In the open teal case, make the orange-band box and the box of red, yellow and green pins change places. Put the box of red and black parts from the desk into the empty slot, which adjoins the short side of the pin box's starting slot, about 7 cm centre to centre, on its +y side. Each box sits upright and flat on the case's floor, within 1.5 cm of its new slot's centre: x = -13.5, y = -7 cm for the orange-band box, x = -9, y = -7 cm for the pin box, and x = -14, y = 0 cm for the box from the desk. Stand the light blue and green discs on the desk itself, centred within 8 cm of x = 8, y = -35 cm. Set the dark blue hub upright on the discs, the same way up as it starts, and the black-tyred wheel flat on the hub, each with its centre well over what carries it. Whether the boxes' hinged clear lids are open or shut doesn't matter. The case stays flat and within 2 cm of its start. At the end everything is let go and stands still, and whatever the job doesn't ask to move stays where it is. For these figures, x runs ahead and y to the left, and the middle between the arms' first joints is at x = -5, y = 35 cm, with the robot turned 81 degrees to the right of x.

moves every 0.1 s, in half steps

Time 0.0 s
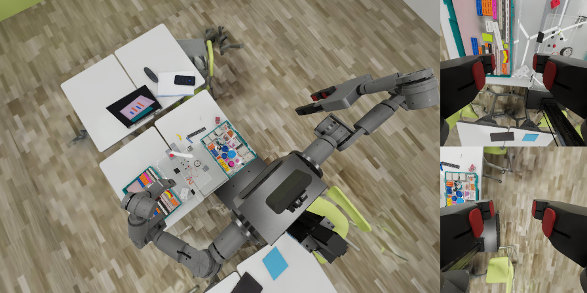C580 R622721347477595523575502566106e690664343 L416771227498600500576501565106e410708180

R479514495498510501500
R458526494496520500500 L497496504
R431544487494530501500 L497496504
R413558484492540502500 L499496503
R403562481491544500500e464398451
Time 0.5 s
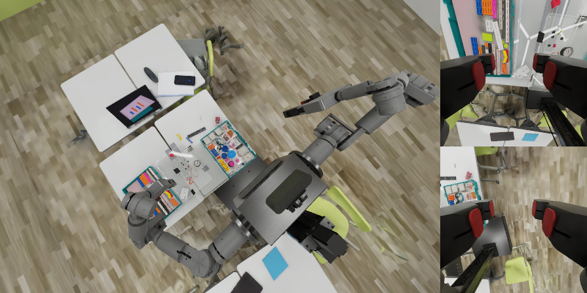C580 R607732342483596521590506544106e683654341 L416771227498600500576501565106e410708180

R401566481490546499500
R401568486491546500500
R400566484492544502500e388402466
R402568483491546500500
R400568484491546500500
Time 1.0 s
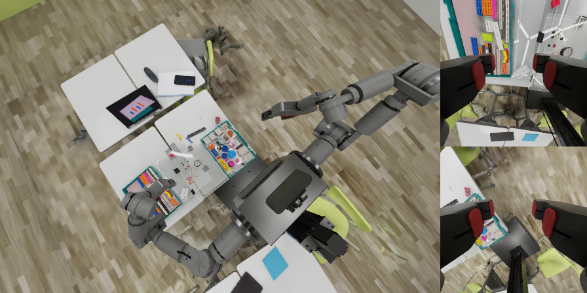C580 R581749337492598517600508501106e657628332 L416771227498600500576501565106e410708180

R400568484491544500500
R404570482491544500500
R403568485491546500500e356492483
R402570483491546500500e360508486
R402568483491544500500
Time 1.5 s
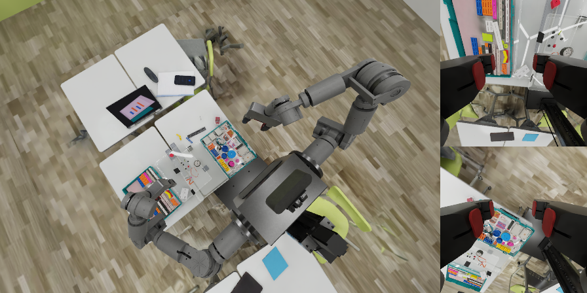C580 R554767332497600510590506458106e619626330 L416771227498600500576501565106e410708180

R406570483491544500500
R403568485491544500500
R402570483490544499500
R413574484491540500500
R423574485493536499500
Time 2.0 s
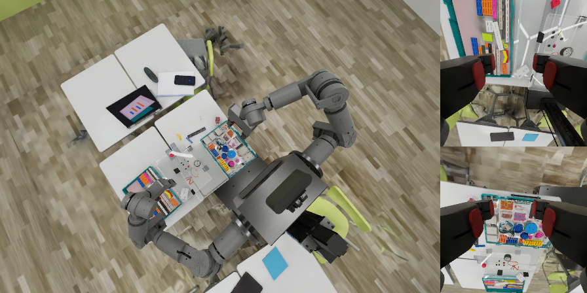C580 R529785327500600500566500425106e592640331 L416771227498600500576501565106e410708180

R451562495497520499500e449562519
R484552500500506500500e478544526
R495536503
R498526505
R498512505
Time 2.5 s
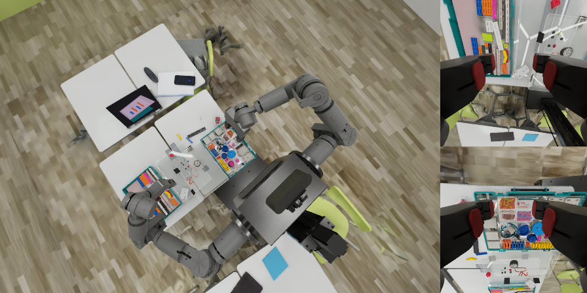C580 R526796326501600499561499421106e585650335 L416771227498600500576501565106e410708180

R497502504e501506506
R496500505e502504508
R498500508
R499500507
R497498506
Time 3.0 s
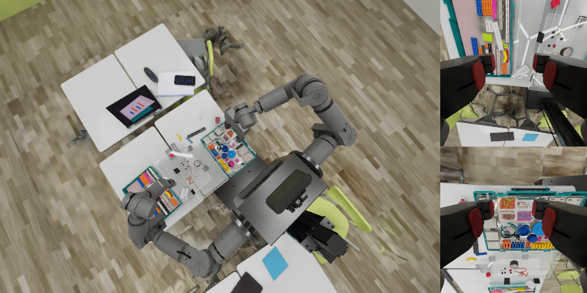C580 R526797326500600499561499421106e585651336 L416771227498600500576501565106e410708180

hold
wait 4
R498504505
R495508512500502500500
R496522509
R499538503e493530520
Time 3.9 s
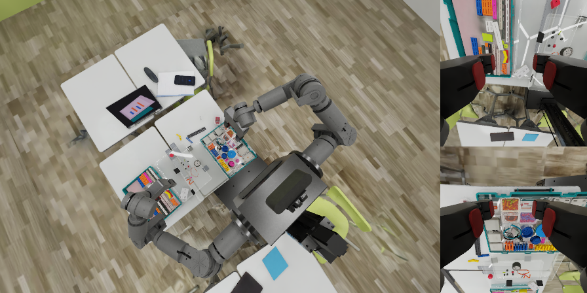C580 R525800328500600500561500420106e584653337 L416771227498600500576501565106e410708180

R500546500e493538524
R499548498
R500544500
R500538500
R504520495e501522515
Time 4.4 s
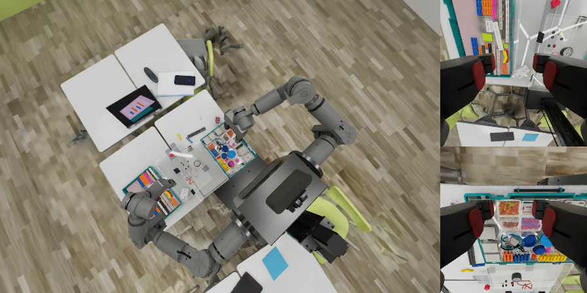C580 R525811328500600500561499420106e581660340 L416771227498600500576501565106e410708180

R508504489e507512517
R510500492
R509500491
R499502498
R490502510e501520515
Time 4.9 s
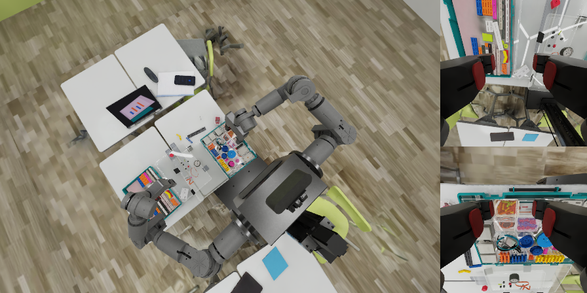C580 R526811326500600499560499420106e582662342 L416771227498600500576501565106e410708180

R492508511e502526517
R496514509
R499510503
hold
hold
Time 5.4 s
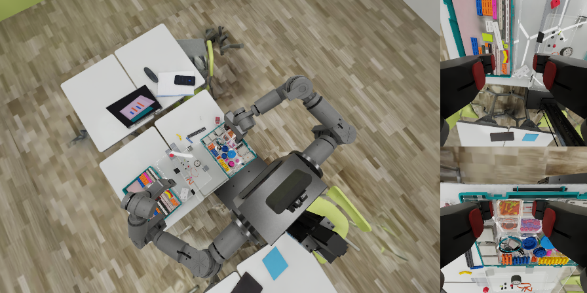C580 R525813327500600499560499420106e582666344 L416771227498600500576501565106e410708180

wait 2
R500502500
R500506500
R498506501
R500504500e504516511
R500500500
R500500500500500500500
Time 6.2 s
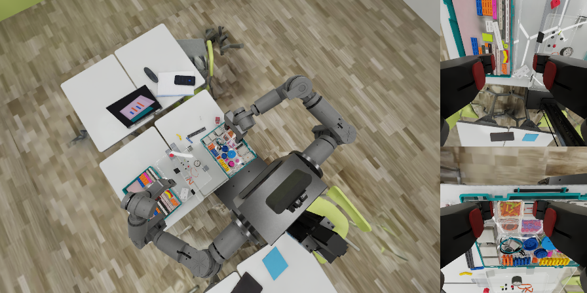C580 R525813328500600499560499420106e582666344 L416771227498600500576501565106e410708180

R504504511
R502500504
R500498500
R500496500
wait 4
R500500500500500500493
R500498500500500500493
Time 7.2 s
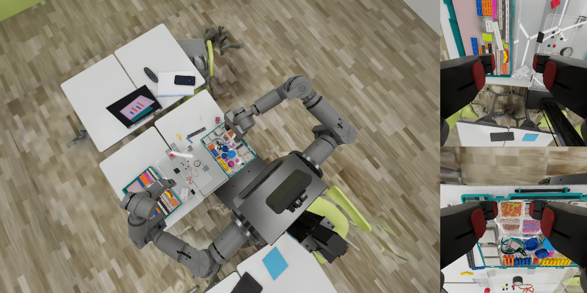C580 R525814329500600500560500420097e582666344 L416771227498600500576501565106e410708180

R500498500500500500487
R500500500500500500487
R500500500500500500487e504512511
R500500500500500500487e505514513
R500500500500500500487
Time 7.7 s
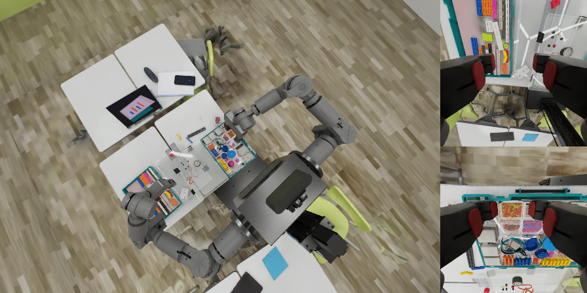C580 R525813329500600500560500420067e583667345 L416771227498600500576501565106e410708180

R500500500500500500487
R500502500500500500487
R500502500500500500487
R500506500500500500487
R500508500500500500487e502520512
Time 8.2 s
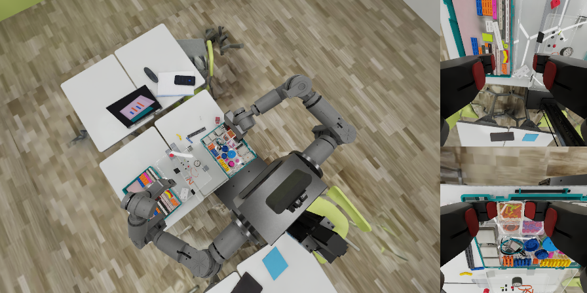C580 R525814329500600500561500420043e583668345 L416771227498600500576501565106e410708180

R500510500500500500487e502522512
R501512502500500500487
R500506500500500500487
R500502500500500500487
R500476500500500500487
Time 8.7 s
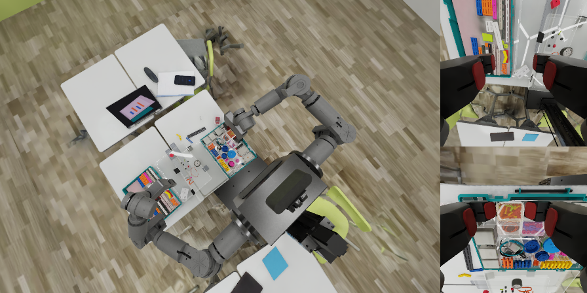C580 R525815329500600500561500420037e583671347 L416771227498600500576501565106e410708180

R500448500500500500493
R488432502498500501493
R474428507498498501493e506486499
R444458515e474522482
R414490518
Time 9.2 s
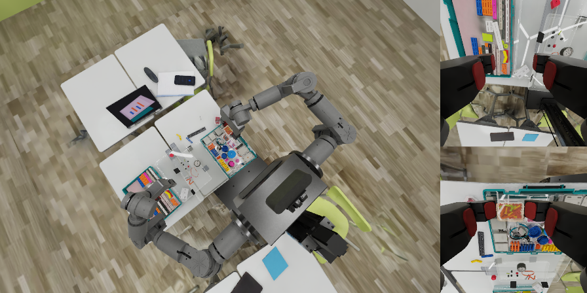C580 R516801333500600500560500420037e582669344 L416771227498600500576501565106e410708180

R408502523
R407502517
R436512512
R467526507
R488520500e479536470
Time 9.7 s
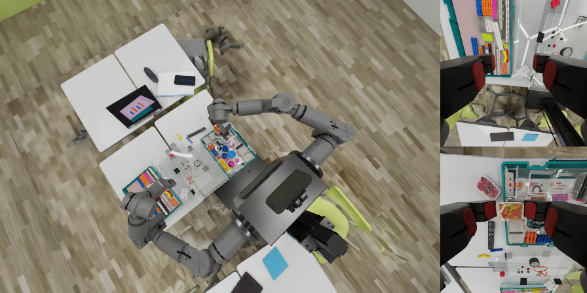C580 R499804335499600500561500421037e567682329 L416771227498600500576501565106e410708180

R500506500e493518492
R503502505
hold
hold
hold
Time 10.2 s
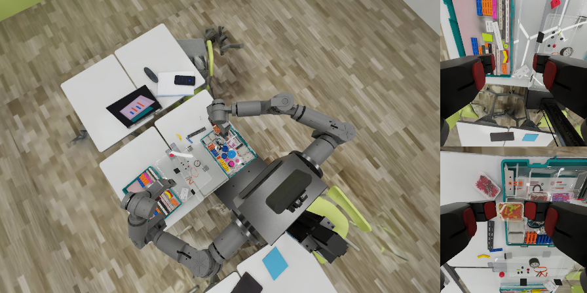C580 R498804335500600499561500421037e567683328 L416771227498600500576501565106e410708180

hold
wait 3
R500500500500502500540
R500500500500500500540
R502498499500500500540
R502498499500500500536
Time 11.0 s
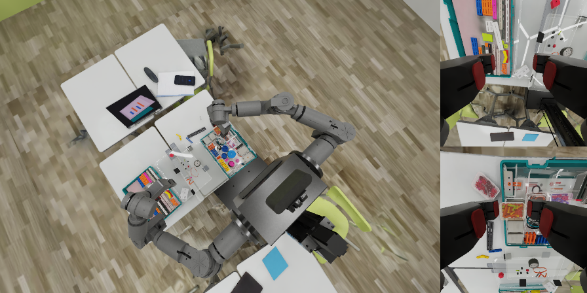C580 R499804335500600499561499421092e567683328 L416771227498600500576501565106e410708180

R500496500500500500524e498510496
R500492500e498512496
R498470501
R499452503
R499460514501530502500
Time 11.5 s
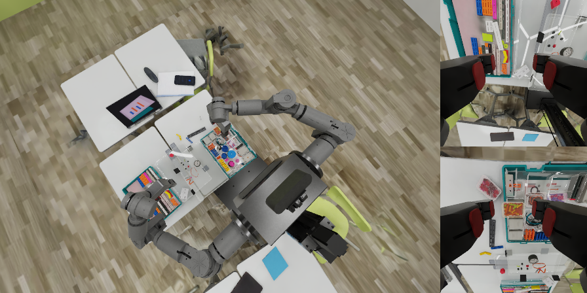C580 R499798336500600500557500418106e568682329 L416771227498600500576501565106e410708180

R497474527501558506500
R497486531502570508500e525494546
R499496535501572506500
R496496539502572508500
R496498534502574508500
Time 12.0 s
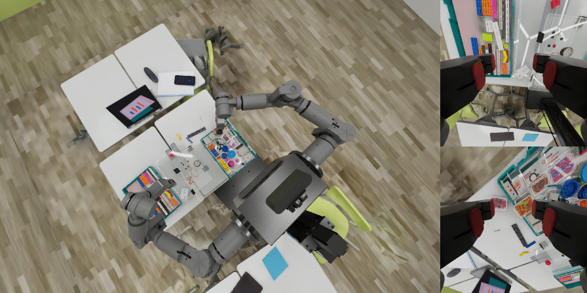C580 R499796343496600502503502400106e572680336 L416771227498600500576501565106e410708180

R496498534502574508500
R496498534502572508500
R497498536502572508500
R496496534502574508500
R497496531502570508500
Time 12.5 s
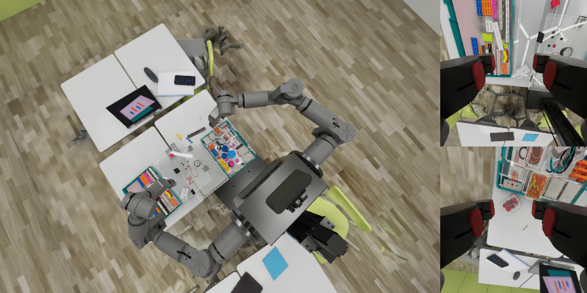C580 R498795353493599509437502422106e574679338 L416771227498600500576501565106e410708180

R497498531501564506500e494512494
R497500524500548504500e492516493
R501498518502534504500
R499508507501516502500
R498518501
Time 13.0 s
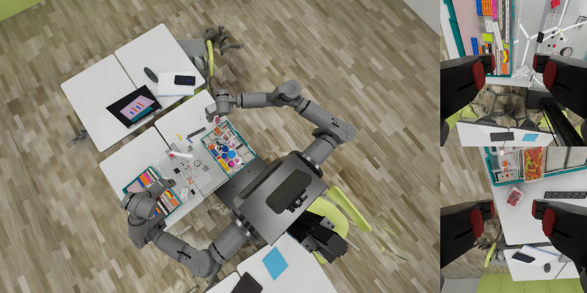C580 R497796359493599513412500453106e572681337 L416771227498600500576501565106e410708180

R499512498
hold
hold
hold
R497502499500496500500
R493506499500492500500
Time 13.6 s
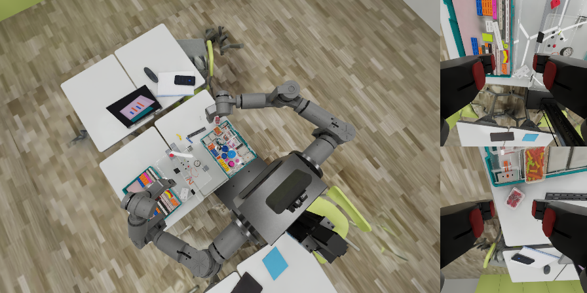C580 R497797359493599513413500451106e572683337 L416771227498600500576501565106e410708180

R496524500
R499540498
R500550500
R500554500
R500548500
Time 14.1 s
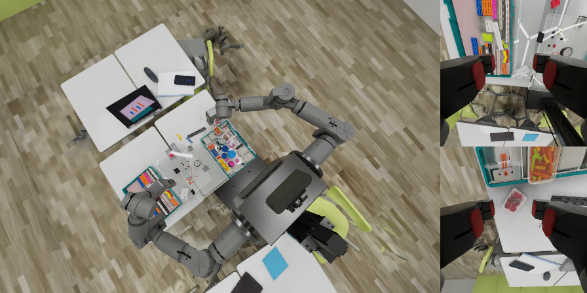C580 R497809359493599513414500450106e571689337 L416771227498600500576501565106e410708180

R500542500
R500522500e503522505
R499506498e503514505
R503500501
hold
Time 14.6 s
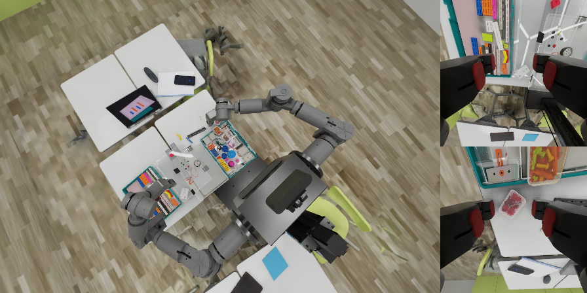C580 R496813358492599513414500449106e571693336 L416771227498600500576501565106e410708180

hold
hold
hold
R500500500500500500493
R500500500500500500493
R500500500500500500487
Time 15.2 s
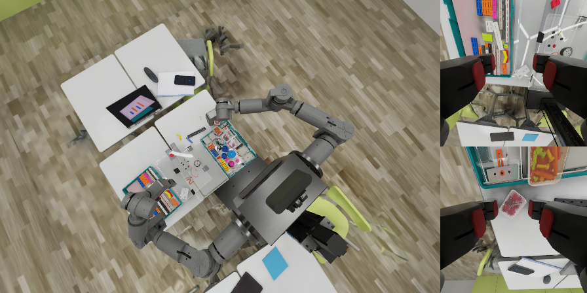C580 R496813358493599513414500449086e571693336 L416771227498600500576501565106e410708180

R498500501500500500487
R500500500500500500487
R499500498500500500487
R500500500500500500487
R500500500500500500487e504510507
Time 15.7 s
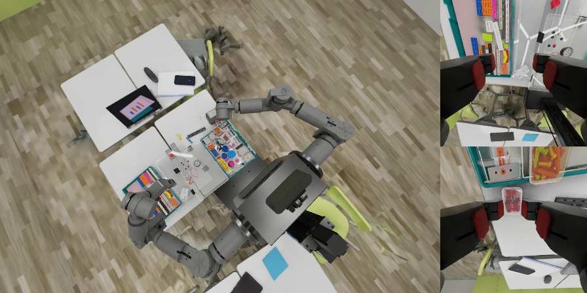C580 R496813358493599513414500450043e571693337 L416771227498600500576501565106e410708180

R500500500500500500487e503512505
R499500503500500500487
R500500500500500500487
R500500500500500500491
R495500521501508502493
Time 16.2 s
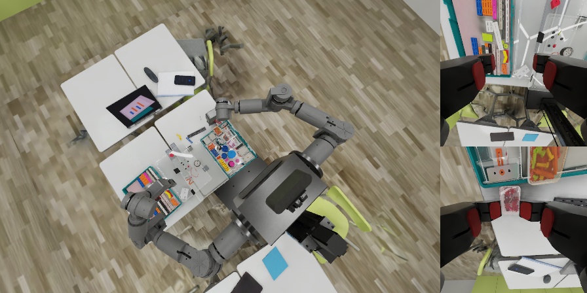C580 R496813359492599513413500451019e571694336 L416771227498600500576501565106e410708180

R490498540506516503495
R489498542506518503495
R489500542506518503491
R493500520504510503491
R500500504
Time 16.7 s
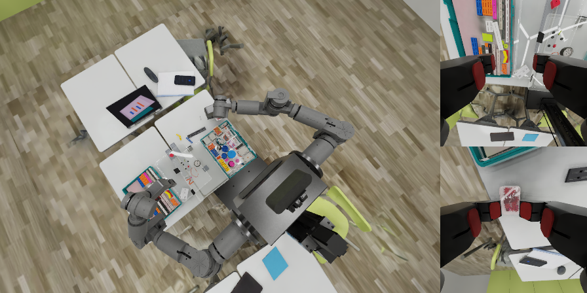C580 R495813369493598519407500462019e568695331 L416771227498600500576501565106e410708180

hold
hold
hold
hold
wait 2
R500500500500500500540
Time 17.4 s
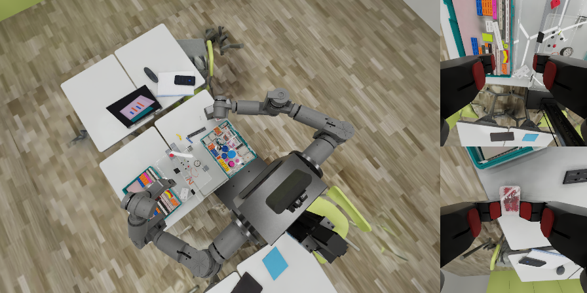C580 R494813368492598519407500462019e568695331 L416771227498600500576501565106e410708180

R500500500500500500540
R500498500500500500540
R500498500500500500540
R500496500500500500540
R500492500500500500521
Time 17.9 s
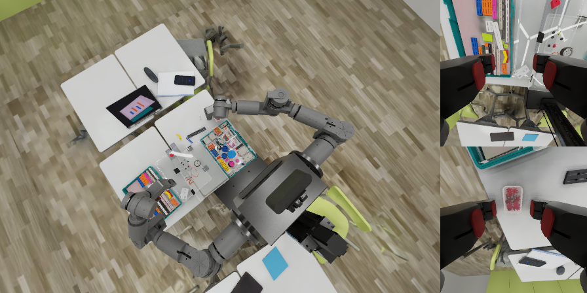C580 R494812368492598519407500462102e569694332 L416771227498600500576501565106e410708180

R500468500500500500509e499490498
R500446500e500478500
R499450503500474500500
R499462503500448500500
R501476502500436500500
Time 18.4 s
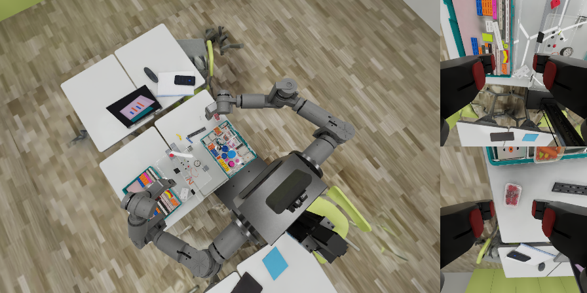C580 R494802367488598516420500440106e574690341 L416771227498600500576501565106e410708180

R503490505500432500500
R500494504501428502500
R499496503501426502500
R500498504501424502500
R499500503500422500500
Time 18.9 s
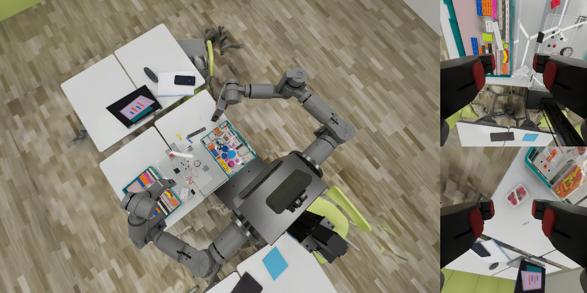C580 R494800369479598504478500402106e583689351 L416771227498600500576501565106e410708180

R499500503500424500500
R498498496498426501500
R499500498498444501500
R499500498500462500500
R498508496500482500500e486502483
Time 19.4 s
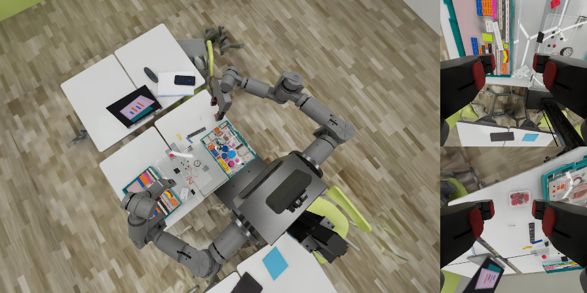C580 R493801369479597493529499404106e577690345 L416771227498600500576501565106e410708180

R500518496e506512506
R501512497e512506514
Re511498512
Re508496510
Re507498508
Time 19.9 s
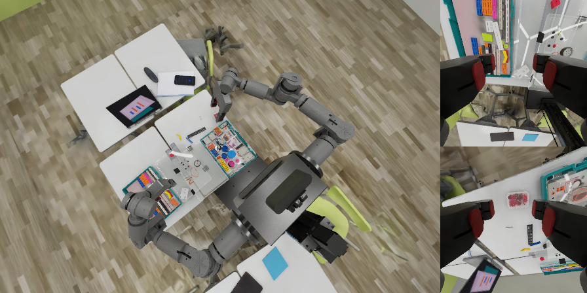C580 R494803368480598492530498405106e577691345 L416771227498600500576501565106e410708180

Re507498508
Re507498508
Re507498508
Re507498508
R496504497500496504500
R494508497498492508500
R496522497498494505500
R500538500
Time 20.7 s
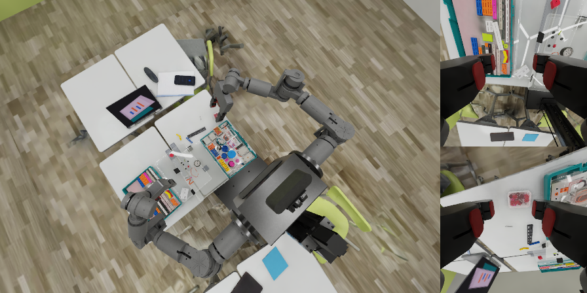C580 R493806368476597491533499406106e582694350 L416771227498600500576501565106e410708180

R501540502
R500538500
R500522500
R500506500
R500500500500500500500
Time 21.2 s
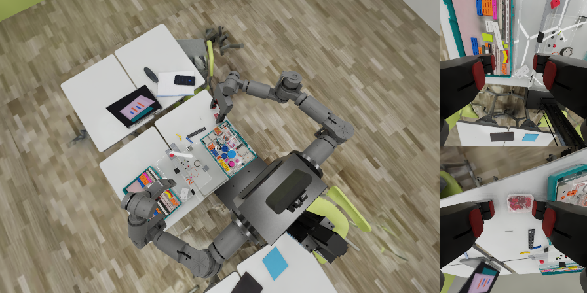C580 R493812368476597491533499405106e581697349 L416771227498600500576501565106e410708180

R500500500
R498504501
hold
hold
Re507502508
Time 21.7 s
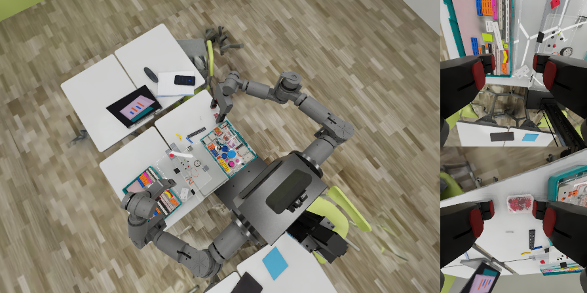C580 R493812369476597490532498405106e581697349 L416771227498600500576501565106e410708180

Re507502508
Re507500508
Re507500508
Re507500508
Re507500508
R501500497e510504510
R503502496e513504511
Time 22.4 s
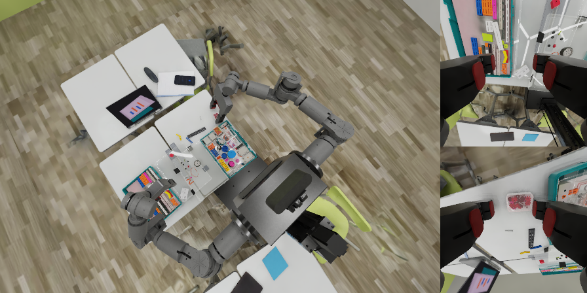C580 R492812368476597490533499406106e581697349 L416771227498600500576501565106e410708180

R502502495
hold
R500502500
R500504500
R500504500
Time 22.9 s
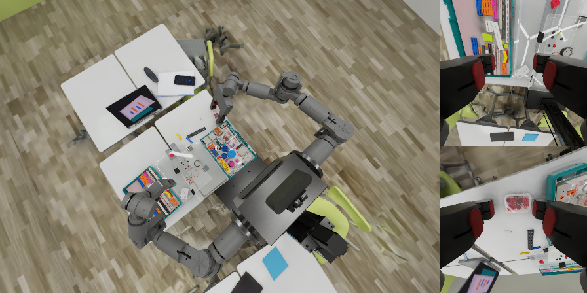C580 R493812367476597490532498405106e582698349 L416771227498600500576501565106e410708180

R500504500
R500504500
R500506500
R500506500
R500500500
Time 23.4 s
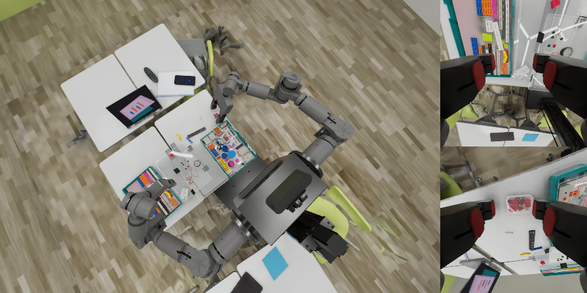C580 R493813368476597491532499405106e581698349 L416771227498600500576501565106e410708180

R500500500
R502500499
R502498499
R503498501
R502496499
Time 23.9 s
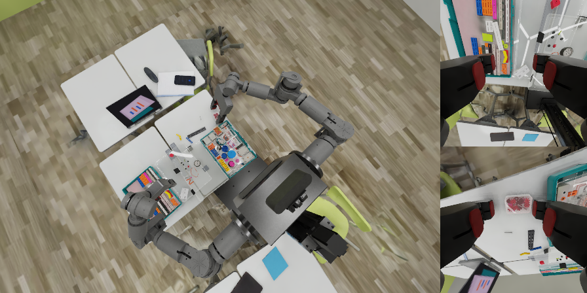C580 R493813367476597490533498405106e582698349 L416771227498600500576501565106e410708180

hold
hold
hold
hold
R500500500500500500493
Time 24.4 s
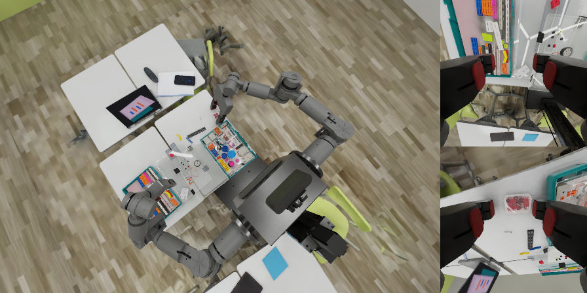C580 R493813367476597490533498406100e582698350 L416771227498600500576501565106e410708180

R500498500500500500493
R500498500500500500487
R500500500500500500493
R501500502500500500487
R500500500500500500487
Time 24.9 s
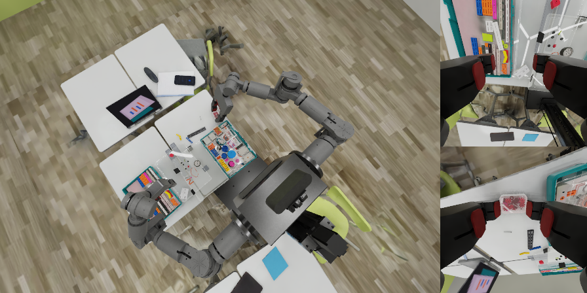C580 R493813367476597490533498406071e582698350 L416771227498600500576501565106e410708180

R500500500500500500487
R500500500500500500487
R500502500500500500487
R500502500500500500487
R498506501500500500487
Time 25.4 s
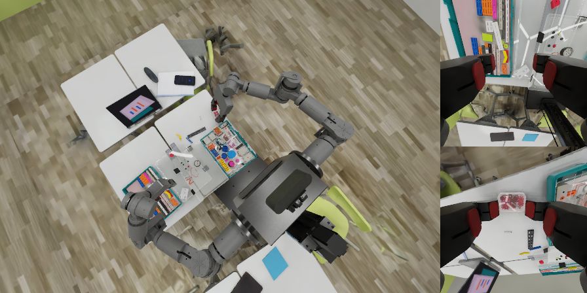C580 R493813368476597490532498405047e582698350 L416771227498600500576501565106e410708180

R500510500500500500487
R499510498500500500487
R500510500500500500487
R500506500500500500487
R500502500500500500487
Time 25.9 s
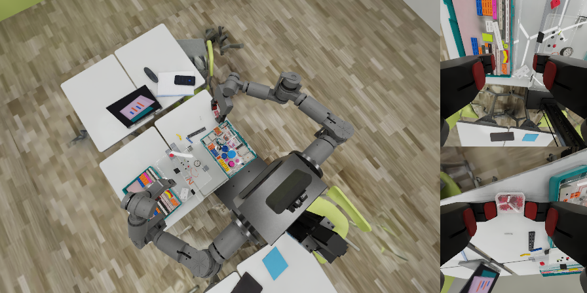C580 R493814368476597490532498405035e582698350 L416771227498600500576501565106e410708180

R500478500500500500487
R500452500500500500493
R505428497500500500493
R508414493500498500493
R537442459500488500490
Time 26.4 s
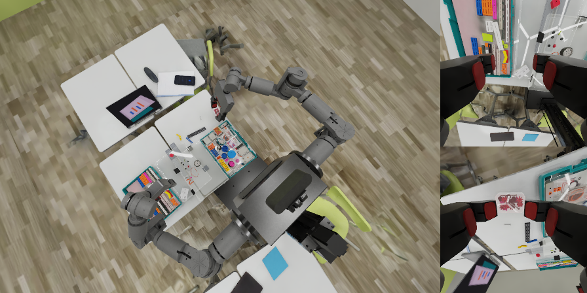C580 R494799365476596490535499406035e586692353 L416771227498600500576501565106e410708180

R565474428500478500490
R577492412500476500490
R577498412500476500490
R569504410500478500490
R562510413501482502490
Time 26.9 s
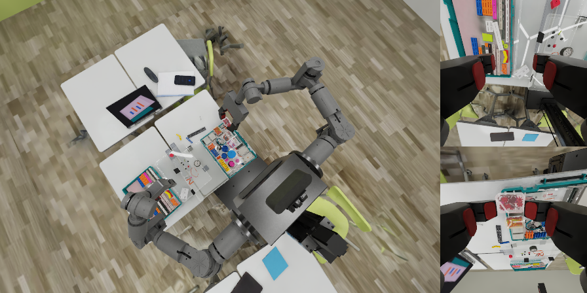C580 R512798344479597486552499415035e604691365 L416771227498600500576501565106e410708180

R552512412501486502490
R547514415500488500490e520488507
R535512435500490500490e509488504
R525510454500494500490
R511514478
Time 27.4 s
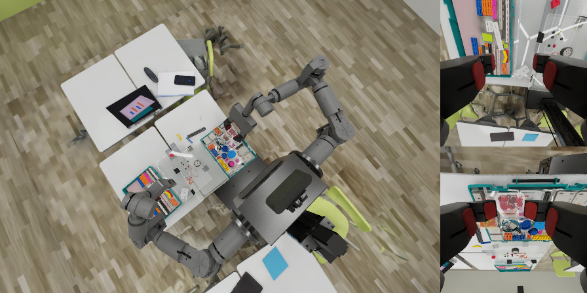C580 R523801325480597484561499420035e610690368 L416771227498600500576501565106e410708180

R502518495
R500512500
hold
hold
hold
R501518497
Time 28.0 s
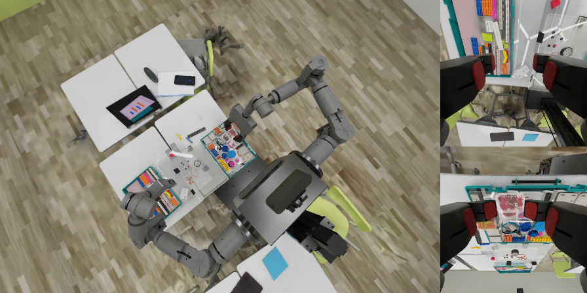C580 R523803325480597484560500420035e610692368 L416771227498600500576501565106e410708180

R502536495
R500540496
R501538497
R500522500
R498506501
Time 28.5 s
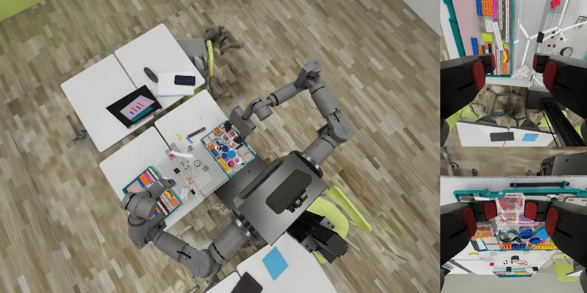C580 R524812325480597484560499420035e610696368 L416771227498600500576501565106e410708180

R500500500
hold
hold
R500500500500502500540
R500500500500502500540
R501498497500500500540
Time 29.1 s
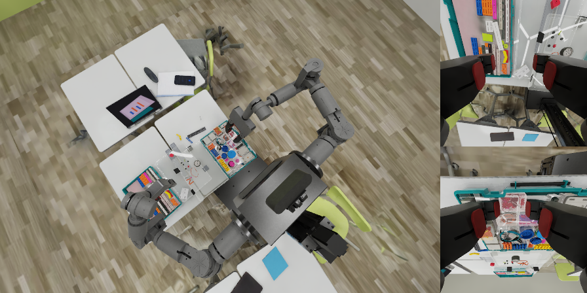C580 R524811325480597485559500420074e610696368 L416771227498600500576501565106e410708180

R500496500500500500537
R500498500500500500529
R500496500500500500505
hold
hold
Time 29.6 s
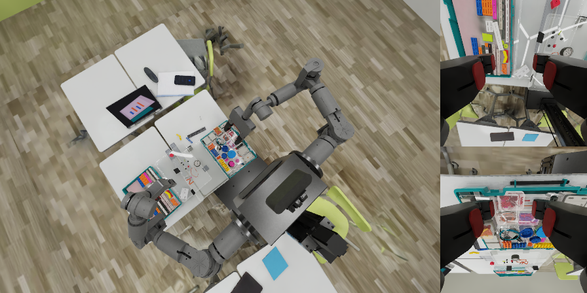C580 R524811325480597484560499420106e609696367 L416771227498600500576501565106e410708180

R504496500497500490500
R506494499493498483500
R508490498490496478500
R510486497489496472500
R511488494490496469500
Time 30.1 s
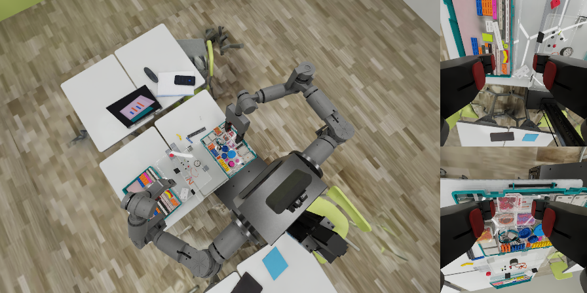C580 R526809325499597476560482422106e595695360 L416771227498600500576501565106e410708180

R509488491490496469500
R509490484493496470500
R508492477494498472500
R517496468497500481500
R525498459499500489500
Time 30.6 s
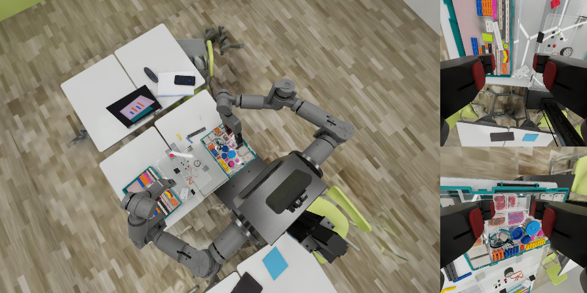C580 R528807318520593471556465425106e573695340 L416771227498600500576501565106e410708180

R524498464
R523500471
R519500476
R514500483
R507500492
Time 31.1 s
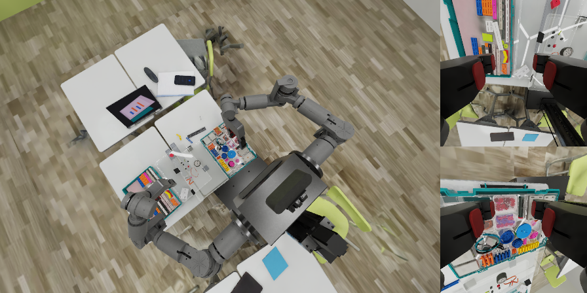C580 R534806312522593471556463425106e578696345 L416771227498600500576501565106e410708180

hold
hold
hold
R495476507506500506500
R492454514512500509500
R466450534519500514500
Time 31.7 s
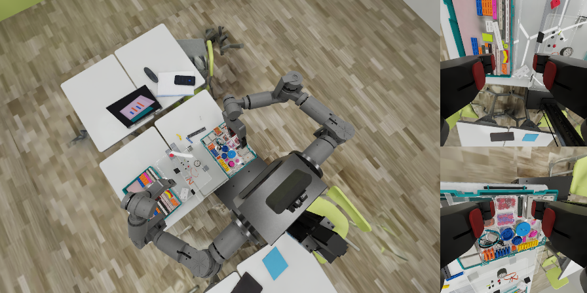C580 R534802314519595475557468424106e580693348 L416771227498600500576501565106e410708180

R446452550524500519500
R426470566524500519500
R413490575523500517500
R403496565521500518500
R395494546517500518500
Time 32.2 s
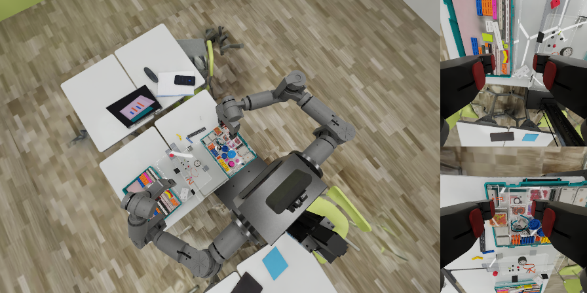C580 R511796331502600497559496419106e577685344 L416771227498600500576501565106e410708180

R394492524509500516500
R398492501502500512500
R422494495500500509500
R446496493501500506500
R475506496
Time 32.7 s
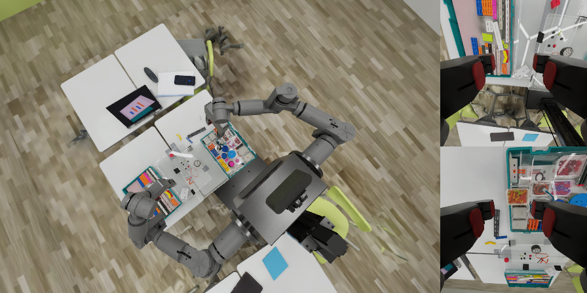C580 R491795333492600499559504419106e568685331 L416771227498600500576501565106e410708180

R495518498
R499510498
hold
hold
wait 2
R498518501
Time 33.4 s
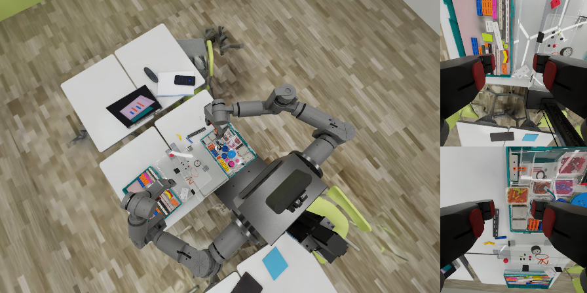C580 R490797332492600500559504420106e568686330 L416771227498600500576501565106e410708180

R497536499
R499544498
R499546498
R500544500
R499540498
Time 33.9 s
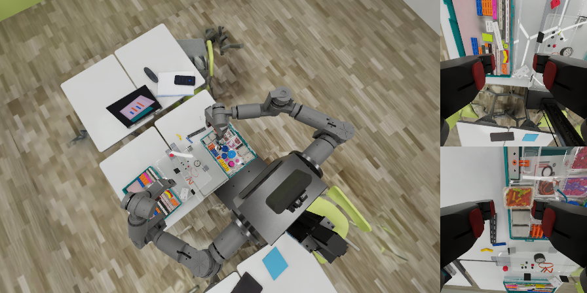C580 R490808332492600500559505419106e568692331 L416771227498600500576501565106e410708180

R515522510
R528506521
R535502526
R538500532e537514555
R533500509e530514543
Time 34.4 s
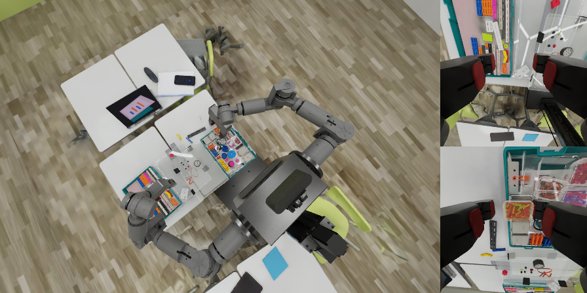C580 R496810337491600500560505420106e574694341 L416771227498600500576501565106e410708180

R525502495
R522504486
R520502478
R518500490
R516500507
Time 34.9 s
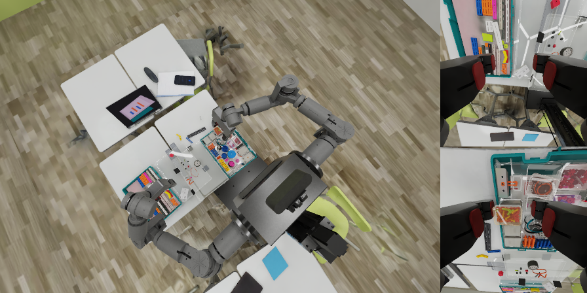C580 R501810333491600500560505420106e579695346 L416771227498600500576501565106e410708180

R514500513
R516502512
R508502507
hold
R491488500501500493500
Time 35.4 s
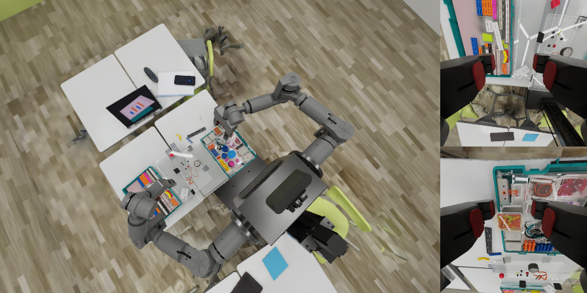C580 R504810337493600500559504419106e579695347 L416771227498600500576501565106e410708180

R483476502500500488500
R483474502502500487500
R484476500501500486500
R490486494501500493500
R498496496e493500488
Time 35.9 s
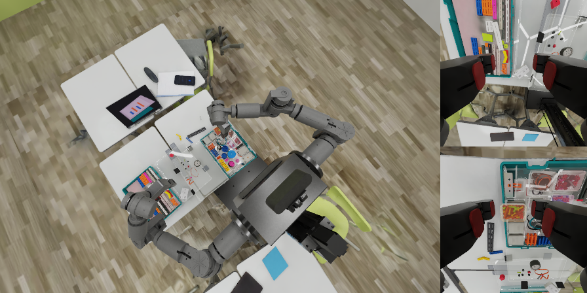C580 R500805336501600501560500420106e567691328 L416771227498600500576501565106e410708180

hold
hold
hold
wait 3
R501500502499500498493
R500500500500498500493
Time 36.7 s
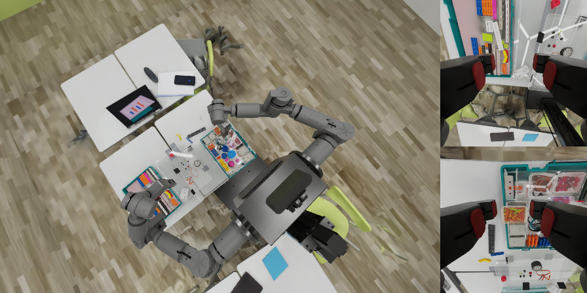C580 R500805337502600501559500419093e566691328 L416771227498600500576501565106e410708180

R500500500500500500487e504504507
R501500502500500500487
R499500498500498500487
R502500499500500500487
R500500500500500500487
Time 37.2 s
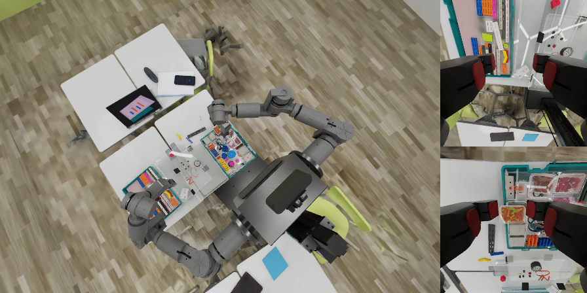C580 R500805337501600501559500420055e567692329 L416771227498600500576501565106e410708180

R501500502500500500493
R500500500500500500487
R500502500500500500487
R500502500500500500487
R500502500500500500493
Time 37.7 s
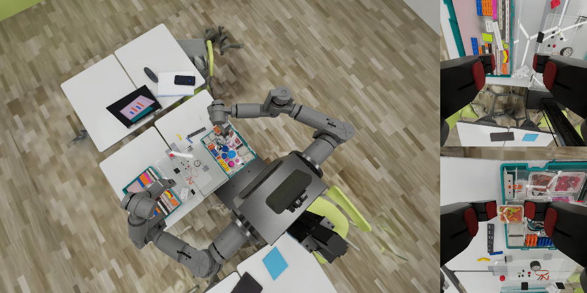C580 R500805336501600501560500420042e567692329 L416771227498600500576501565106e410708180

R500504500500500500493
R500506500500500500493
Re498514496
Re498514496
R501480497
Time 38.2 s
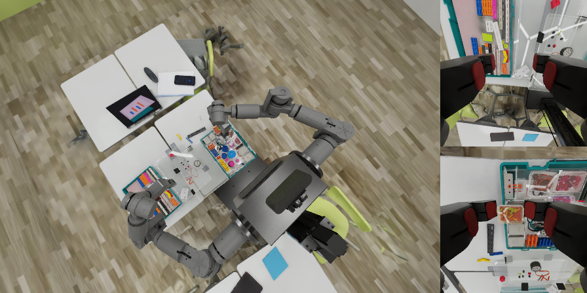C580 R500805336501600501560500420042e567694330 L416771227498600500576501565106e410708180

R505462497
R533474482498500496490
R558492468496500493490
R567498463496500493490
R567500463496500493490
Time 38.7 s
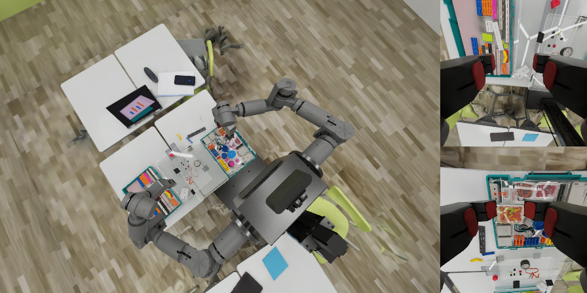C580 R509800330505600499560496420042e572694338 L416771227498600500576501565106e410708180

R554500470496500493490
R541500480
R519512489
R505526497
R500518500
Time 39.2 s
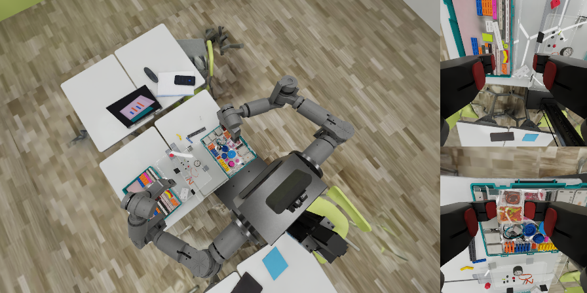C580 R519803326509600497560493420042e576697343 L416771227498600500576501565106e410708180

R500504500
hold
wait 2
R497512499
R496522500
R496524500
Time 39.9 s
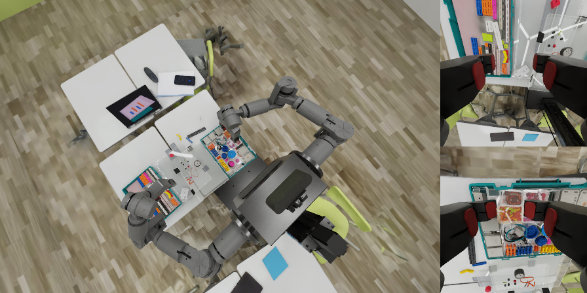C580 R519806326509600497559493420042e576698343 L416771227498600500576501565106e410708180

R496522497
R492514498
R487506498
R487502498
R487500498
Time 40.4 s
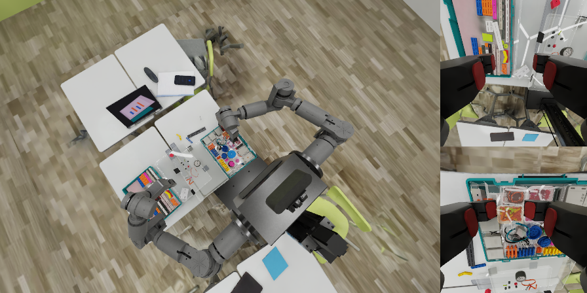C580 R517809326509600497559493420042e574699341 L416771227498600500576501565106e410708180

R492500498
hold
hold
hold
R497500504500500500540 L520504519500514500500
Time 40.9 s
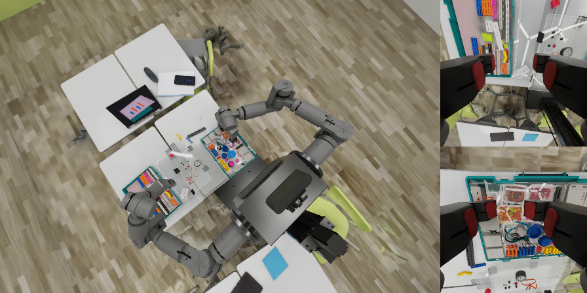C580 R516809326509600497559492420046e574699340 L416771228498600500577501564106e410707180

R495500507499500498540 L541506537503530501500
R495500507500500500540 L567508559504548500500e505482529
R500500500500500500531 L500500500500500500500
R500500500500500500520 L500500500500500500500
R497502504 L513502511498514501500
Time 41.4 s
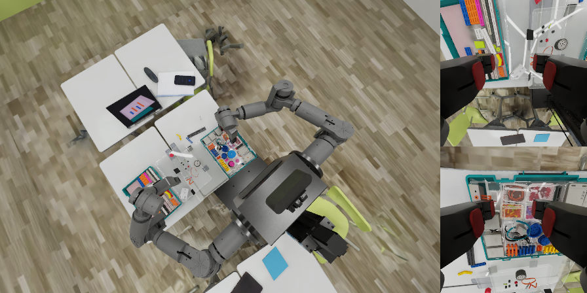C580 R516809326509600497559492420106e573699339 L423772234498600502587501549106e410705182

L513502511502508499500
hold
Le504508507
Le505506509
hold
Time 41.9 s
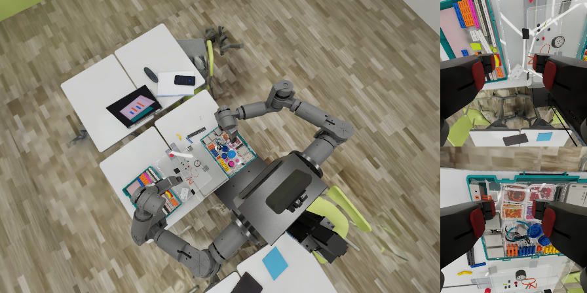C580 R516809326509600497559492420106e573699339 L424772234498600502588500547106e411706185

hold
hold
R503496496 L518502515500512500500
R505492493 L536504533500526500500
R503470496502500504500 L558508555503542501500e510486538
R502452499502500508500 L577510570504554500500e515486549
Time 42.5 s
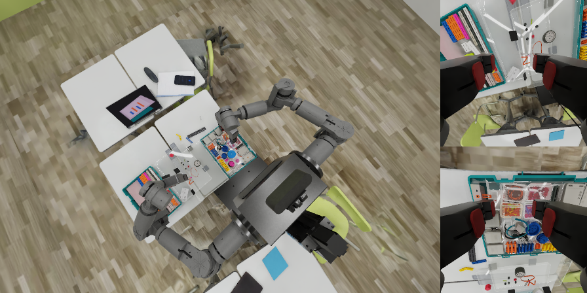C580 R516805325507600498559494420106e576697342 L433773242499600504597500525106e413706191

R513430507501496511500 L584512575504558500500
R527414515504492511500 L589512579504560500500
R556430535502486508500 L592512580507558501500
R584452554501482502500 L593512579509554500500
R596462559500480500500 L595512573512550500500
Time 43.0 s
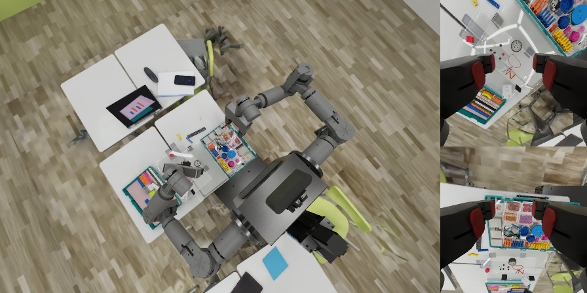C580 R529788333500600500569500427106e592690358 L456777263502599510596501473106e423707207

R597466561500480500500 L596514571513544499500e557542558
R598466562500480500500 L599514569515540499500e563556552
R597466561500480500500e603468542 L604516564517538498500
R597466561500480500500e605466534 L601516563520534498500
R594466558500480500500 L601516563520530498500e550546525
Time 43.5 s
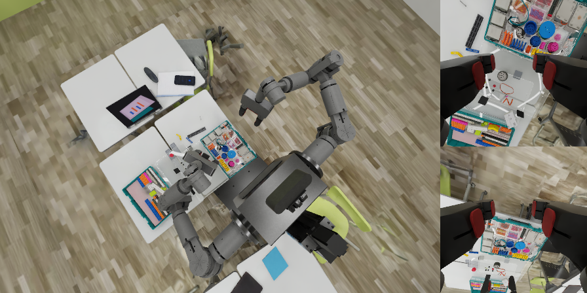C580 R555779349500600500582500442106e617683369 L482781281509597523581507442106e435717218

R591468557499482498500 L602516561519530497500e554548523
R586468553499484498500 L601516563520530496500
R566476541500488500500 L596520559517528498500
R545484528500490500500e555484500 L587526555515524499500
R526492513e530486497 L562528539509512500500e545542507
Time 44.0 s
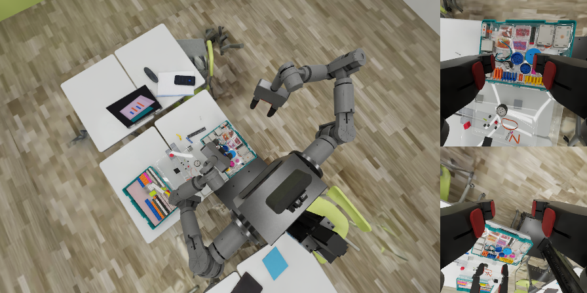C580 R572772360501600500588499453106e636680371 L506787296518592535565516425106e446726221

R505498502 L539530524e546540504
L517526511
L505522502
L503512501
Le509514495
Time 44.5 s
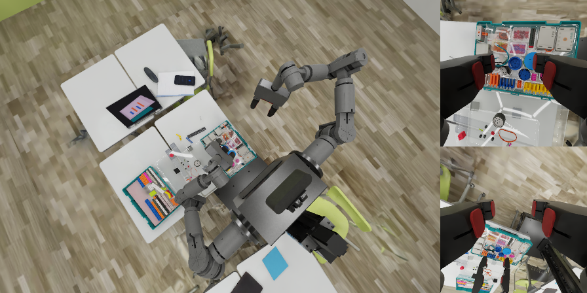C580 R572772361501600500589499454106e637679371 L510793298518592535564516425106e451732222

Le510512497
hold
hold
hold
L509512513
L518526524
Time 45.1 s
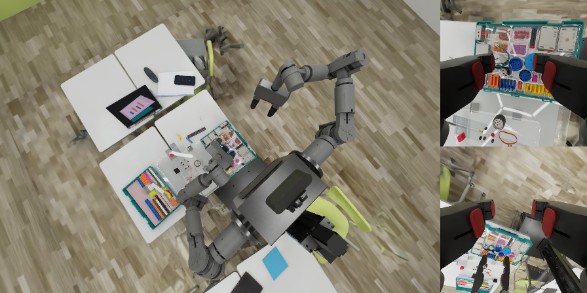C580 R572772360501600500589499454106e637679371 L511795300518592535565516425106e453733222

L516532521
L510536515e528534489
L506520506e525530491
L503504501
hold
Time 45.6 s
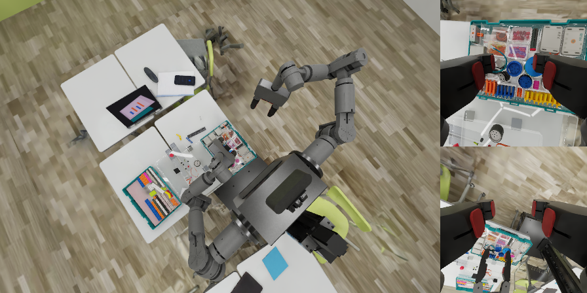C580 R572772360501600500589499454106e637679371 L514800302518592535564516425106e458738221

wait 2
L500502500
L500504500
hold
L500504500e517518493
L500506500e518520492
hold
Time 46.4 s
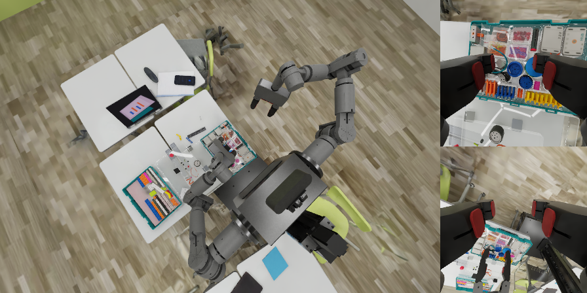C580 R572772360501600500589499454106e637679371 L514801302518592535564516425106e460740220

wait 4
L500502500
L500506500
L512504493
L525502487
L528502485e533518498
L528502485e550528495
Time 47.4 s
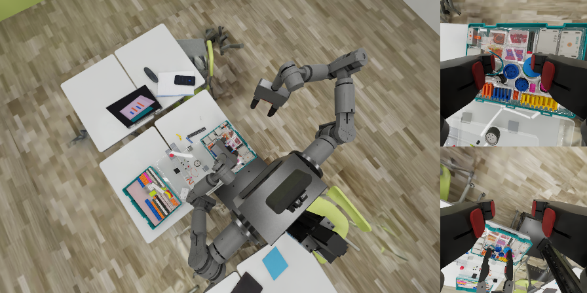C580 R572772360501600500589499454106e637679371 L518801301518592536565517426106e464742220

L518500490
L505500497
L505480493497504499500
L508458489497506499500
L530474459488522495500
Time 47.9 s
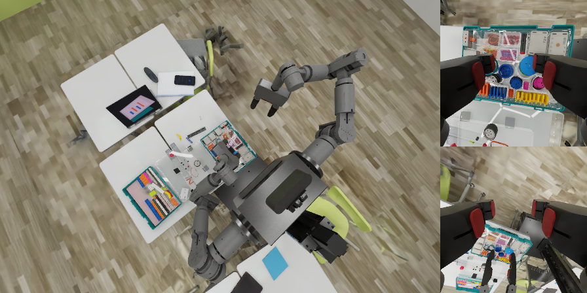C580 R572772360501600500589499454106e637679371 L521797297520593532561513422106e468741222

L554498432480538493500
L549504439483532494500e478470514
L534506454487522493500e472474511
L518514479494512497500
L506524494
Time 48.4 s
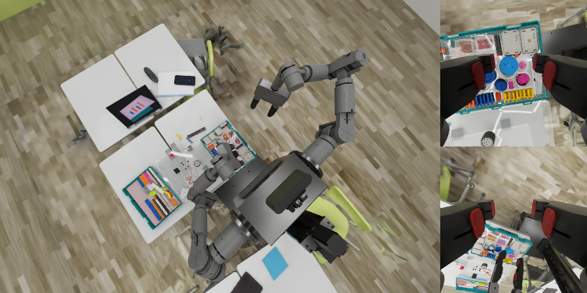C580 R572772360501600500589499454106e637679371 L530799285530594515543501410106e466737225

L503514501
hold
hold
hold
L499516498
L498530496500502500500
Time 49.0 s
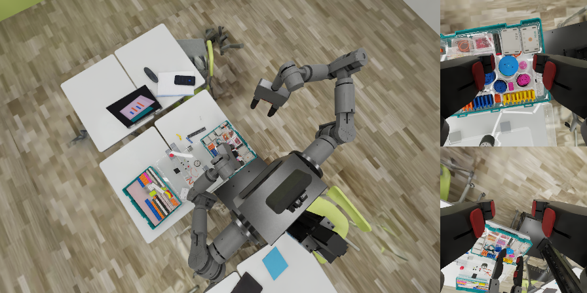C580 R572772360501600500589499454106e637679371 L530802285530594515543501410106e465738223

L498530496
L499526498
L500516500
L500504500
hold
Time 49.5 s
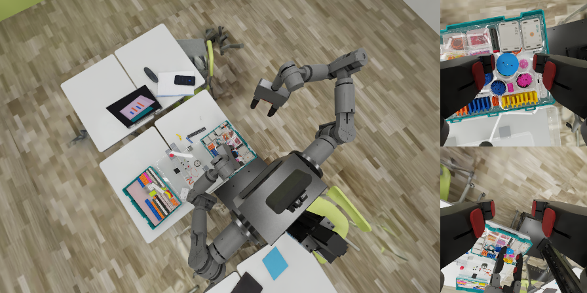C580 R572772360501600500589499454106e637679371 L530807285530594515542501409106e464740221

hold
L500500500500500500493
L500500500500500500493
L500500500502500499487
L500500500500500500487
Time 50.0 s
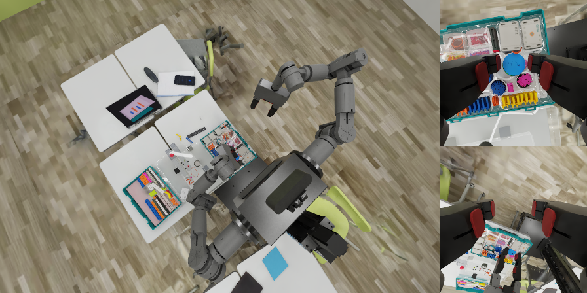C580 R572772360501600500589499454106e637679371 L530807285530594515542501409083e464741221

L500500500500500500487
L500500500500500500487
L503500501500500500487
L500500500500500500487
L500500500500500500487
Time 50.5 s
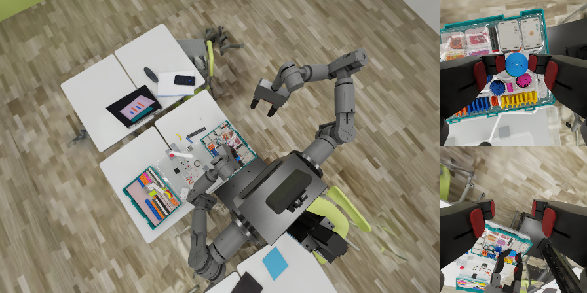C580 R572772360501600500589499454106e637679371 L530807284530594515542501409044e464741221

L500500500500500500487
L500500500500500500487
L500500500500500500487
L500500500500500500487
L500500500500500500487
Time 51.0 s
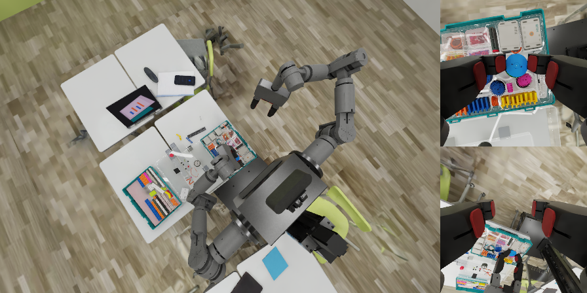C580 R572772360501600500589499454106e637679371 L530807284530594515542501409033e464741221

L500500500500500500493
L500500500500500500493
L498500501500500500493
L496500505
L492502507
L491502509
L491504509
L491506509
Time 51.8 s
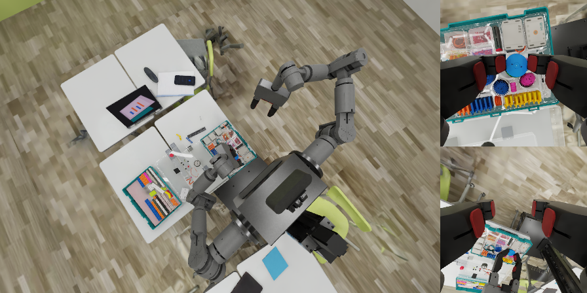C580 R572772360501600500589499454106e637679371 L528808287530594515542501409033e464740221

L496506505
L498506501
L500504500500500500487
L500502500500500500493
L497502499500500500493
L498500501500500500493
L500472500
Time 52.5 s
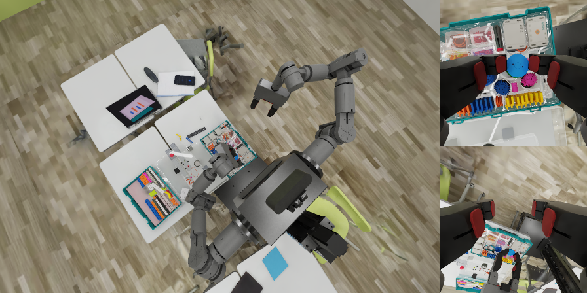C580 R572772360501600500589499454106e637679371 L527808287530594515542501409030e463740221

L500444500
L478426505500494500490
L459416513500488500490
L419442524500476500490
L388470532500464500490e429472487
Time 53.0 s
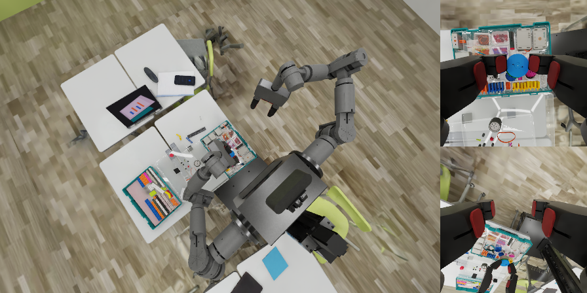C580 R572772360501600500589499454106e637679371 L515791291528594519554501416030e459732225

L375480534500460500490e420470480
L373480535500462500490
L376480536500462500490
L374480537500460500490
L378486544501458502490e450466484
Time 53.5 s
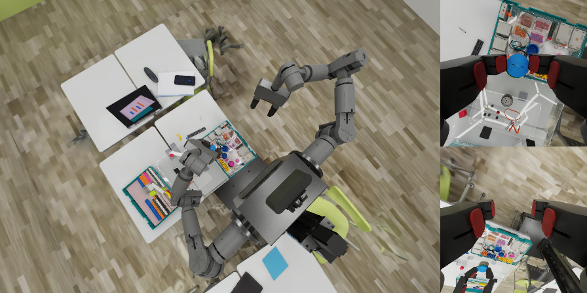C580 R572772360501600500589499454106e637679371 L482787301519594528581501441030e445726221

L380492552501456502490e454462487
L389504568503454501490
L400516580504452500490
L414526593504450500490
L426536598504448500490e522474527
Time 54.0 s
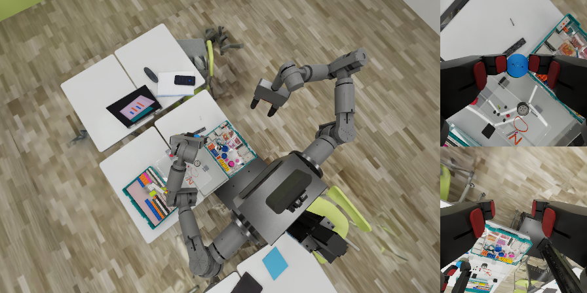C580 R572772360501600500589499454106e637679371 L456791320504594535599502483030e443719222

L434542605506448499490e531468535
L437546605506450499490
L452548595505458502490
L456552581505466502490
L473548554503482501490
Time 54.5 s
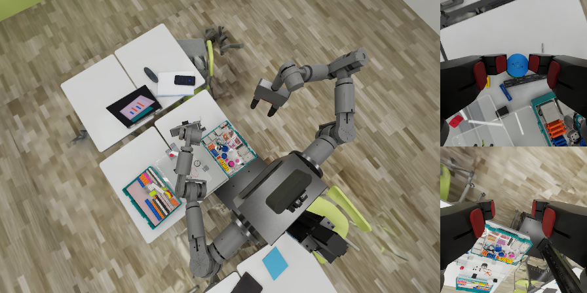C580 R572772360501600500589499454106e637679371 L442805344489592538598503521030e456709233

L492542532e523444521
L501522515
L500500509
L501498502499498498489e496510497
L501498502499500498493e495516496
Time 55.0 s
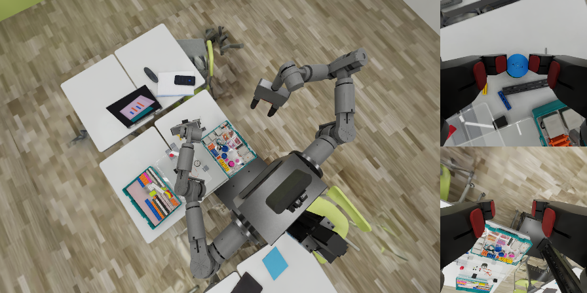C580 R572772360501600500589499454106e637679371 L441808347489591539597502523028e459701236

L498500501500500500493
L500500500498500501493
L500500500
Le495516496
Le495520496
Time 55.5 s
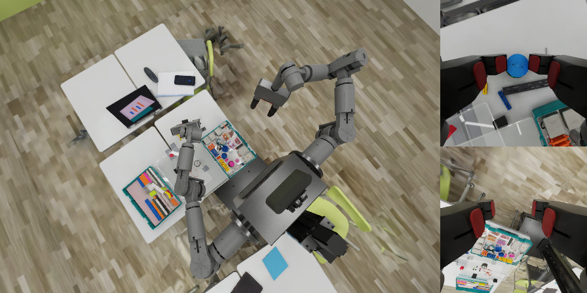C580 R572772360501600500589499454106e637679371 L441808347489591539597502523028e459700236

Le495520496
Le495518496
Le495518496
Le495520496
Le495520496
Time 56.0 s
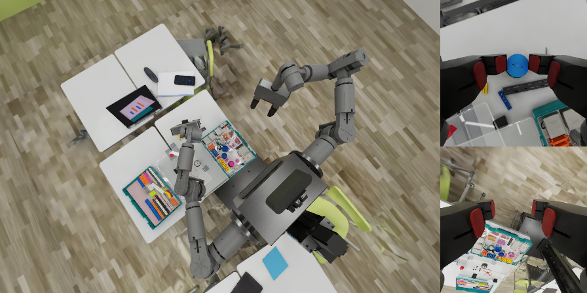C580 R572772360501600500589499454106e637679371 L441809347489592539597503523028e459700236

Le495520496
Le495520496
L501500502500500500540
L500498500500500500540
L500498500499500498540
L500498500500500500540
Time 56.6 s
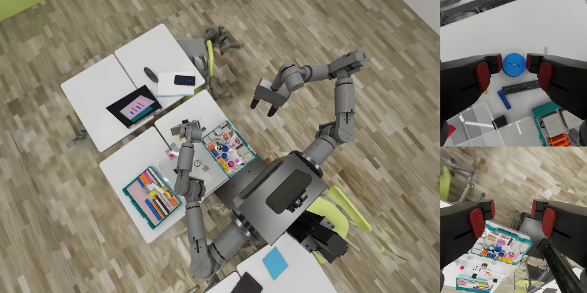C580 R572772360501600500589499454106e637679371 L442809347489592538597502522086e459700236

L500496500500500500532
L500494500500500500511
L503472496
L503452489
L516442462497512499500e439532467
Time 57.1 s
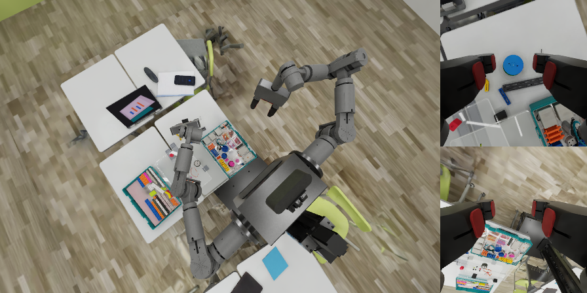C580 R572772360501600500589499454106e637679371 L444801345490592539598502520106e453700233

L529440436496524500500e425550455
L538448420498536501500
L545468400494542501500
L553470398493546499500
L556472398493546499500e471542464
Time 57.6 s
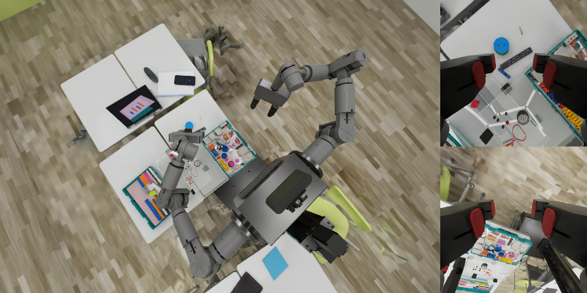C580 R572772360501600500589499454106e637679371 L455788323503593537599503484106e436709221

L575476408495548498500e492548477
L580482413494548497500
L594490426494546494500
L605496438496544493500
L610504451496542493500e527522515
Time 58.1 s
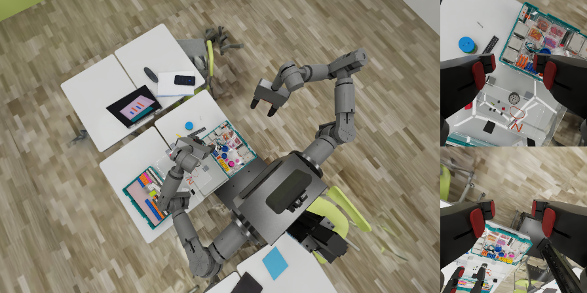C580 R572772360501600500589499454106e637679371 L477785304520594528584498446106e435716218

L613510461493538492500e539522524
L619512467494538489500
L618514469494536489500
L614516471495534491500
L606516473498532492500
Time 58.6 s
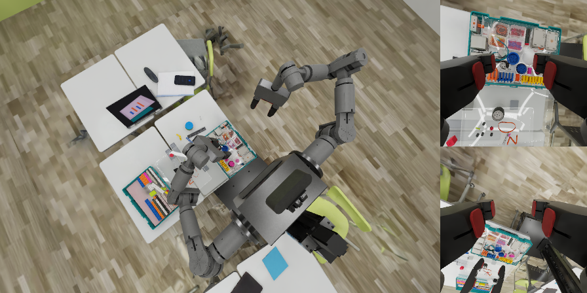C580 R572772360501600500589499454106e637679371 L506788296535592515562490422106e444719224

L568526483497522495500
L534538491498510496500
L515534494
L504524495
L503512496
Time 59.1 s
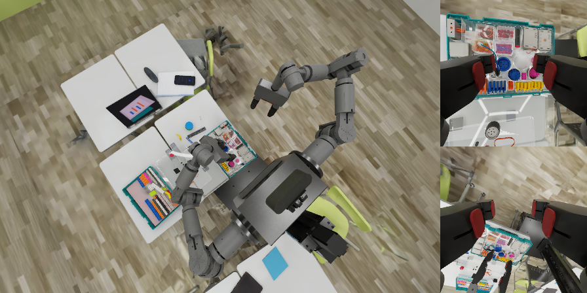C580 R572772360501600500589499454106e637679371 L514795294538592512556487418106e448723224

L503504496
L505500497
L505500497
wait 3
L519508489
L536514478
L532522480
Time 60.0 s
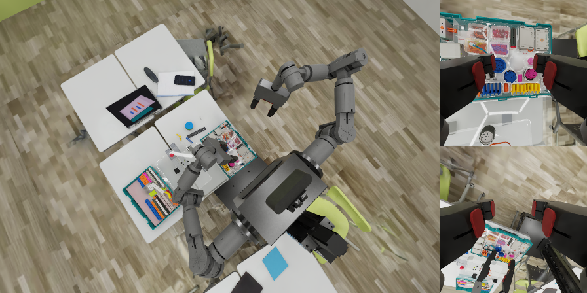C580 R572772360501600500589499454106e637679371 L519798291539592511555487417106e449726224

L525528487
L513518495
L504506498e510510501
Le508506502
hold
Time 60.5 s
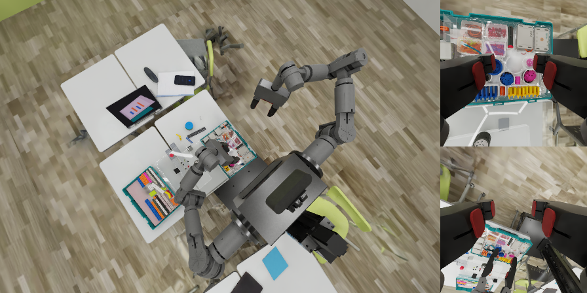C580 R572772360501600500589499454106e637679371 L521801290538592512555487418106e451729223

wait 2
L498502501
L498504501
hold
L500502500
L500504500
Le512510500
L500504500e514512501
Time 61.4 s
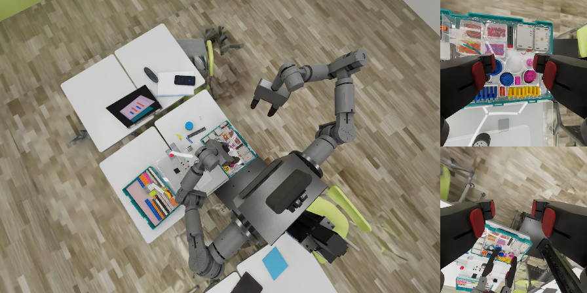C580 R572772360501600500589499454106e637679371 L521802290539592512555487418106e451730222

L500506500
L500500500
L500500500
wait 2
L500504500
L500506500
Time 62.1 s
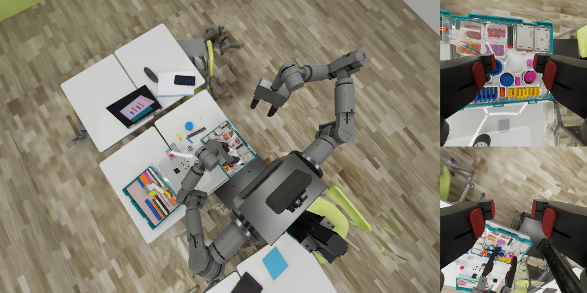C580 R572772360501600500589499454106e637679371 L521802291539591512555487417106e452731222

L513504495
L526504488
L527502483
L527502478
L525502475
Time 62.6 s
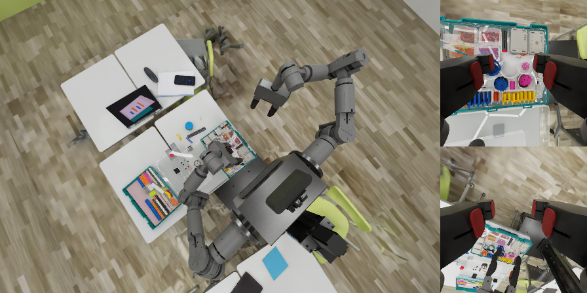C580 R572772360501600500589499454106e637679371 L527802288539591513555488417106e454733222

L522502474e517524493
L520502473e518524492
L520502473
L510504485
L503502496
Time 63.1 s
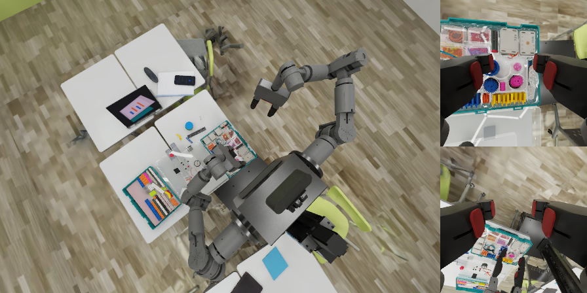C580 R572772360501600500589499454106e637679371 L532802283539591513555488417106e457737221

L496482500
L493462504501498502500
L471476530508496511500
L448498556512492518500
L455504550510492515500
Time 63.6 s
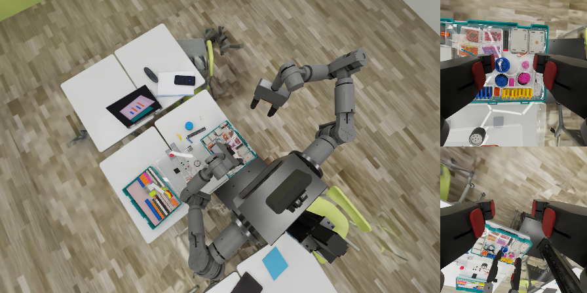C580 R572772360501600500589499454106e637679371 L526799287532593517558495419106e457733223

L466504537508496511500
L483514519506498506500
L496526505e513524491
L500518500e515518494
L500504500
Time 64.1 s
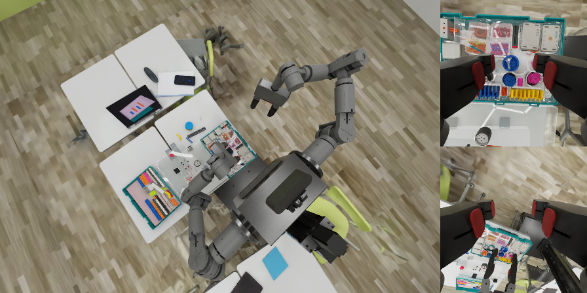C580 R572772360501600500589499454106e637679371 L521803292526594521560501420106e458736222

hold
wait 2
L501516502
L504530503500498500500
L504530503
L499528498
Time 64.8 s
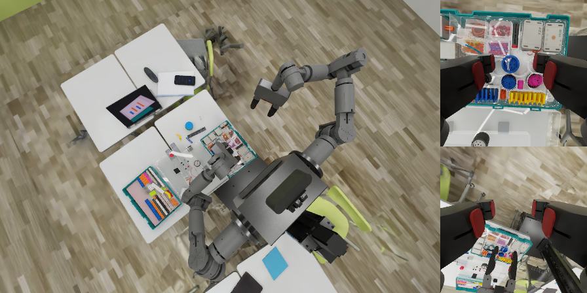C580 R572772360501600500589499454106e637679371 L522807293526594522561502421106e458738221

L500516500e515518494
L500504500e515512499
hold
hold
hold
L500500500500500500493
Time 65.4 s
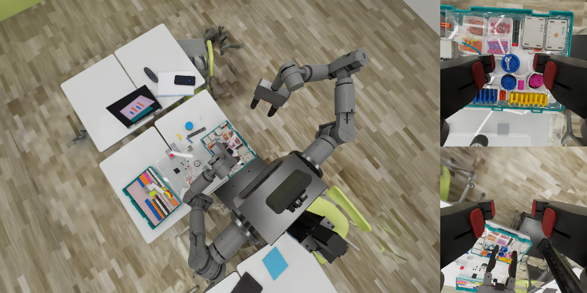C580 R572772360501600500589499454106e637679371 L521809292526594522561502421098e460740220

L500500500500500500493
L498500501500500500487
L496500502500500500487
L496502502500500500487e513508499
L495504503500500500487e514510497
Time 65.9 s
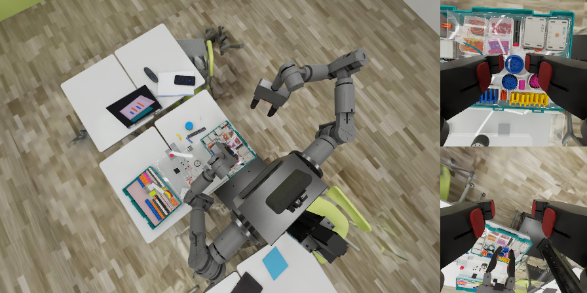C580 R572772360501600500589499454106e637679371 L521809293526594522561502420069e461740220

L493508504500500500487
L493508504500500500487
L496508500500500500487
L498508501500500500487
L500506500500500500487
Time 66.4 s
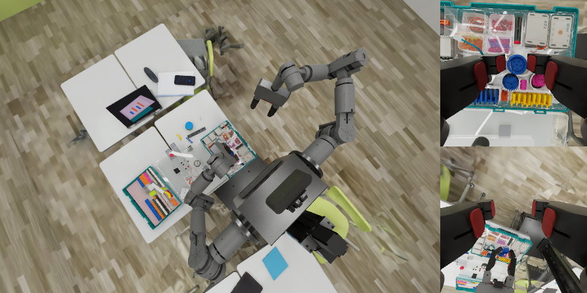C580 R572772360501600500589499454106e637679371 L520811293526594522560502420039e461742219

L500500500500500500487e512506500
L500500500500500500487e514506501
L500500500500500500487
L500476500500500500491
L500450500500500500493
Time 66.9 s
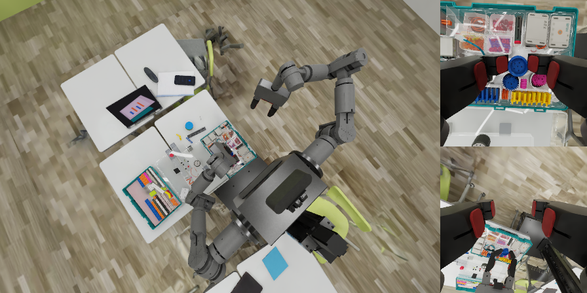C580 R572772360501600500589499454106e637679371 L519810293526594522561502420020e462742219

L486428503500496500493
L472414506500492500495
L433436514500484500495e459454513
L398462522500476500491e435462494
L384472525500472500491
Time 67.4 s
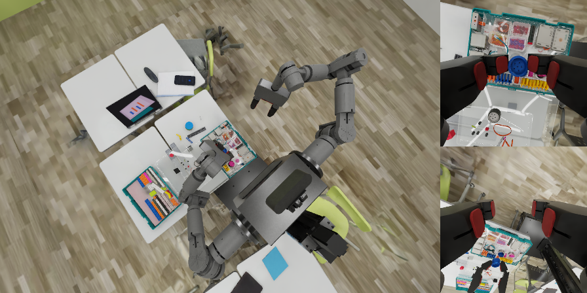C580 R572772360501600500589499454106e637679371 L504792297523594525571502430019e453731223

L384476525500472500491
L384476525500472500491
L384476525500470500491e446462484
L387482535500464500491e449460487
L387488544500460500491
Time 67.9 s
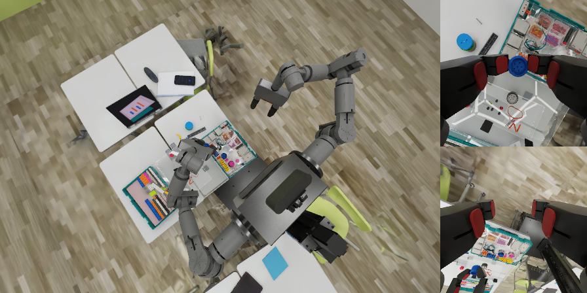C580 R572772360501600500589499454106e637679371 L476787303515594530587501451019e441724219

L398502559503452501491
L405512573504444500491
L419524585506438499491e513488516
L431534590507434501491e526484527
L445536587507446501491
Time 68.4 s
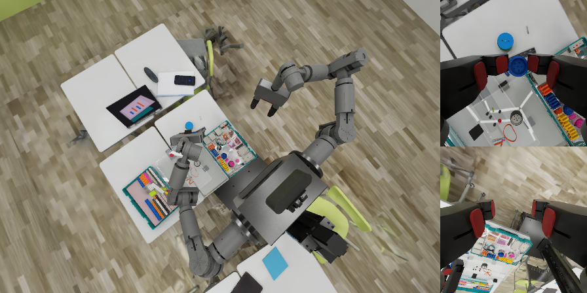C580 R572772360501600500589499454106e637679371 L451792326495592538600502508019e444719224

L452538579504458500491
L474532560502478499491
L486526542500494500491
L499512523
L502506504
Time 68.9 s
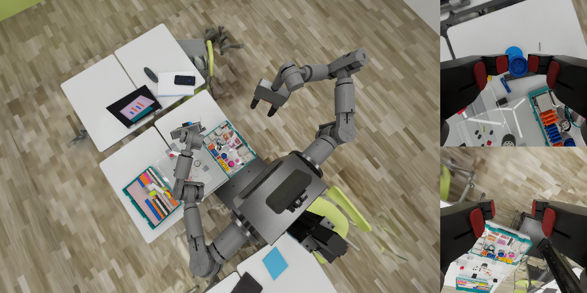C580 R572772360501600500589499454106e637679371 L445798338489592538597502523019e452714230

L504504498
L503504496
L503504496
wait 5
L491502516
L482504533
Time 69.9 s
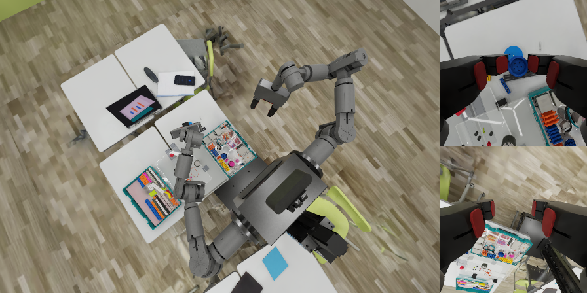C580 R572772360501600500589499454106e637679371 L444799340489592538597502522019e453711231

L474504540
L477504545
L483514528
L493520516
L500512509
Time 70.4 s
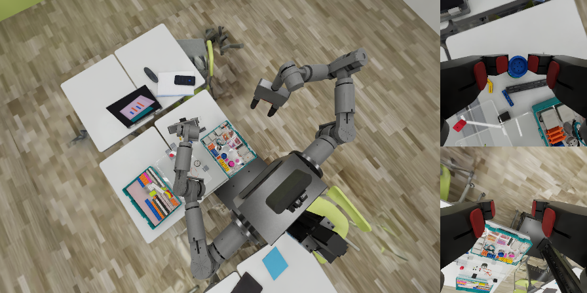C580 R572772360501600500589499454106e637679371 L439801348489591539597502522019e458697236

hold
Le499508498
Le497510499
Le497510499
L505500502500500500540
L514498504500500500540
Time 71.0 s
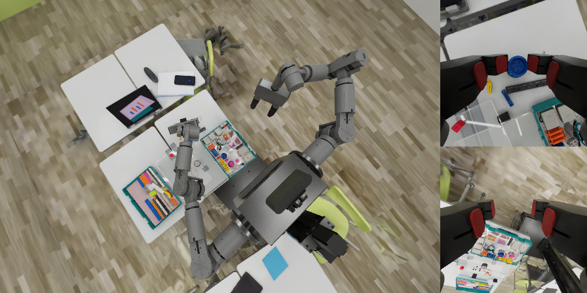C580 R572772360501600500589499454106e637679371 L440802347489591539597502522038e458696236

L511498503500500500540
L505498502500500500540
L503496501500500500540
L500494500500500500520e496506497
L501472493500500500505e482508492
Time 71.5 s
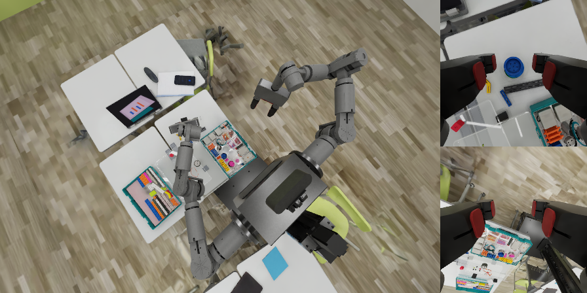C580 R572772360501600500589499454106e637679371 L442800348489591540598502522106e456697235

L503454485
L514460447500520500500
L520478404497536499500
L527492383497546499500e403590414
L521504377496548502500e428596414
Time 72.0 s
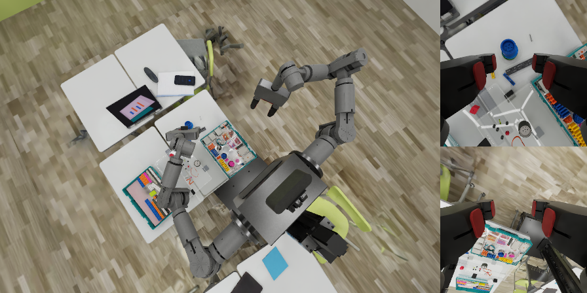C580 R572772360501600500589499454106e637679371 L447792328501592540600502494106e435709220

L525512375496548502500
L523512376496548500500
L524508377497548499500
L525506379498548501500e464536426
L527504378498550501500e475532434
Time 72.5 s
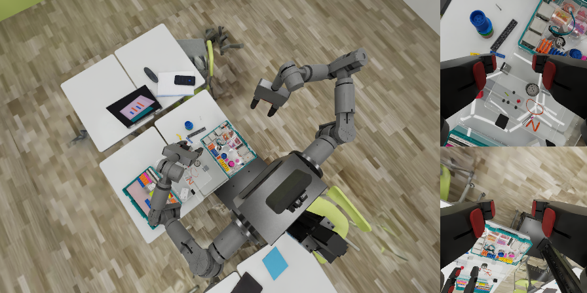C580 R572772360501600500589499454106e637679371 L454793297517592535587503450106e421720199

L530508376496550500500
L530510388497546499500
L526516394497544499500
L518528433497528499500
L508542468497510499500
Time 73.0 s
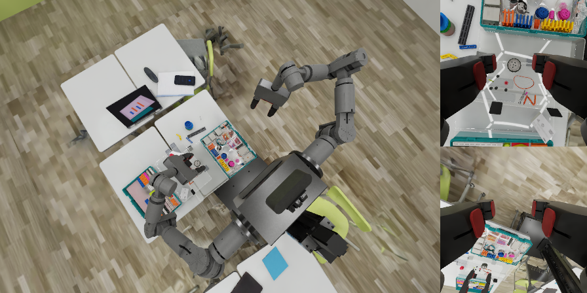C580 R572772360501600500589499454106e637679371 L459797273528593525564501423106e417724185

L503536489
L503524496
L502512499
L502504499
hold
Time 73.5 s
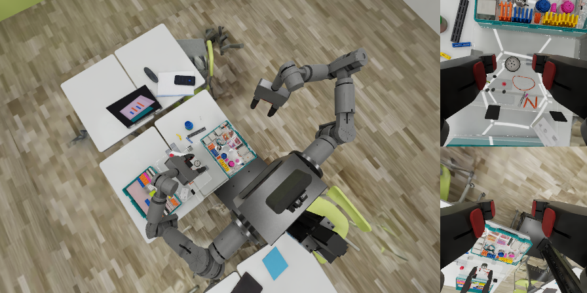C580 R572772360501600500589499454106e637679371 L460801273529593525564501423106e417726184

hold
L496514500
L488526500
L492528498
L497526499
L502516499
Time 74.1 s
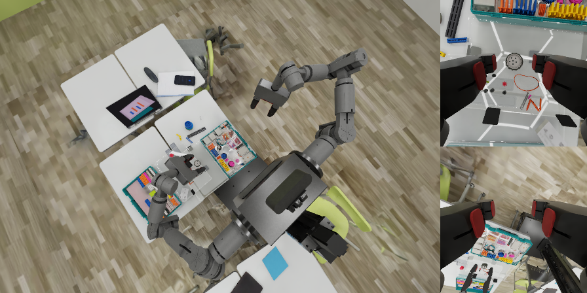C580 R572772360501600500589499454106e637679371 L458807273529593525564501423106e418729182

L502504499
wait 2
L500502500
L502506499
hold
L500502500
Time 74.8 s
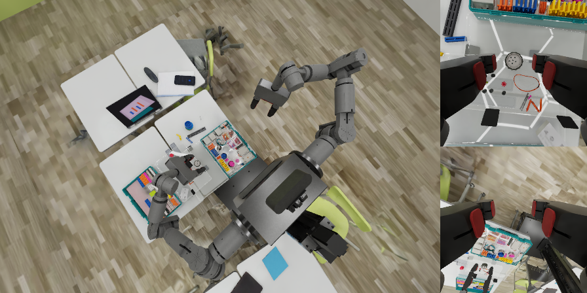C580 R572772360501600500589499454106e637679371 L458808272529593525564501423106e418729182

L500504500
L500500500
L500500500
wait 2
L500498500500500500493
L500496500500500500493
L502498499500500500487
L500498500500500500487
L500500500500500500487
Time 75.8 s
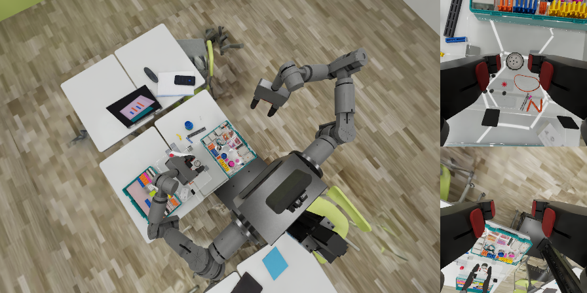C580 R572772360501600500589499454106e637679371 L458808273529593525564501423070e418729182

L500500500500500500487
L500502500500500500487
L500502500500500500487
L500502500500500500487
L500502500500500500487
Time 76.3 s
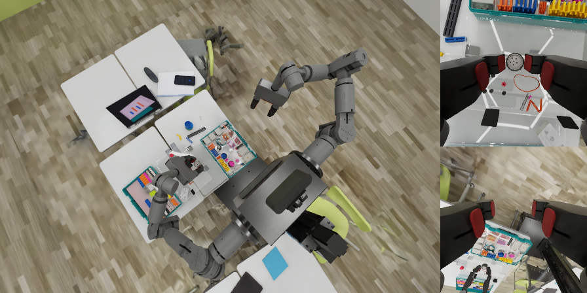C580 R572772360501600500589499454106e637679371 L458808272529593525564501423038e418729182

L500502500500500500487
L500500500500500500487
L500500500500500500491
L500500500500500500491
L500476500500500500495
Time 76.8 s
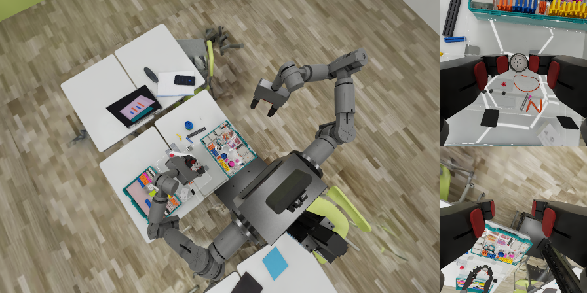C580 R572772360501600500589499454106e637679371 L458808272529593524564501423023e418728182

L500452500500500500495
L498430513500494500495
L494418526500486500490
L486444565500466500490
L480470605503448501490
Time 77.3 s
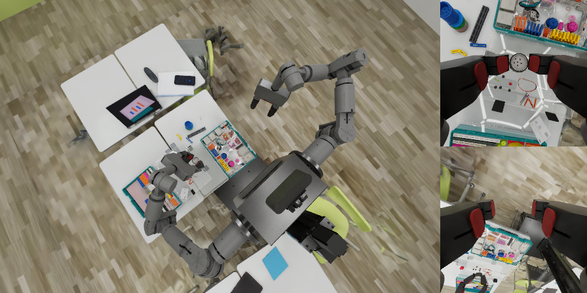C580 R572772360501600500589499454106e637679371 L456793282523593529577500436023e418721191

L479484616503440501490
L477486615503440501490
L478486617503440501490
L477486615503440501490
L475486616503440501490
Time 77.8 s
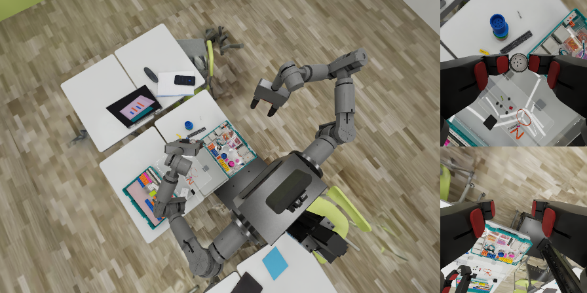C580 R572772360501600500589499454106e637679371 L450790309505593538599501483023e428719209

L475486616503442501490e591478596
L475494605503452501490e590474585
L478504592501462502490
L490510569500480500490
L488518545500494500490
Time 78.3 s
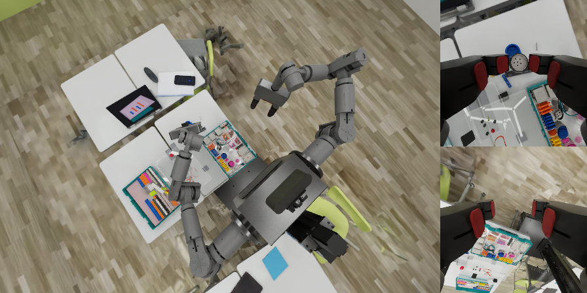C580 R572772360501600500589499454106e637679371 L445791336489592538597502522023e448710229

L497508524
L502500508
hold
hold
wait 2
L490500515
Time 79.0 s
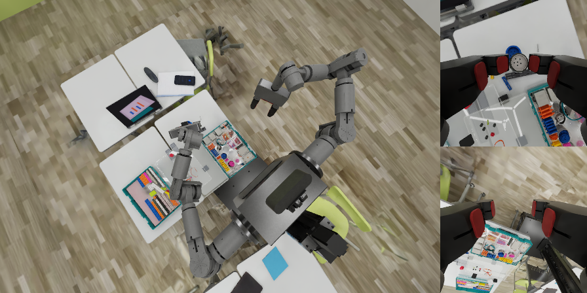C580 R572772360501600500589499454106e637679371 L444792338489592537597502522023e450707231

L480502529
L475504534
L477504538
L486514524
L498518513
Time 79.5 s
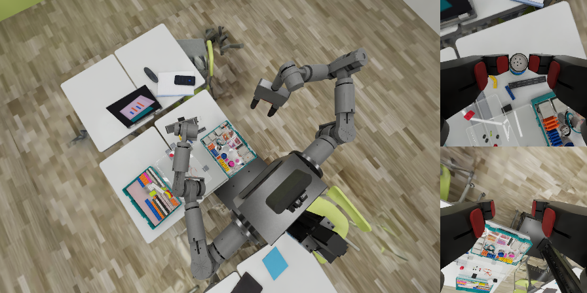C580 R572772360501600500589499454106e637679371 L438794346489592538597503523023e457697235

L500512504
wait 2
Le499510498
Le499510498
Le499510498
L506500503500500500540
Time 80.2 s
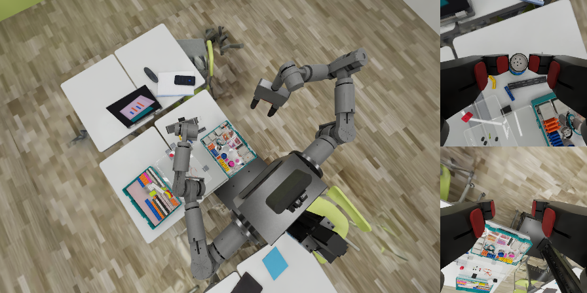C580 R572772360501600500589499454106e637679371 L439795346489592538597502522025e457696236

L515500506500500500540
L514498504500500500540
L505496502500500500540e500506500
L503496501500498500539e497506499
L500494500500498500516
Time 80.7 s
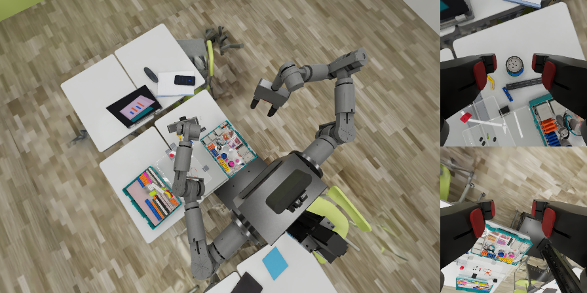C580 R572772360501600500589499454106e637679371 L441794347489592538597503523106e457695236

L502472495
L503452489
L512444452489500497500
L519444419481500494500e493482495
L527452408480500493500e491490496
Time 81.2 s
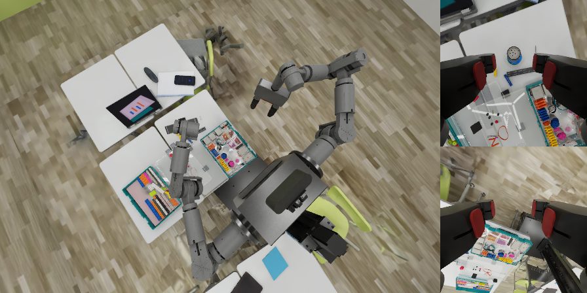C580 R572772360501600500589499454106e637679371 L445782335491595530597502522106e455691235

L525462404479500495500
L521474422482500496500
L514482447486500496500
L506490474495500498500
L501496493
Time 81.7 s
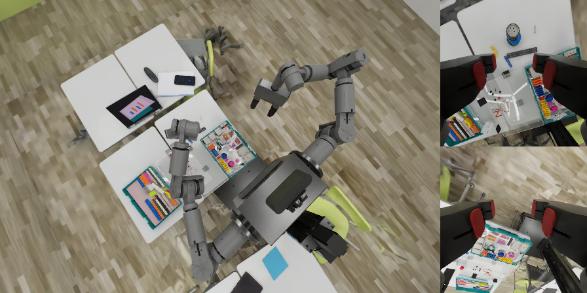C580 R572772360501600500589499454106e637679371 L449776321495598520598501521106e455689235

Le495492498
Le497490499
hold
hold
hold
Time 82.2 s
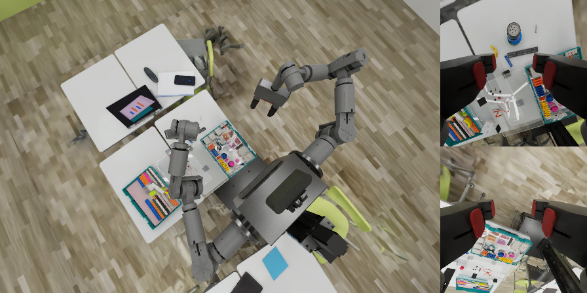C580 R572772360501600500589499454106e637679371 L449776320495598519598501522106e454689234

hold
hold
hold
hold
hold
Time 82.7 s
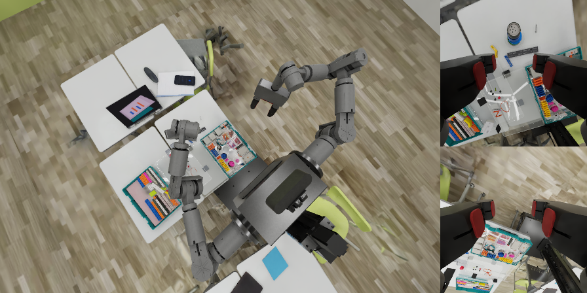C580 R572772360501600500589499454106e637679371 L449776320495598519598501522106e454689234

hold
hold
hold
hold
hold
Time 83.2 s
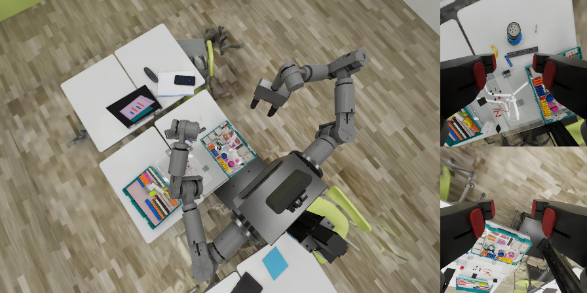C580 R572772360501600500589499454106e637679371 L449776320495598519598501522106e454689234

done
